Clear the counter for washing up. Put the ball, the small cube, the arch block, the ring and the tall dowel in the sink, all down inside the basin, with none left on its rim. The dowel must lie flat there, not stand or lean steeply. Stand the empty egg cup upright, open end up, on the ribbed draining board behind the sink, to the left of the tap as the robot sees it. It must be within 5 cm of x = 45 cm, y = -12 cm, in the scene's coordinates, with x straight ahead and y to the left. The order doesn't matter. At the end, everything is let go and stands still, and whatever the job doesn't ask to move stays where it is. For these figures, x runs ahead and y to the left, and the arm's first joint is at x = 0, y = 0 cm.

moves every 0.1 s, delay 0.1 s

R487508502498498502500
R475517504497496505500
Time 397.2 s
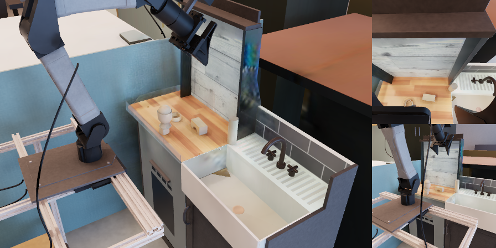C533 R506602490561568541555502416074

R469522503496495507500
R463534503495495509494
R461543501494497510494
R464544500494499510500
R467543501494500508496
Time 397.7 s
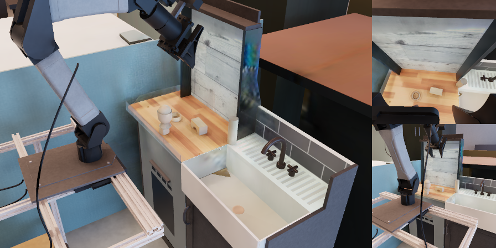C533 R493609494553571546563502423069

R472539501495501506492
R474538501496500505500
R483529499497501504500
R487524498497502503500
R489521498497501502500
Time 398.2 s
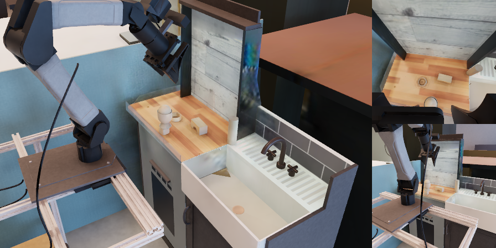C533 R485619495548576544566503425061

R486522498497500503500
R486522496496500503500
R488520496497500503500
R490519496497500503500
R491518496497501503500
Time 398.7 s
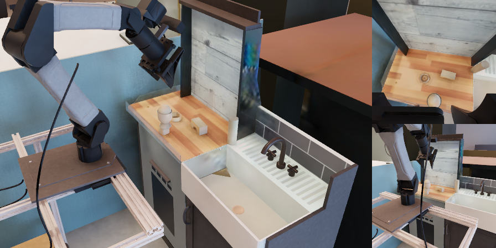C533 R481623495545577544568502426061

R491518496497500503500
R490518497497500503500
R491517496496501503500
R492514496497501502500
R495513495497502502500
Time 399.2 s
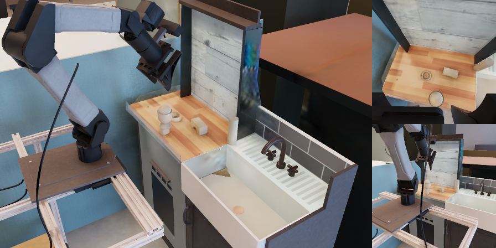C533 R479625496544578544569502428061

R496513494497502502500
R496512494497502502500
R496512494497502502500
R497510495497502502500
R498506497
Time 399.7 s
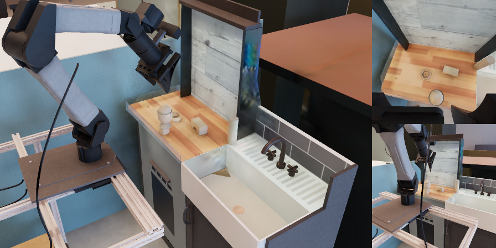C533 R478627495543579543568502427061

R499503498
R499503498
R499503499
R499502499
hold
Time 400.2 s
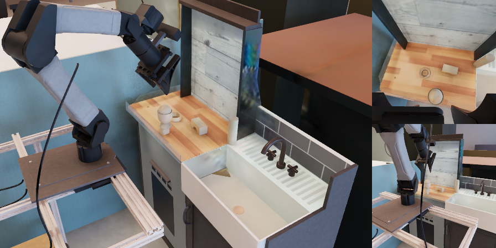C533 R478628494544580541567502426061

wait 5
R505512506
R511522512500499500500
R511536511497499503500
R510540509495499505500
R509533507496499505500
R507522507498499503500
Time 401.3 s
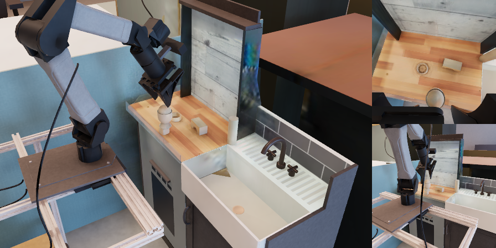C533 R479641495538586534567500426061

R506514506499499502500
R506506505
R506502505
R506498505503499499500
R506498505503499498500
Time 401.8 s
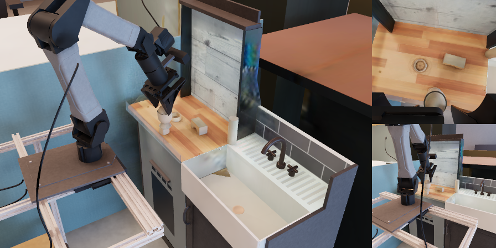C533 R479647495535589530567499426061

R506498505503499498500
R506498505503499499500
R504499503502499499495
R503499502501499500495
R500500502501499500489
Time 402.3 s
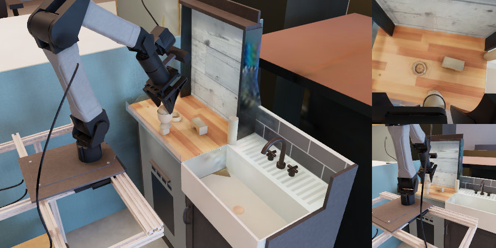C533 R480646496536588532567499426053

R499500501500499500489
R500500501500500500489
R499500500500500500489
R499500500500500501489
R499500500500500500489
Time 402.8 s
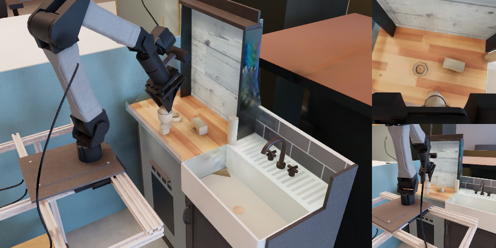C533 R480646497536587532567500426036

R499500500500500500489
R500500500500500500495
R500500500500500500495
R500494500500500500495
R500489500500500500505
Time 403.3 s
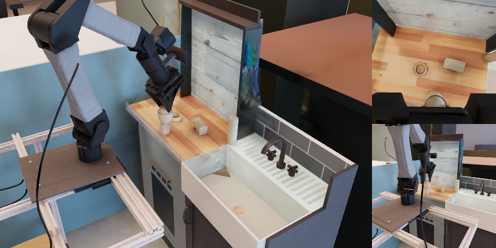C533 R480646497536587532567500426036

R500482500
R500475500
R500469500
R500466500
R499472498
R498479497
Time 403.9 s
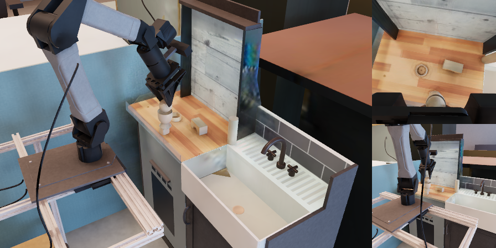C533 R481641497536588532567500426036

R497486497
R497488497
R498487498
R500488500
R501491501
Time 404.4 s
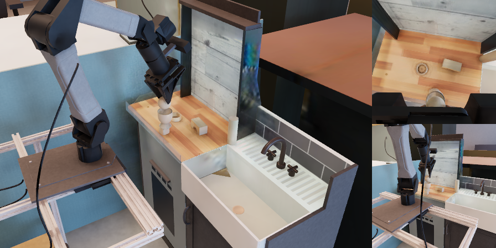C533 R480638496535588532567500426036

R500497501
R499501499
R499501499
hold
hold
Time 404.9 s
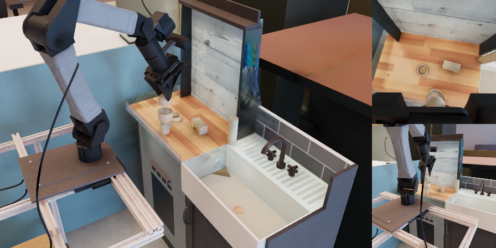C533 R480636496536588532567500426036

hold
R512502491
R524503482501500499500
R531504475502499498500
R535506475502496496500
R535508480503492495500
R535511482504491494500
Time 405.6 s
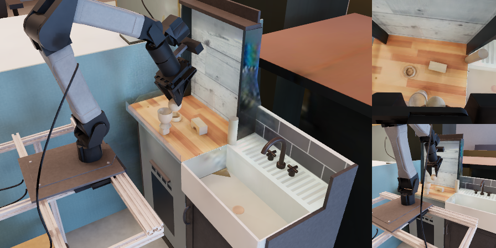C533 R491636487538587532565500424036

R534517480503492495500
R533524478501493497500
R531528478500494498500
R529532477500495498500
R527534476500495498500
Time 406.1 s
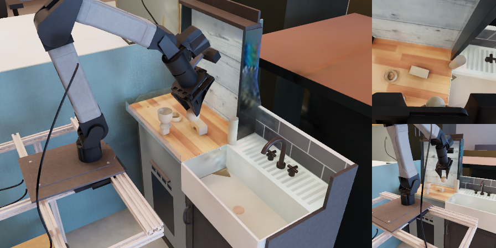C533 R504640476540585535567499426036

R526535476499496498500
R525536476499496499500
R525537477499496499500
R524537476499496499500
R524538477500497498500
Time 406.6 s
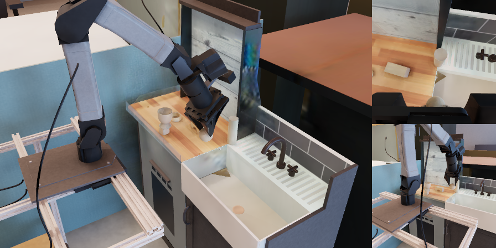C533 R513651465538586534568499426036

R525538477500497497500
R527537479500498496500
R527540481500498496500
R527541483500499495500
R528538484500499495500
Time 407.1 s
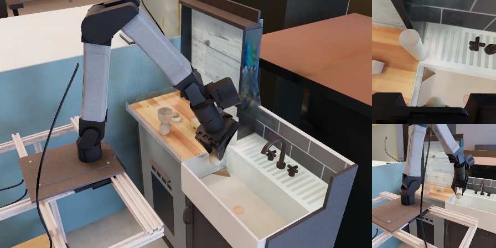C533 R519666456537587534568500426036

R525526489500499494500
R521522493500499495500
R518521496500499495500
R514524497500500497500
R510525496
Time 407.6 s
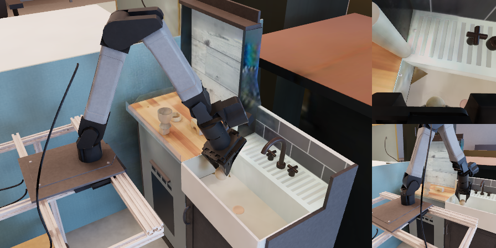C533 R523674454538586533568499426036

R506522496500501499500
R505518497500500499500
R504516497500500500500
R502516497
R501516497500500501500
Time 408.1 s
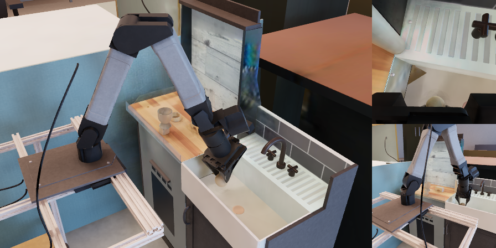C533 R522680453536587533568500426036

R501516498
R501515498
R503513498
R503511498
R502510498
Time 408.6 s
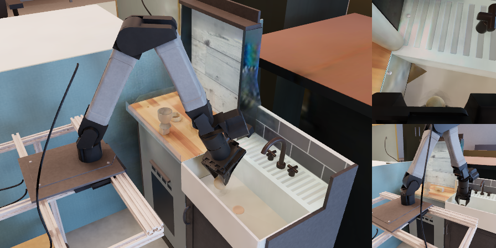C533 R522682453535588533568501426036

R502510498
R502510498501501500522
R501510498501501500522
R501509498500500500515
R501505499
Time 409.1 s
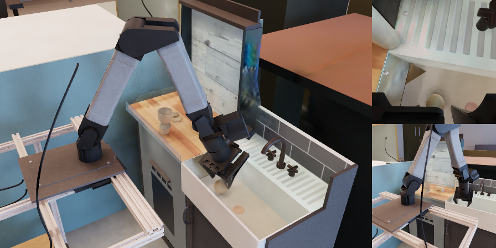C533 R522684453535588533567501426057

R502501500
hold
hold
hold
hold
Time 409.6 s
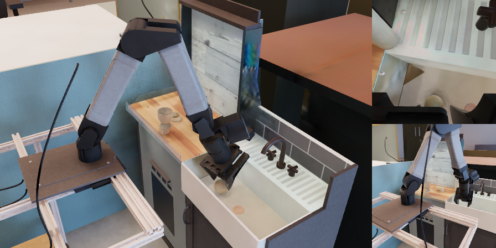C533 R523684452536587533568500426057

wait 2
R498495500
R498489500
R491473499501502502500
R484456499502502504500
R480437502503507504500
R476427505505511503500
R475432512506513500500
R473442517507514498500
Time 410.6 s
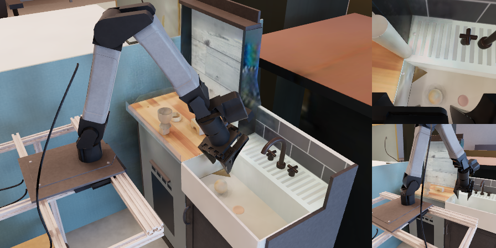C533 R522662453542584534563500422057

R468458521507514499500
R462471525506514500500
R459479526506515500507
R459482526505517499507
R464483522505517497505
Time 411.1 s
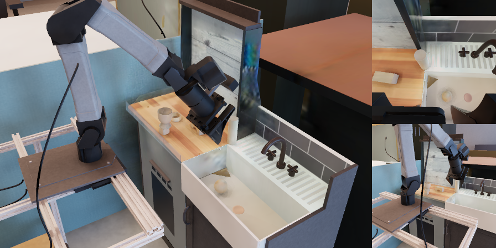C533 R513648462551578536556502417062

R467484522505517494500
R468486520505518492500
R471488518504517491500
R471489517505518489505
R472489515506519486505
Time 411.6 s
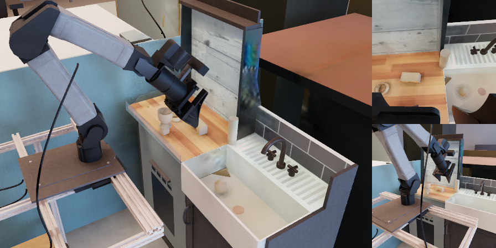C533 R499642474561571535548502412065

R474492511506519487500
R475491511508519486500
R477490511510520485500
R476491511511518484500
R480493509510514487500
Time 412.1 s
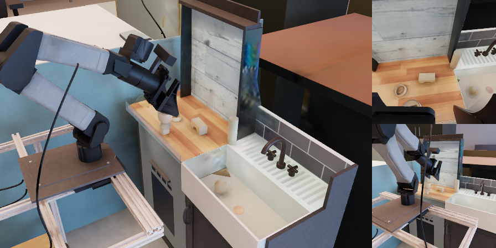C533 R484639486575556535541501409070

R486495505508512490500
R489496503507509493500
R494497500506508495500
R494501499504505497500
R494503499502502498500
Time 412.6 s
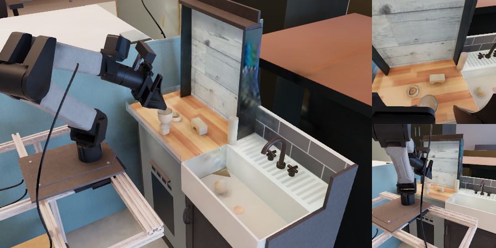C533 R478637490580549535539503408070

R491505501501500498500
R492506501501499499500
R493507500501500499500
R494507500500500500500
R493507500500499500500
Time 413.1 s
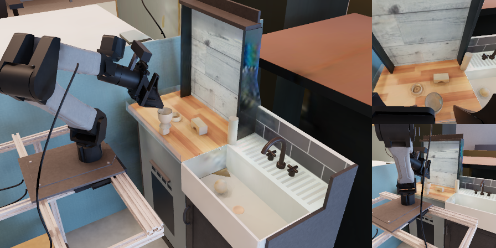C533 R475637493579548539543503410070

R493506500500499500500
R495504499
R496504498
R498504496
R499504496
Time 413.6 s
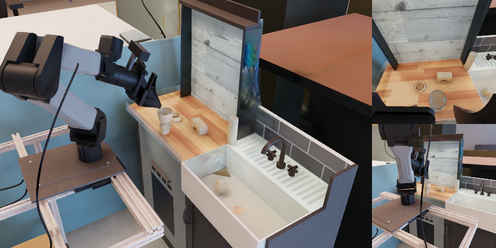C533 R473638494577548541546502411070

R500504495501503499500
R500504495501503499500
R500504496
R500502497
hold
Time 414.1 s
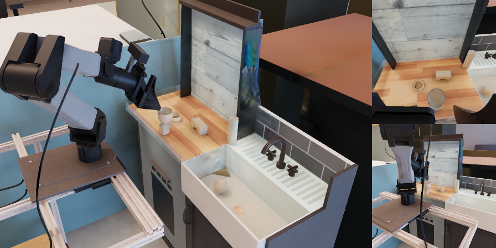C533 R473639493578548540544502410070

hold
R500498501
R500498501
hold
hold
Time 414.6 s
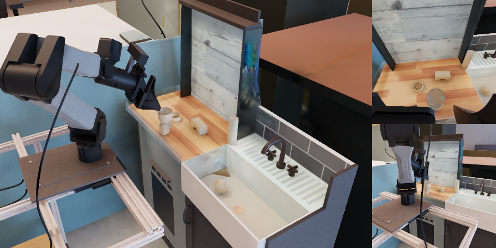C533 R473639493579547539543503410070

hold
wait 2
R507500512505499499500
R515499524509499497500
R521508525507499498500
R523515522504500499500
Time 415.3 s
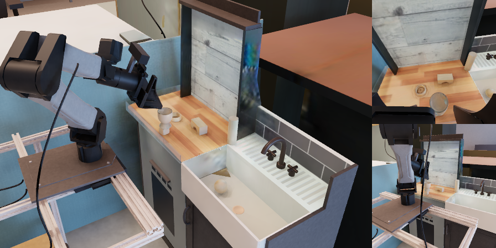C533 R477639497580544540542507409070

R519524512498500501500
R516527505494500502500
R511524501493500503500
R508523497492500504500
R504514499495499503500
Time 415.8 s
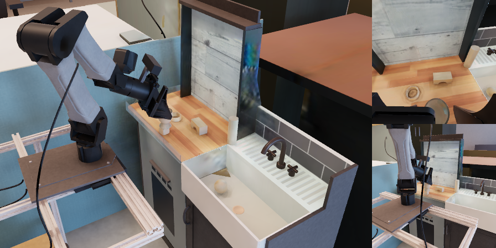C533 R482650497581549533537501407070

R503507501497498502500
R501503503
R501502503
R501502503498498501492
R501503502498498501492
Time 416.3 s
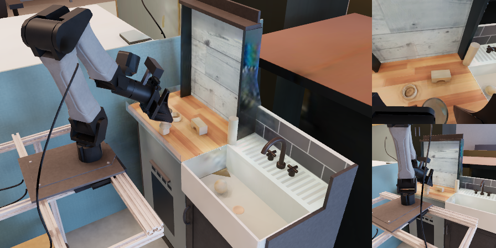C533 R483652496580551532537500407063

R501502502498498501483
R501500503499499500483
R501498503500499500483
R501498503501500500483
R501498503501500500492
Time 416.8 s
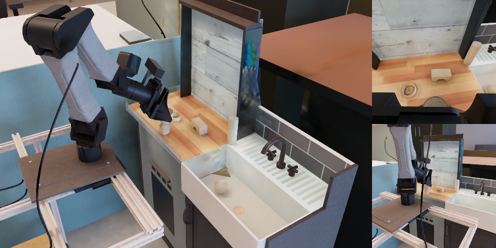C533 R483653496579552532539498408045

R501498502501500500483
R501498502501500500492
R501498501501500500492
R501493501500500500492
R501487500
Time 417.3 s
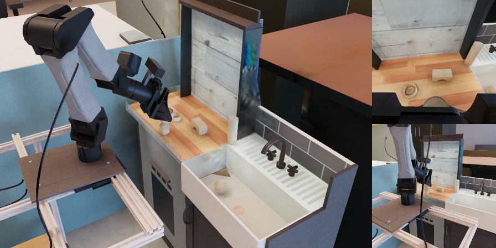C533 R483653497579552533539499408044

R500474499
R499464496
R497474494
R496491490496501502490
R494510486492501503490
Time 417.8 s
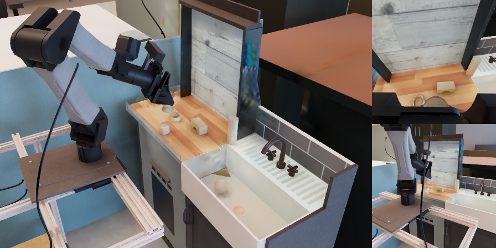C533 R484639501580547536539504408044

R493514485492501503490
R495510488494501502490
R496509489495501502490
R496507491496501501490
R497505493
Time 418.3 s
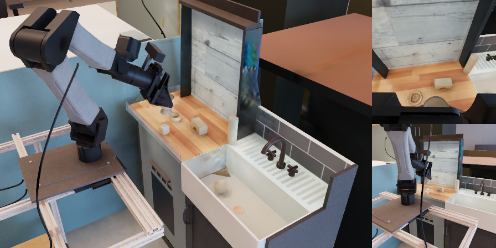C533 R483642498579551534539500408044

R498503495
R500502496
R500501497
hold
hold
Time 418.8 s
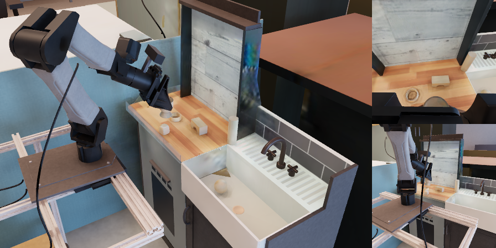C533 R483643497579552531538498408044

hold
hold
hold
R511499495501497501490
R522499488501495501490
R531497488501488501490
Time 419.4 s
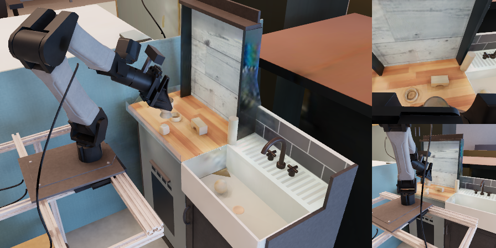C533 R486644493579553530536498407044

R533494496502480500490
R533491503502472499490
R535489504503469497490
R530490506502471497490
R531490506502474497490
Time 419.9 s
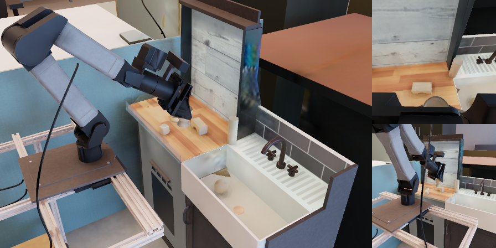C533 R499646483572557538547499412044

R535485504503477496490
R541482501504481494490
R545483494503484494490
R544486493503483494490
R543488491502484495490
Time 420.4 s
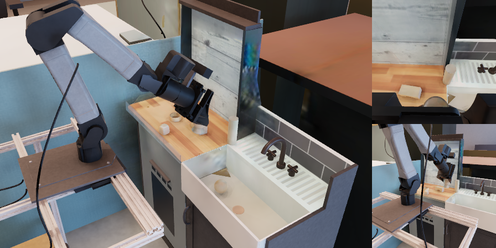C533 R512645477565559549559502419044

R543490490502484495490
R543492490502483496490
R540496490502483497490
R540499493502483497490
R539500497502483496490
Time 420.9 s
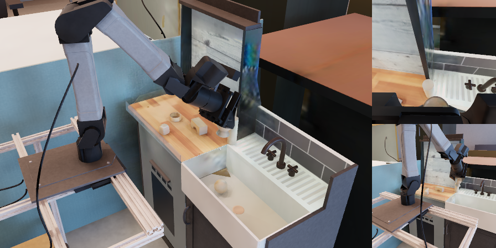C533 R528644471561556556567501426044

R540502506503482495490
R542503511503483493490
R537511516503484493490
R531516518503486494490
R524514516503488494490
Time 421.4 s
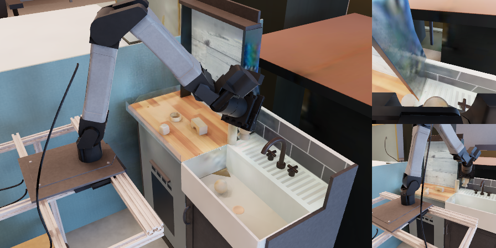C533 R542649473553554566578501437044

R520512513502490494490
R518507511502492494490
R517506511502493494490
R515506510502494495490
R513506509502494495490
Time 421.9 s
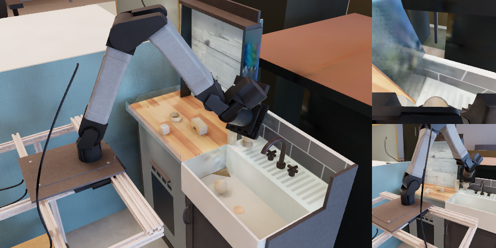C533 R544655474549554569581502441044

R513503508502494495490
R513502508502495494490
R513503508502495495490
R512504508502495495490
R511506507502495496490
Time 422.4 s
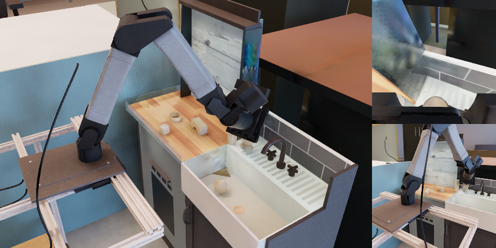C533 R544658475547555569581503442044

R511503507502495496490
R511499506502496495490
R512496506502496494490
R512497506502496494490
R512497506502496495490
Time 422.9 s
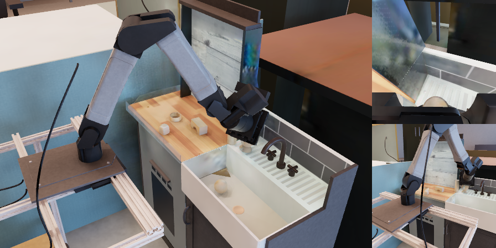C533 R544660475546555569582504442044

R511497506502496495490
R509497505502496495530
R506498504501497496530
R503499503501498498523
R502500501
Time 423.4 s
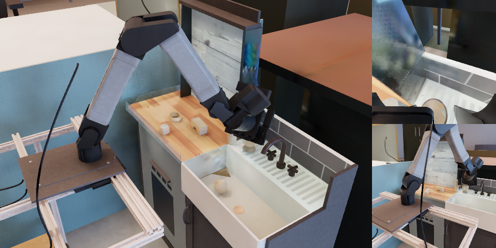C533 R547659477546551572584501445074

hold
hold
R499501499
R499501499
R499502499
R499502499
R499501499
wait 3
R497493496501501500500
R494485492502502499500
R492473488504504498500
R489462486507505496500
R489447485511507490495
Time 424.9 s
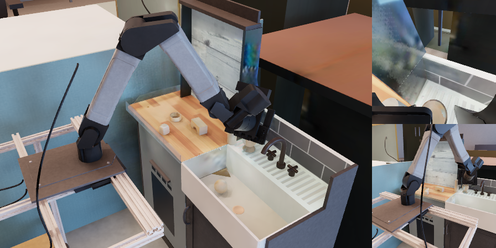C533 R545657476547550573583502445073

R492438486514507485495
R493436490515506479487
R494437492515504475491
R484453496513504476490
R475467499512505479500
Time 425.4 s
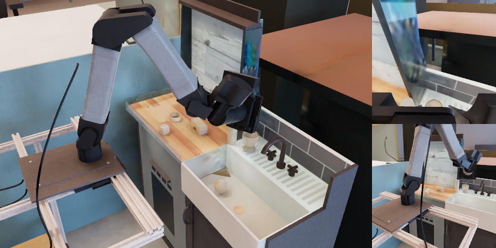C533 R542642471559531574579496439053

R469482504511505484500
R471487505510504486505
R483483504507504488500
R489487502505503492500
R491496501503502497500
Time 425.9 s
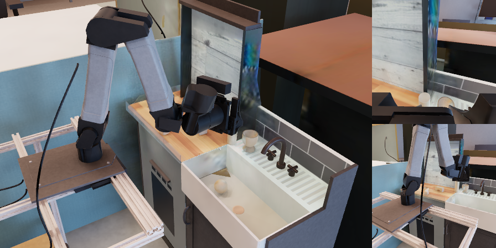C533 R531640472565514574576492435051

R488506502503502502500
R486512502502502505500
R486513502502502505500
R487512501502502505500
R489511501502502505500
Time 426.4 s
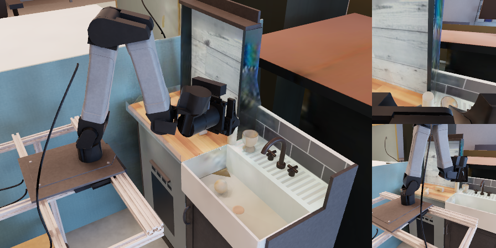C533 R528642473565515575576495435051

R489510501501502505500
R489509501501502504500
R489509501501502504500
R491508500501502504500
R493506499501502503500
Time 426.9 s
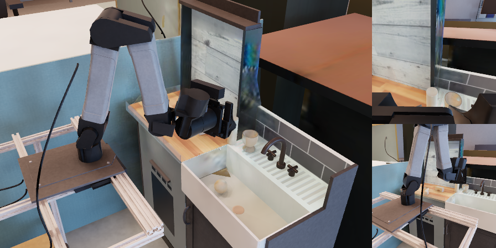C533 R527645473564517575576497436051

R494504499501502502500
R494504499501502502500
R494504499501502502500
R494503499501502502500
R495502499501502502500
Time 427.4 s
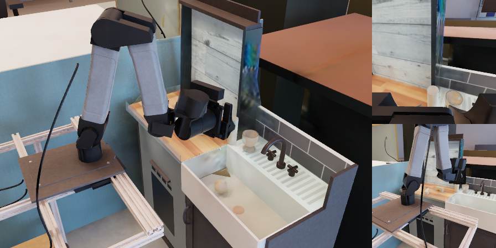C533 R525646474564517575576498435051

R498500499
hold
R501498500
R501498500
hold
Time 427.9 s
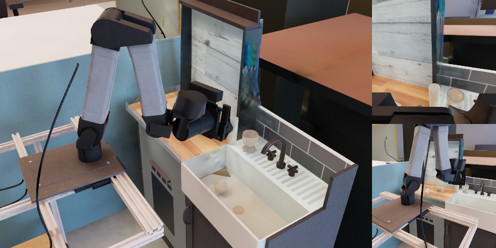C533 R525646473564518574576500435051

hold
hold
R510504508
R520510515500500498500
R525519524500498499500
R528523525500497501500
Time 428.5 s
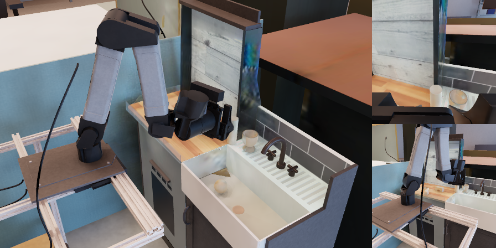C533 R527650478563518576577501436051

R525517521
R520510514500499499500
R515507509500499499500
R511504504
R510502502
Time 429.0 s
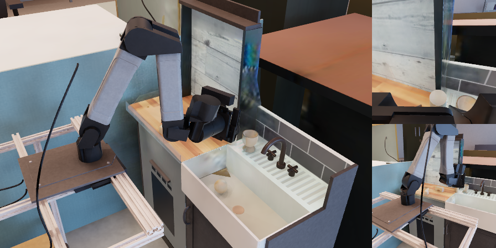C533 R532655484560520578579502439051

R507501501
R507501501
R506502501500500499492
R506502501500500499492
R505502500500500500483
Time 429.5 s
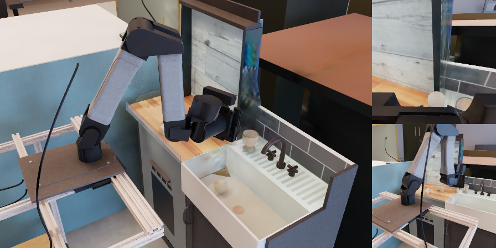C533 R533656485560519578579501439040

R503501500500500500483
R502500500500500500483
R500501500500500500484
R499501500500500500492
R500500500500500500485
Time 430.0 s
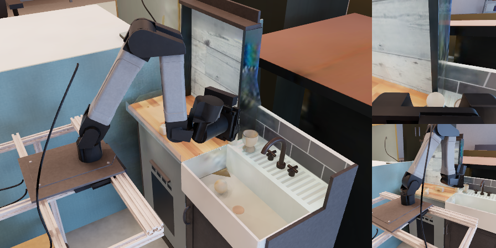C533 R534656485560519578579501439025

R500500500500500500492
R500500500500500500492
R500494500500500500492
R500488500
R500475500
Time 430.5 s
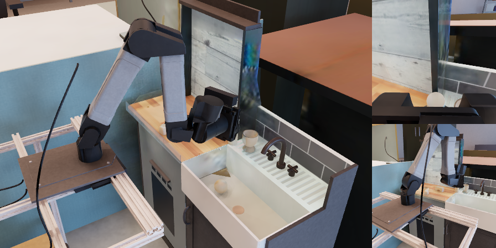C533 R534656485560519578579501439025

R500461500
R500463500
R499474500
R497493499
R496501499499500504490
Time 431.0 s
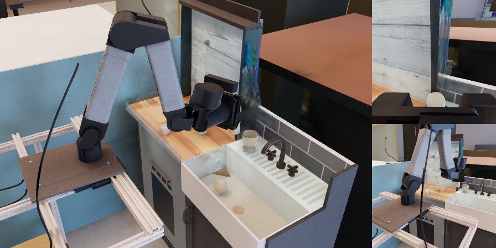C533 R535646485561517578579499439025

R497498500
R498496500
R499494500
R501492500
R501494500
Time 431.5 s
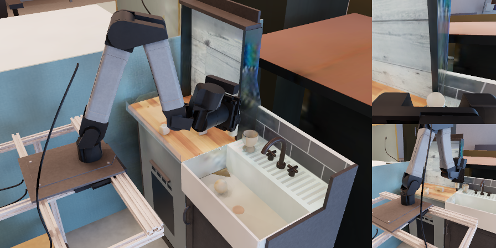C533 R534647485560520578579502439025

R500498500
hold
hold
R498501490497507503490
R496502479494514505490
R494505470491519509490
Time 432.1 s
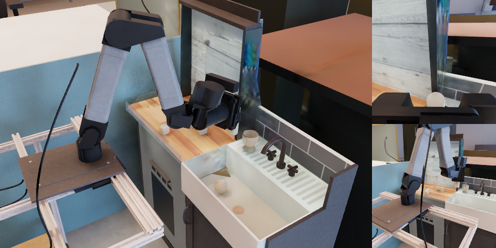C533 R534645483563521574576501435025

R491513465490522512490
R489523462490524516490
R485531460490525519490
R482533459490525521490
R481531460491525521490
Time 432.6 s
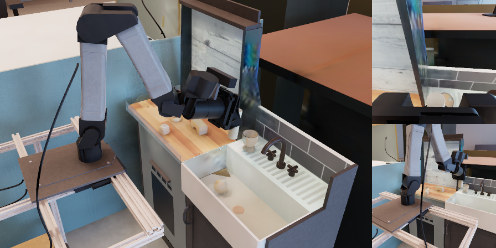C533 R533645472577536552556500417025

R479529460492525521490
R477529460493526522490
R477526461494526522490
R478522461495526521490
R482516462496526519490
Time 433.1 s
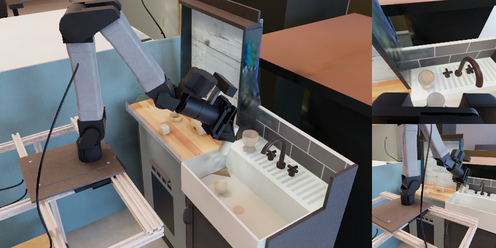C533 R528651461579555528534500406025

R487510464497526517490
R490507464499527517490
R490507463500527517490
R489509464501527517490
R488512466501527518490
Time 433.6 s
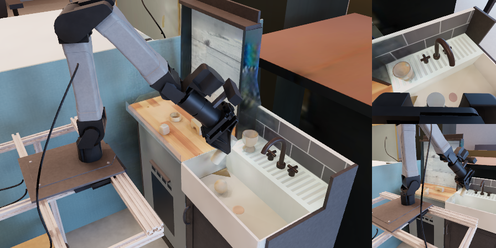C533 R525651448571570502503500400025

R488517468502527520490
R488522470504527521490
R487527471505527522490
R486529473506526523490
R489529477507526522490
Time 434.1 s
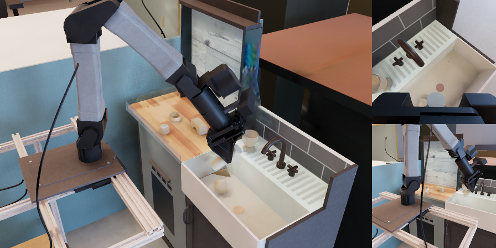C533 R526653438555583485474500404025

R492529480508526521490
R493530484510526521490
R494532487511525521490
R496534491512525521490
R497536494513525520490
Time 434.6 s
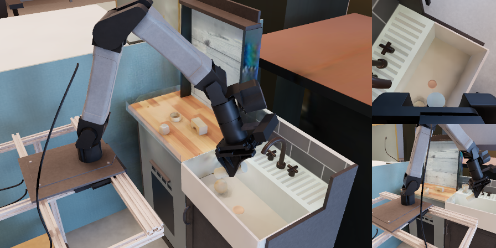C533 R529659431532593481447500415025

R500538498515525519490
R501540501516525518490
R502544503518524516490
R502546505518522514490
R498538506515517512490
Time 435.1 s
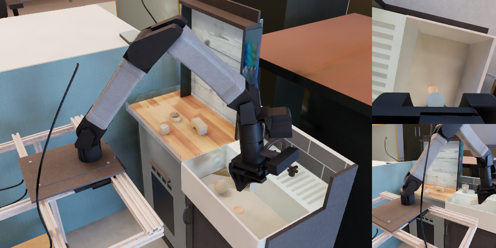C533 R535671429512599488427500432025

R496535505512514510490
R496531504510511508490
R498531502509510506490
R498531500508509506490
R496528500507508506490
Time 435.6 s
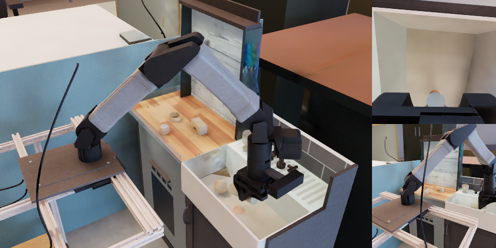C533 R536677429505600494420500440025

R495525500507506505490
R494524501506505505490
R493524500506505505490
R493526500506505505490
R492526499506505505490
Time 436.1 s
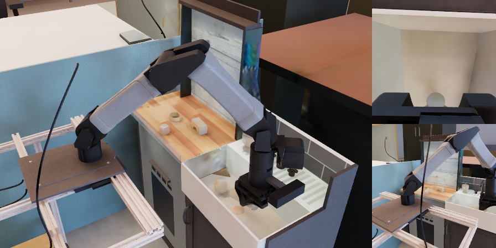C533 R537682429503600496418500443025

R492524500505505505490
R493521500505504504490
R494518501504504504490
R494517501504504504490
R494517501504504504490
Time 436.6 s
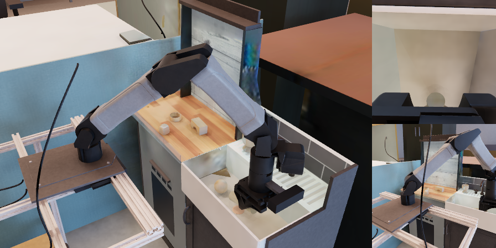C533 R537683428502600497417500444025

R492518502504503504523
R491516502504503504523
R494510501503502502518
R497504501
hold
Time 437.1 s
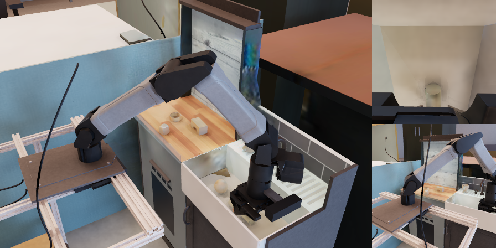C533 R535687428498600500416499446047

hold
hold
hold
hold
hold
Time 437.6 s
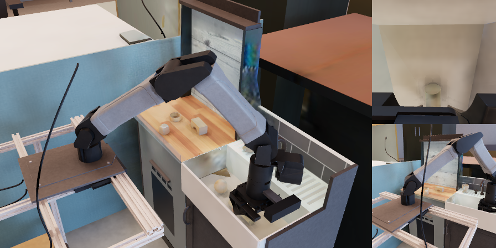C533 R534688429498600501415499447047

R502499500
R503499500
R503499499
R503499499
R503499500
R502499500
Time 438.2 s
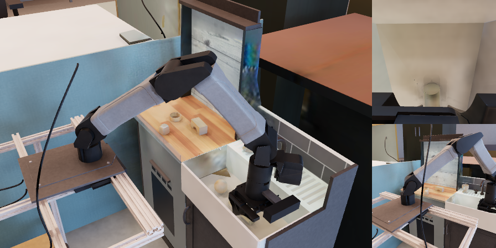C533 R534688429498600501415499447047

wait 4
R500492499
R500486499500498500500
R496467500499495501500
R491448502499491501500
R488436502498487500500
R486431502497484499500
R482438505496480498500
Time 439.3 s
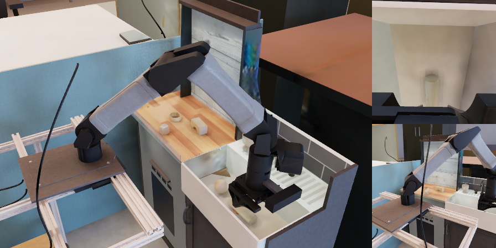C533 R534675428501600500419501441047

R476447509496477499500
R468457513495476500500
R465462515495475499500
R463468517495475499500
R464471519495475498500
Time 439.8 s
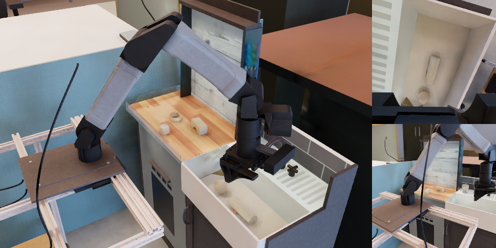C533 R526661434505600499435502424047

R467476521495476497500
R469480523495476496500
R473483524496477495500
R476485526496477495500
R479486527497477494500
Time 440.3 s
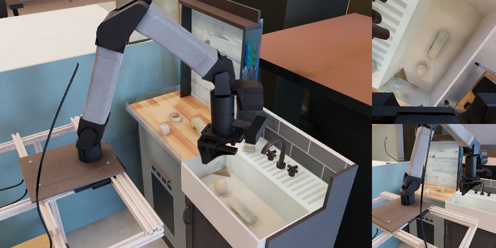C533 R509654446507600499461501408047

R480488529497477494500
R480490531498477494505
R481491531498477495505
R481492532498477495505
R481492533499477495500
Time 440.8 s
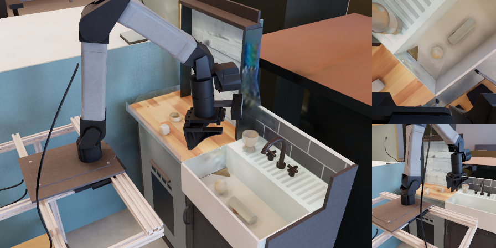C533 R500652458510600501486502401052

R481492533499477494500
R481492534499477494500
R482493534500476494500
R482494534500476495500
R482494534500476495500
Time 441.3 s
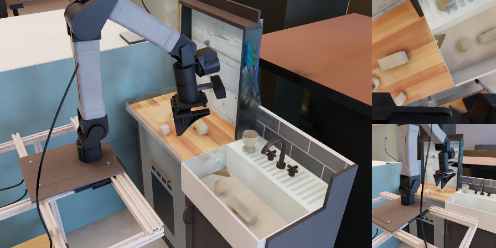C533 R489650475512599505520503402052

R482494534501477495500
R489494523501484495500
R491494520501485495500
R492494519501486496500
R491494520501485496500
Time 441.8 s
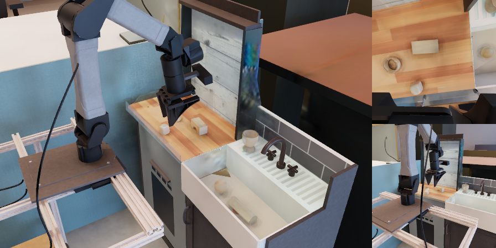C533 R482650486513599509541503409052

R493494516501488496500
R496494514501490496500
R498494512501492496500
R498494512501492497500
R499494512501492497500
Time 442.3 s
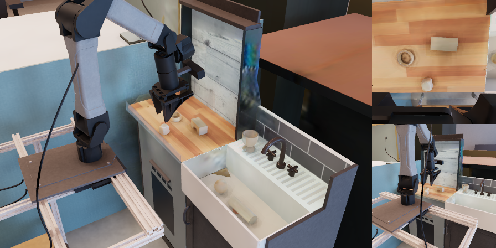C533 R478650491512599511551503414052

R500494511501493497500
R500494512501493497500
R501494512501493497500
R502494512501493497500
R504493510501495497500
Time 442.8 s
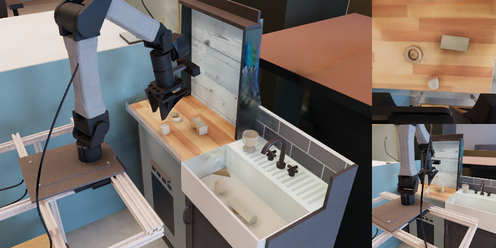C533 R475650493512599512557503418052

R506493509501496497500
R507494508501497497500
R507494507501497497500
R506494506501497497500
R506495506501497497500
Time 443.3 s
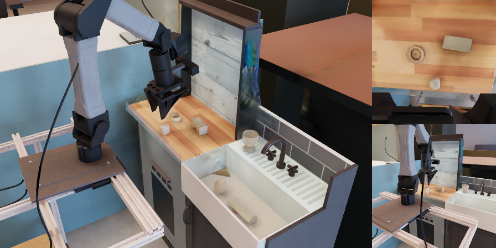C533 R475650494512599512558503418052

R506495505501497497500
R504497503
R503499501
hold
hold
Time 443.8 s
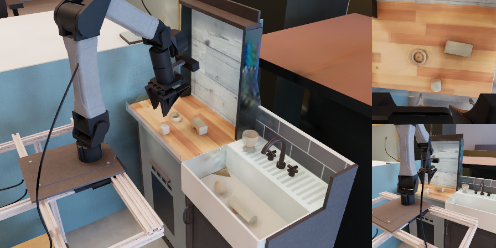C533 R476649496514598514560502420052

hold
R506511505
R511521510500499501500
R511532511498499503500
R510537509497499504500
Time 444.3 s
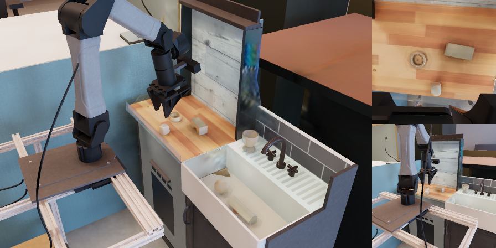C533 R478652497514598513561502421052

R505535504496500505500
R502532501496500506500
R500523499497501505500
R499517499497501505500
R500509499499501503500
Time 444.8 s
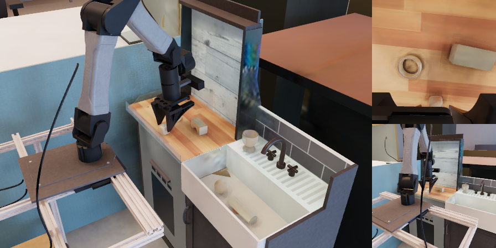C533 R478666498507600504562499422052

R500504500
R499502499
R499502498
R499502498500501502492
R499502498500501502492
R499502498500501502483
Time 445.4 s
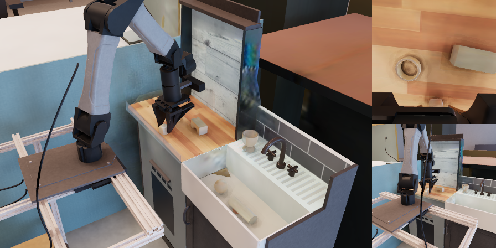C533 R479666498507600504562499422039

R499502498500501502483
R499501499500501501483
R498501499500500501484
R498501499500500501492
R498501499500500501485
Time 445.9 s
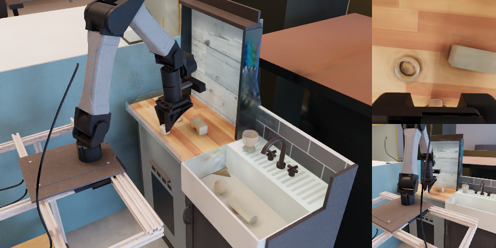C533 R479666498506600504562499421023

R498501499500500501492
R499501499500500501492
R498495499500500501492
R499489499
R499475499
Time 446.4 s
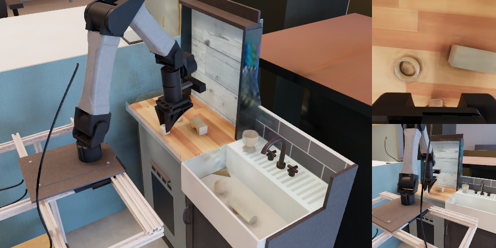C533 R479666498506600504561500421023

R498461499
R498464499
R497471498
R495481496
R494487495
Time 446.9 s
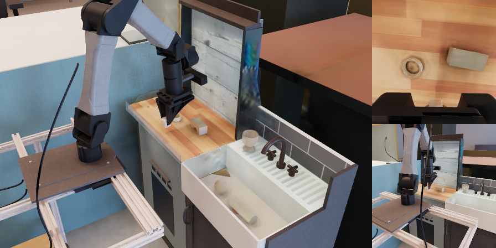C533 R480660498506600504561500421023

R496487497
R498488498
R499491500
R500496501
R501499502
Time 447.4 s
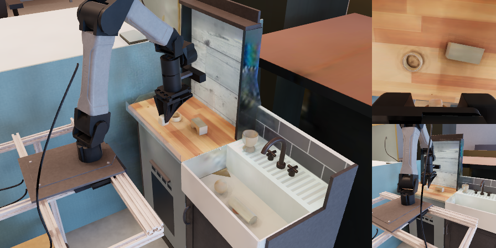C533 R479657497505600504561500421023

R501501502
R501501502
hold
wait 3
R512501491502501497490
R523500480504502494490
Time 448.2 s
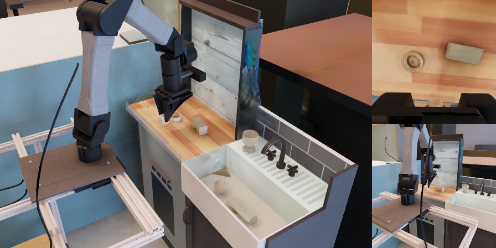C533 R479656497505600504562500421023

R529500474505502493490
R533500470506500491490
R534501471507498490490
R533502474507496490490
R532503471506496490490
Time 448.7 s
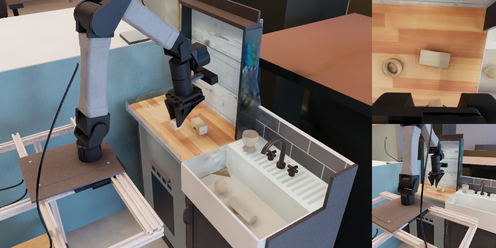C533 R490655487512599510558501418023

R531503470505496491490
R528504469505496492490
R527506467503497494490
R525508466502497494490
R523509467502497495490
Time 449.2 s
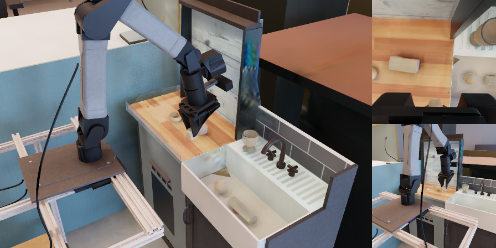C533 R503655473521597515557500418023

R521515466500498497490
R518521465
R516526466498498501490
R514534467497499503490
R514537469497500503490
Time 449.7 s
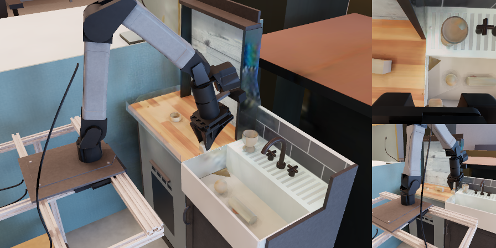C533 R510659460523596515556499417023

R516536472
R517538476498500500490
R518539480498501499490
R518540483
R514530488498501498490
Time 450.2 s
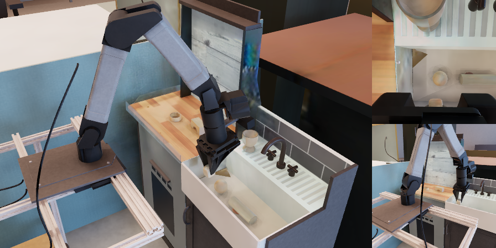C533 R514674450518598512555500416023

R510527491498501499490
R508524494
R505526494498501500490
R501526493498501502490
R501521493
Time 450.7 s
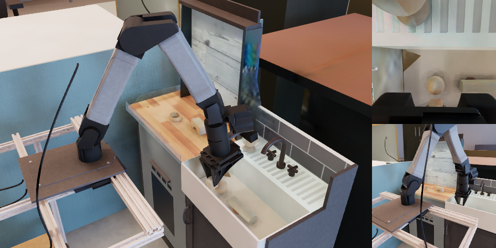C533 R515681448517598511554500416023

R501517493
R500515494498501501490
R499516494
R496518494498501503490
R495519494498501503490
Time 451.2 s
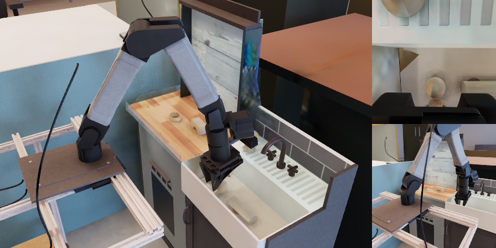C533 R514684448514598511554502416023

R496517494498501502490
R498513494
R499511494
R499510494
R499510494
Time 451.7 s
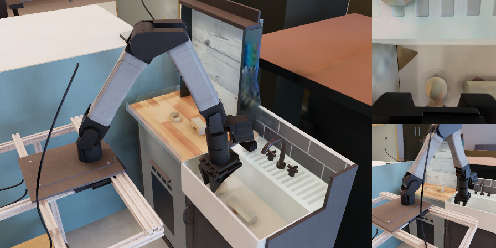C533 R514686448513599511554502416023

R498510494498501501523
R497509495498500501523
R498506497499500501518
R499502498
hold
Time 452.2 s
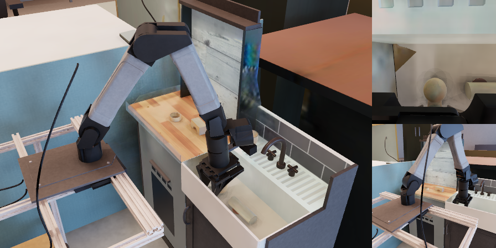C533 R514688447513599511554502416045

hold
hold
R498501499
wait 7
R498493500
R498486500500499499500
R494470502501498499500
R489453503502497499500
R493434512506495494500
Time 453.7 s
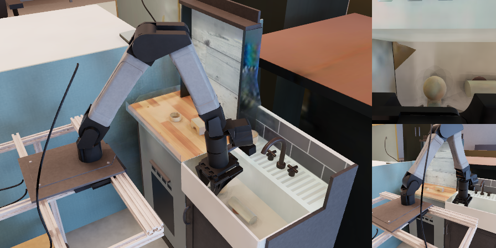C533 R512685446512599510555502416045

R497425520510493489500
R495435530512492487500
R489449537512492487500
R480465544512492490505
R477474549512493492505
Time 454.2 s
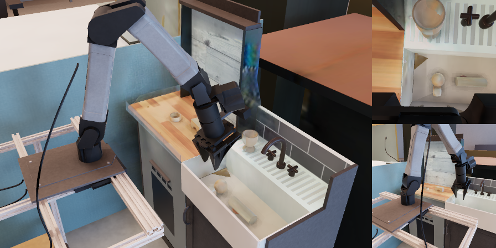C533 R511663453528594519561498421046

R481476550512495490506
R487476551513498488500
R489477552513499488507
R490478553514499488505
R490479551513500488500
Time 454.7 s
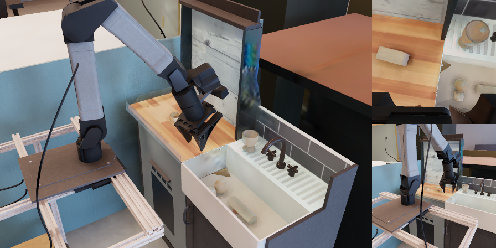C533 R503659468534590529567499425055

R489480550513500488500
R489480549513500488500
R491480548513500488505
R491480547513501488506
R491480548513501488500
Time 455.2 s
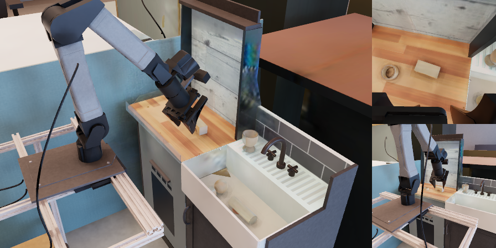C533 R496656486540582541572500430060

R490480547514501488500
R490480546514500489500
R491480543514500490500
R493480539513501491500
R494482533512501492500
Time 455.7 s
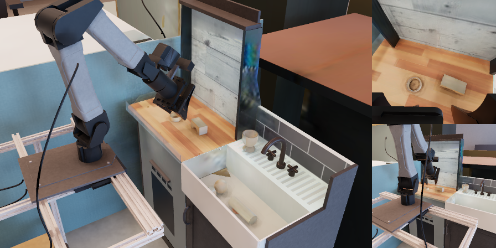C533 R489653503546571553576499435062

R496486523510502495500
R493492516507501497500
R491496512505500499500
R488499512503498500500
R488500511502498501500
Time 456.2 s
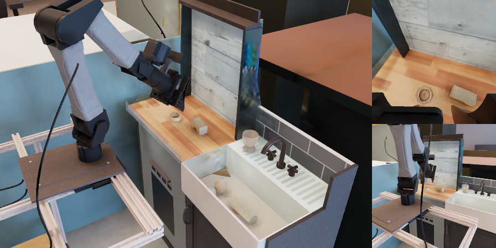C533 R488651509549566557577498436062

R489501509502498501500
R489501509502498502500
R489500509502498502500
R488501509502498502500
R491500508
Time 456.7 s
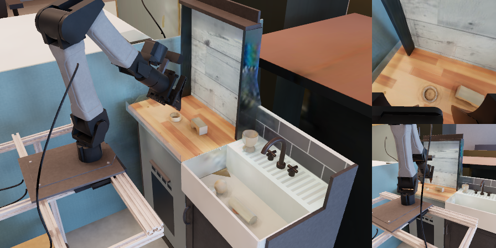C533 R485652511546567558579498439062

R493499506
R495498505
R496497505503501501500
R496497504503500501500
R496497504
R496498504
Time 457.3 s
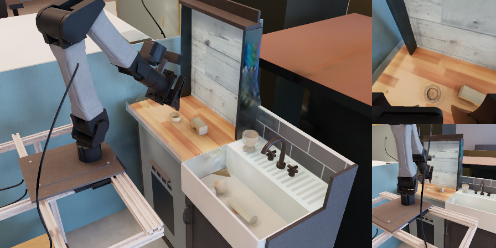C533 R484652512546567559579499439062

R496498503
R497498502
R499498501
R500498500
R500498500
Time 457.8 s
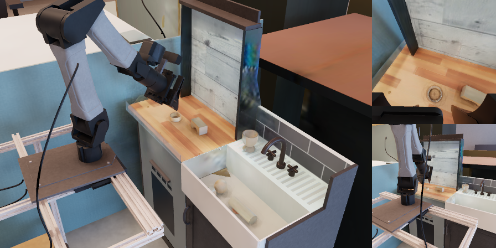C533 R483652512545566559579500439062

R500498500
R500497501
R501497500
R501497500
R501498500
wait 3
R507507510
R514514520501500499500
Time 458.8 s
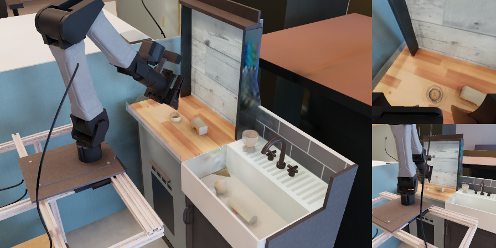C533 R483652513546566560579501439062

R516528523498500501500
R517535522495501503500
R516528520496501502500
R514518517498501501500
R511511514499500500500
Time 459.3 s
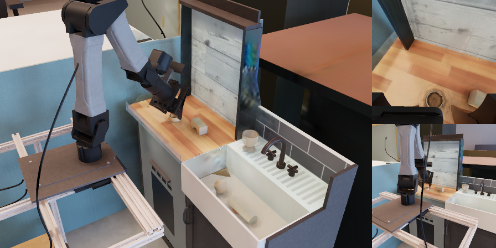C533 R486665517542572555579500439062

R508506511
R507504509
R506502507
R506502507
R505502507500500500492
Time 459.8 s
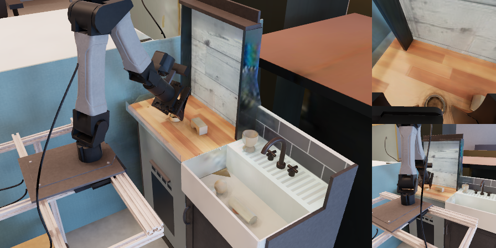C533 R487666518542572555579500439062

R505502506500500500492
R504502505500500500483
R502502502500500500483
R501501501500500500483
R500501500500500500483
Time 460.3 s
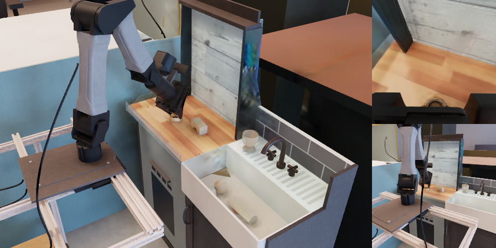C533 R488666520542572555579500439037

R500501500500500500492
R500501500499500500483
R500501499499500500492
R499501499499500500492
R499495498500500500492
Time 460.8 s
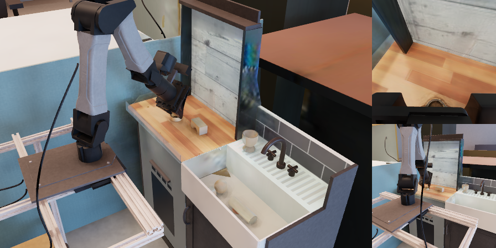C533 R488666520542572555579500439036

R499489498
R499475498
R499462498
R499463499
R499474499
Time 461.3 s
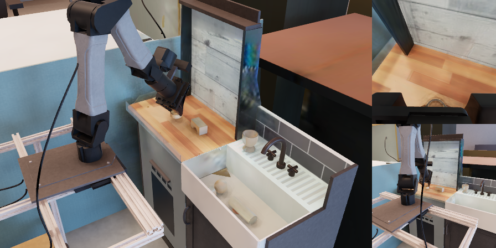C533 R489659522543570556579500439036

R495491494498500502490
R493502490495500503490
R493501491496500503490
R495498493497500502490
R497496496
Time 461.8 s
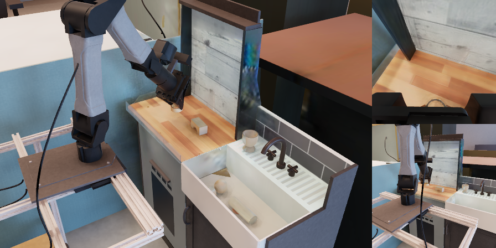C533 R488658520542573555579500439036

R499494499
R501494501
R502495502
R501497502
R501499502
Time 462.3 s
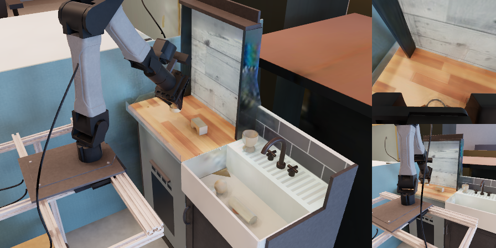C533 R488657520542573554579500439036

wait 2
R507496489501501499490
R513494478
R517492466
R515497457
R509505453497496503490
R504509453496494505490
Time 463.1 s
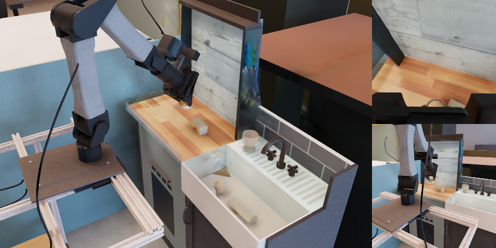C533 R497650512548568555576499435036

R502510457496493505490
R503509459497494504490
R504509460498495503490
R505510460498497503490
R507512460498498503490
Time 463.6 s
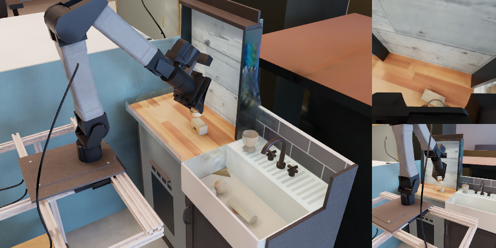C533 R506647496549568554575499434036

R508513462498498503490
R509514464499498502490
R512517466499499502490
R515521468499499501490
R517525470499499502490
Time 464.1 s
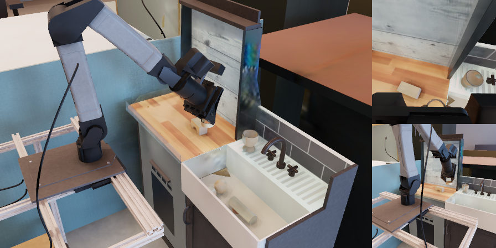C533 R514648480552568551571498430036

R522528473499499500490
R528526477500499498490
R531525479500499496490
R532527482501499495490
R533530483501499495490
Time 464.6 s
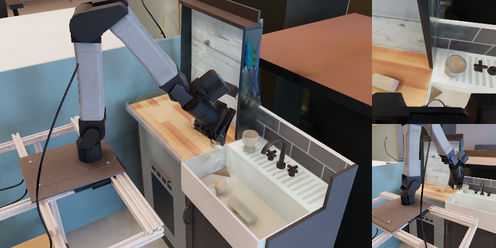C533 R521658468551572547568500427036

R532532485501499495490
R531535487501498495490
R530537490501498495490
R528537492501498495490
R521527495501498495490
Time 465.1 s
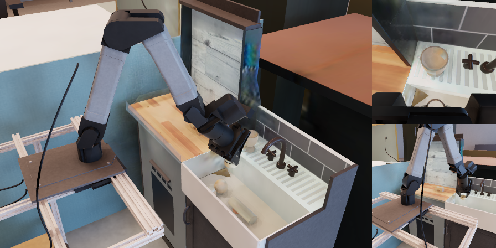C533 R532673461553571546567499426036

R514525497501499496490
R510523498501499497490
R508527498
R504527498
R501524498500499500490
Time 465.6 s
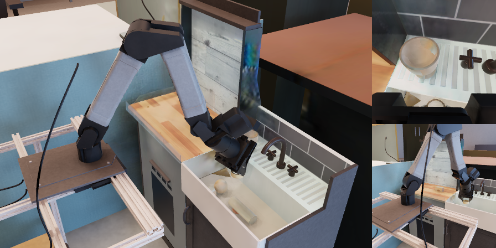C533 R535681460553571546567499425036

R500520499500499500490
R500517500501499500490
R499518500501499501490
R497519500
R496520500501499502490
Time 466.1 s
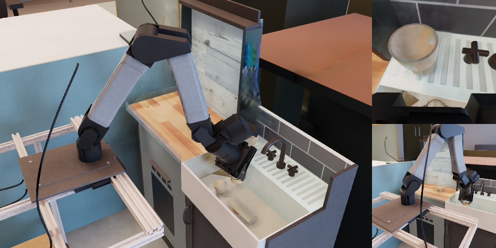C533 R535684460552571546566500425036

R495519500
R496516500
R497513500
R498511500
R498511500
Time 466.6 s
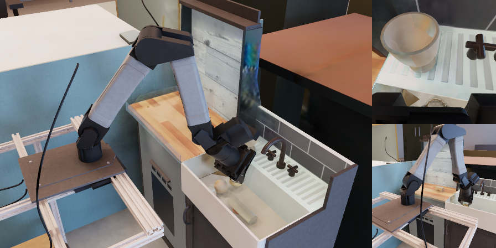C533 R535686460551572546566501425036

R498511500501499500523
R497510499500499500523
R498506499500499500518
hold
hold
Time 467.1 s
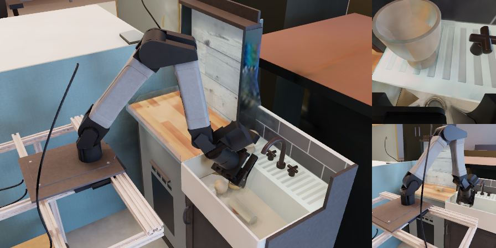C533 R535688460551572547567501426058

hold
R498501500
R497502500
R497502500
R497502500
R497501500
R498501500
R498501500
R498501500
R498501500
R498501500
R498501500
R498501500
R498501500
R498501500
R497495499
R496488498
R491475498500501502500
R488460497500501502500
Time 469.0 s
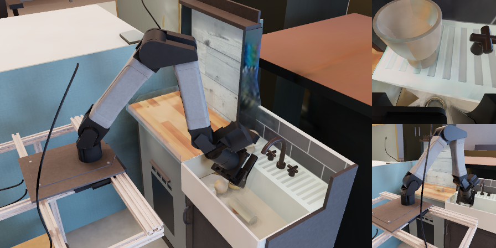C533 R533689460549573547567503426058

R487446499500504502500
R488440500500506502500
R487444506500509501500
R485451511500512501500
R481461520501513501505
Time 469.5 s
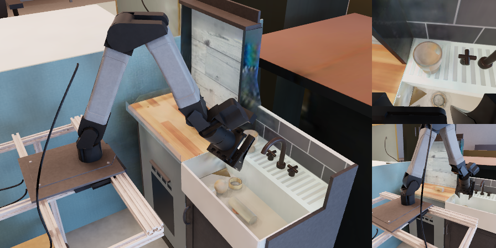C533 R530670460552572546564502424058

R480467527501512500505
R477473529501513499510
R477475529502514498506
R479477525502515497500
R481478525502516496505
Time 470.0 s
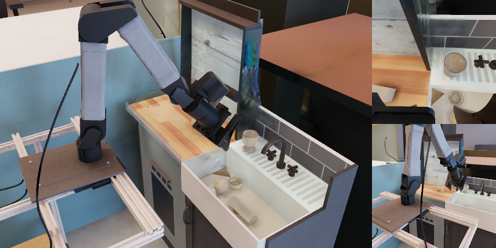C533 R520661472555572542559503419070

R482478526502517495505
R483479526502517494500
R483478526502517494500
R484479525502517494500
R484480523503516494500
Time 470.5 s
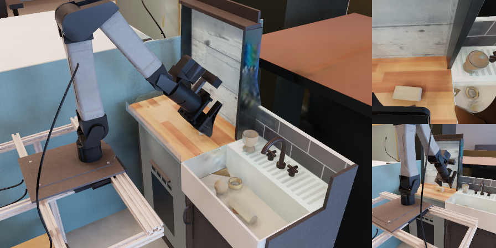C533 R509656485560571536550502414075

R488485513502514496500
R490488508502511497500
R492490507502507498500
R493488509502504497500
R492487512502502497500
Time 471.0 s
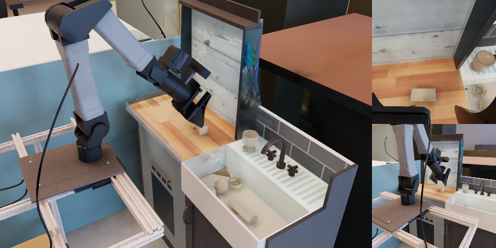C533 R504654492564569532544501410075

R494486511503501497500
R497486509503502497500
R498485508503502496500
R499485509503501496500
R498484510503501496500
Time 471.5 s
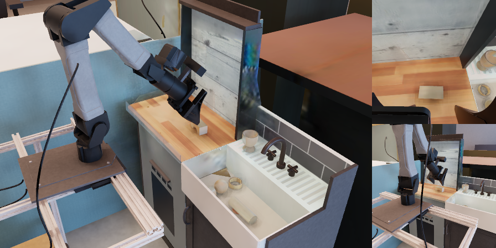C533 R501653496563569534547501412075

R499484509503501496500
R501484507503502496500
R503484505504503496500
R504484504504503496500
R504484504504503496500
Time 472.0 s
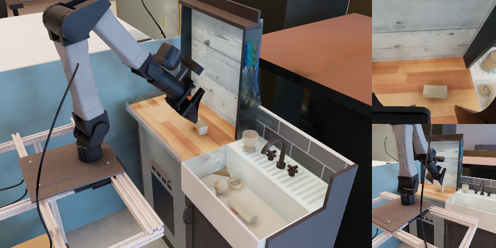C533 R500653497563569535548500412075

R504484504504503496500
R504486504503503497500
R503491503502502498500
R502496502
R501498501
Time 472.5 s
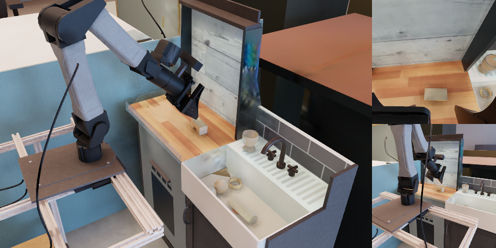C533 R501650498566566535546502411075

R501498501
R501498501
R501498502
hold
hold
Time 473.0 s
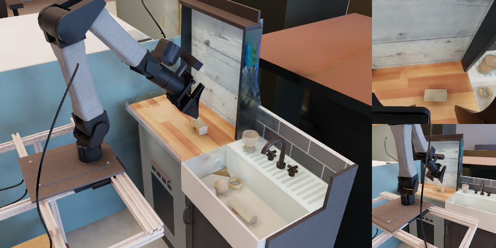C533 R501649498566566535545502411075

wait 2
R509509506
R518517512501499499500
R522532512498499502500
R521542509496499504500
R517538506497499504500
R515526504498499502500
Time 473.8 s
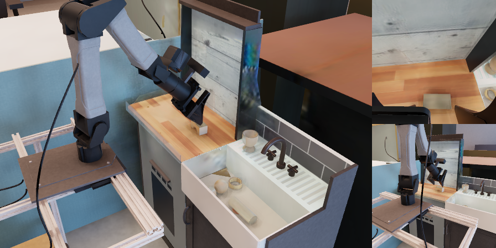C533 R505661501563572530544499410075

R513517505500499501500
R511510505
R509507504
R506507501
R505507501
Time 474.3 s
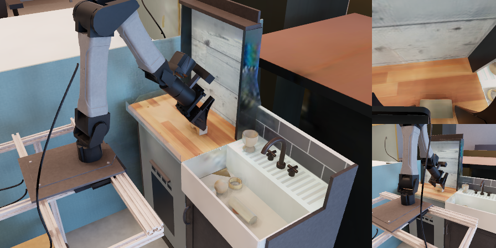C533 R507663502562573529543499410075

R504507501501498500492
R504507501501498500492
R503506501500498500483
R502504501500498500483
R501502501500499500483
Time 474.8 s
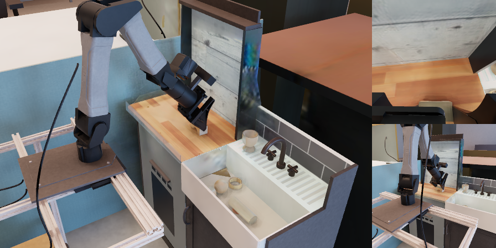C533 R508664502562572530544499410058

R500502500500499500483
R499502500500500500492
R499502499499500500492
R498496498499500501492
R498490498
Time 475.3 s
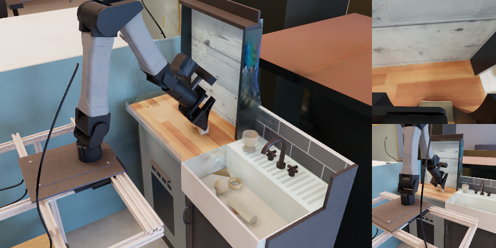C533 R509664502562572531545500411057

R498476498
R498462498
R498464499
R499472499
R496488496
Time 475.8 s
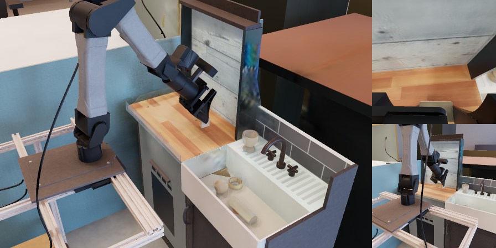C533 R510656504563570533545500411057

R492497493497501503490
R493497493498500502490
R494495495
R496493497
R498494498
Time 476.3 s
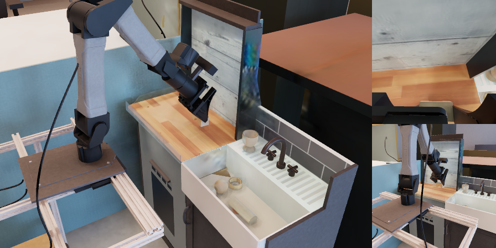C533 R509656503562573531545499411057

R499497499
R499501499
R498502498
R499502499
R499501499
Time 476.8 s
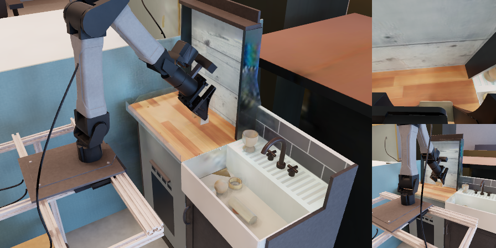C533 R509655502562572531545499411057

R499501499
hold
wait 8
R506500488501499498490
R512501476502497497490
R521499467504492493490
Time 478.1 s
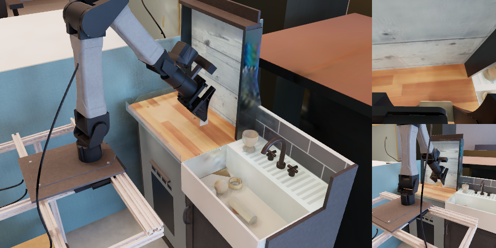C533 R508656500561573531546499411057

R529493469507487488490
R529488481508484486490
R529485486509482485490
R529485485508482485490
R527487482508484486490
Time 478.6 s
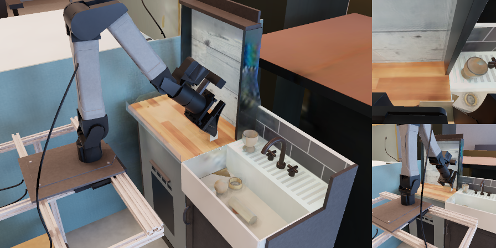C533 R516657482562567541554501416057

R525492477506487487490
R522497476505488489490
R520503474505489490490
R518510471504490493490
R516514470503491495490
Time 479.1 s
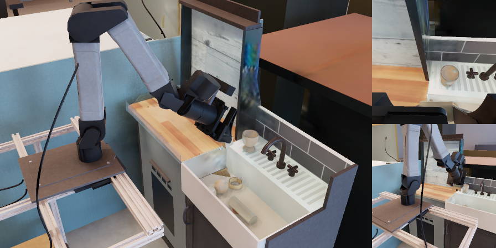C533 R525656467566557549560500420057

R515514471503492495490
R518514471502493496490
R523512470501495495490
R525512469501496495490
R523516469500498499490
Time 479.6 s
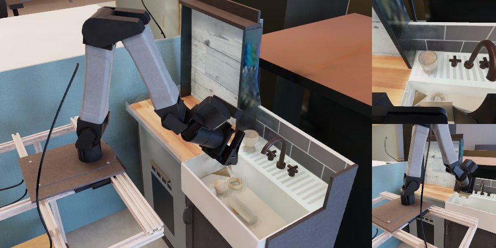C533 R528663453565556552561502421057

R521520468499499502490
R519523468499500504490
R519526468498501507490
R519529468497502509490
R519529469497502511490
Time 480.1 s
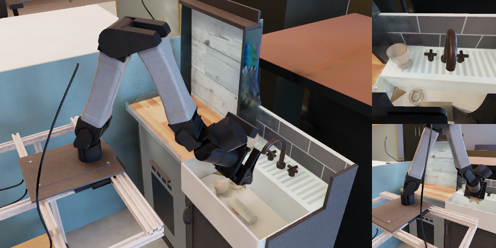C533 R537668439565559548559501419057

R522530471496503510490
R524532472495504510490
R522534474494505510490
R515530480495505510490
R512529485496505509490
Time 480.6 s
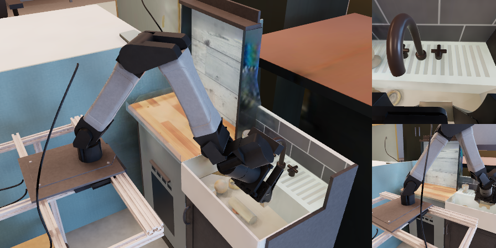C533 R547674430563564544557501418057

R511528488496504508490
R512529490497504506490
R510528493497503506490
R507524495498503505490
R506522497498502505490
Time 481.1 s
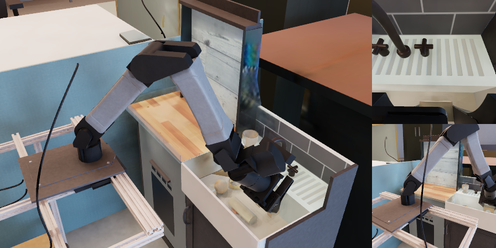C533 R552680426561569539554500416057

R505521498499502504490
R505522500499501505490
R504524502499501505490
R505524504499501505490
R503521504499501504490
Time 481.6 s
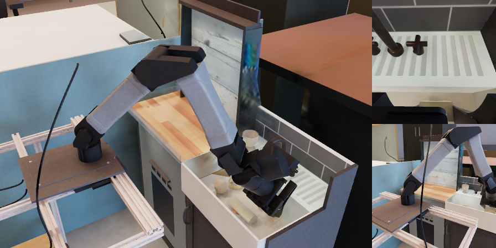C533 R554682426561570539554500416057

R502518504499501504490
R502516502499501503490
R502515501499501503490
R502515501500501503518
R502515501500501503518
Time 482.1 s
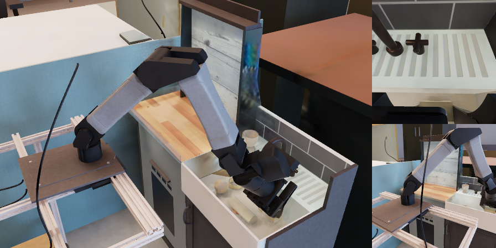C533 R554683426560570538554500416058

R500514502500501503515
R499509502
R500504501
hold
hold
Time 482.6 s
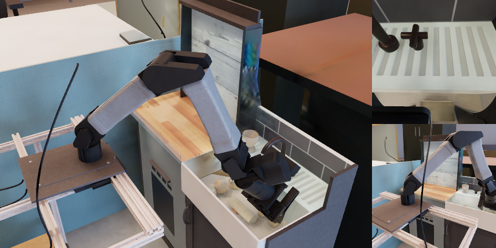C533 R554687427558572538554501416074

hold
R498501500
R498501500
hold
R498501500
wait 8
R494495498
R490489495
R482479493
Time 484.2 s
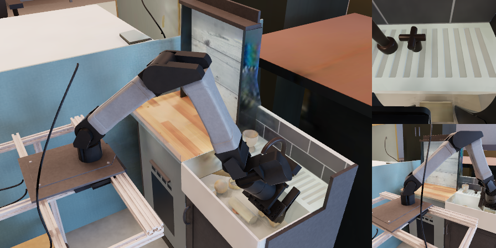C533 R553688427558572538553502415074

R478467489500499500500
R471451486499500503500
R467441486499500504500
R469434490497501503500
R469436493495503504500
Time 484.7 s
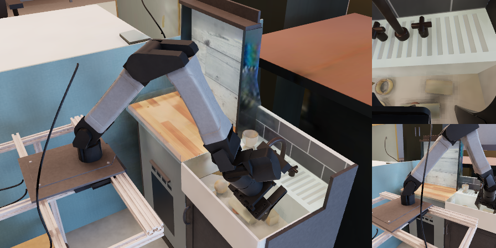C533 R541676423552577537549508413074

R469445499493504505500
R468453501492506507500
R463462507492507509500
R461469511492508510500
R470478511494506508500
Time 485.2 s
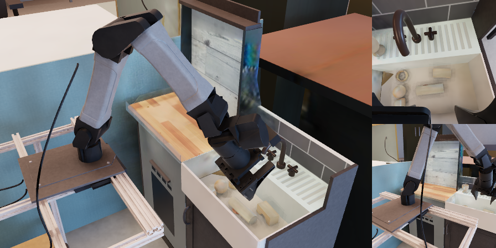C533 R529660424548584527543505410074

R473482510495506507500
R476484506495506506500
R475484507496506506500
R480482507496505504500
R484477511496502500500
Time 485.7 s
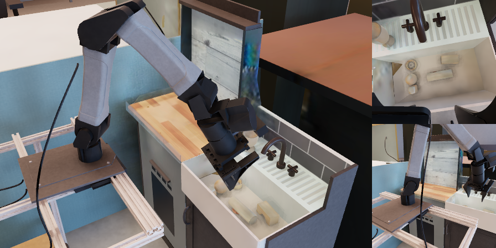C533 R520657427540589521537505407074

R485474516496500497500
R489477513497499496500
R495482508497499496500
R499489501498501497500
R499492500
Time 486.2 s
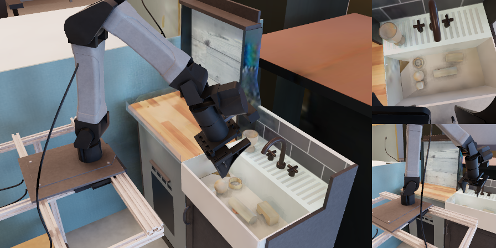C533 R517652431540589520538503408074

R499492500
R499492500
R500492501
R501493501
R501497501
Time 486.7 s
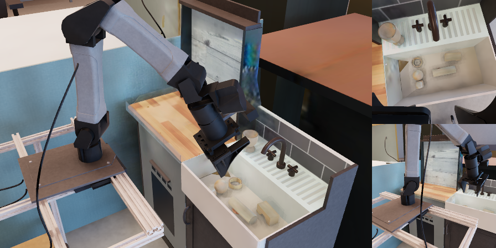C533 R516650431542589518537501407074

hold
hold
hold
hold
hold
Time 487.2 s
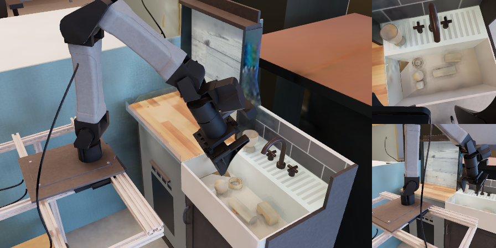C533 R516650431542589518537501407074

hold
hold
hold
hold
hold
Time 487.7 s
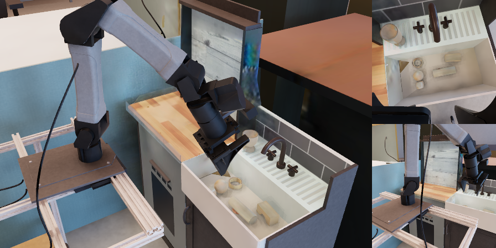C533 R516650431542589518537501407074

hold
hold
hold
hold
hold
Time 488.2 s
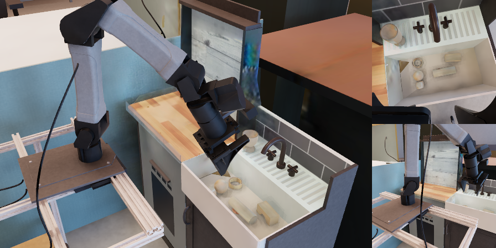C533 R516650431542589518537501407074

done
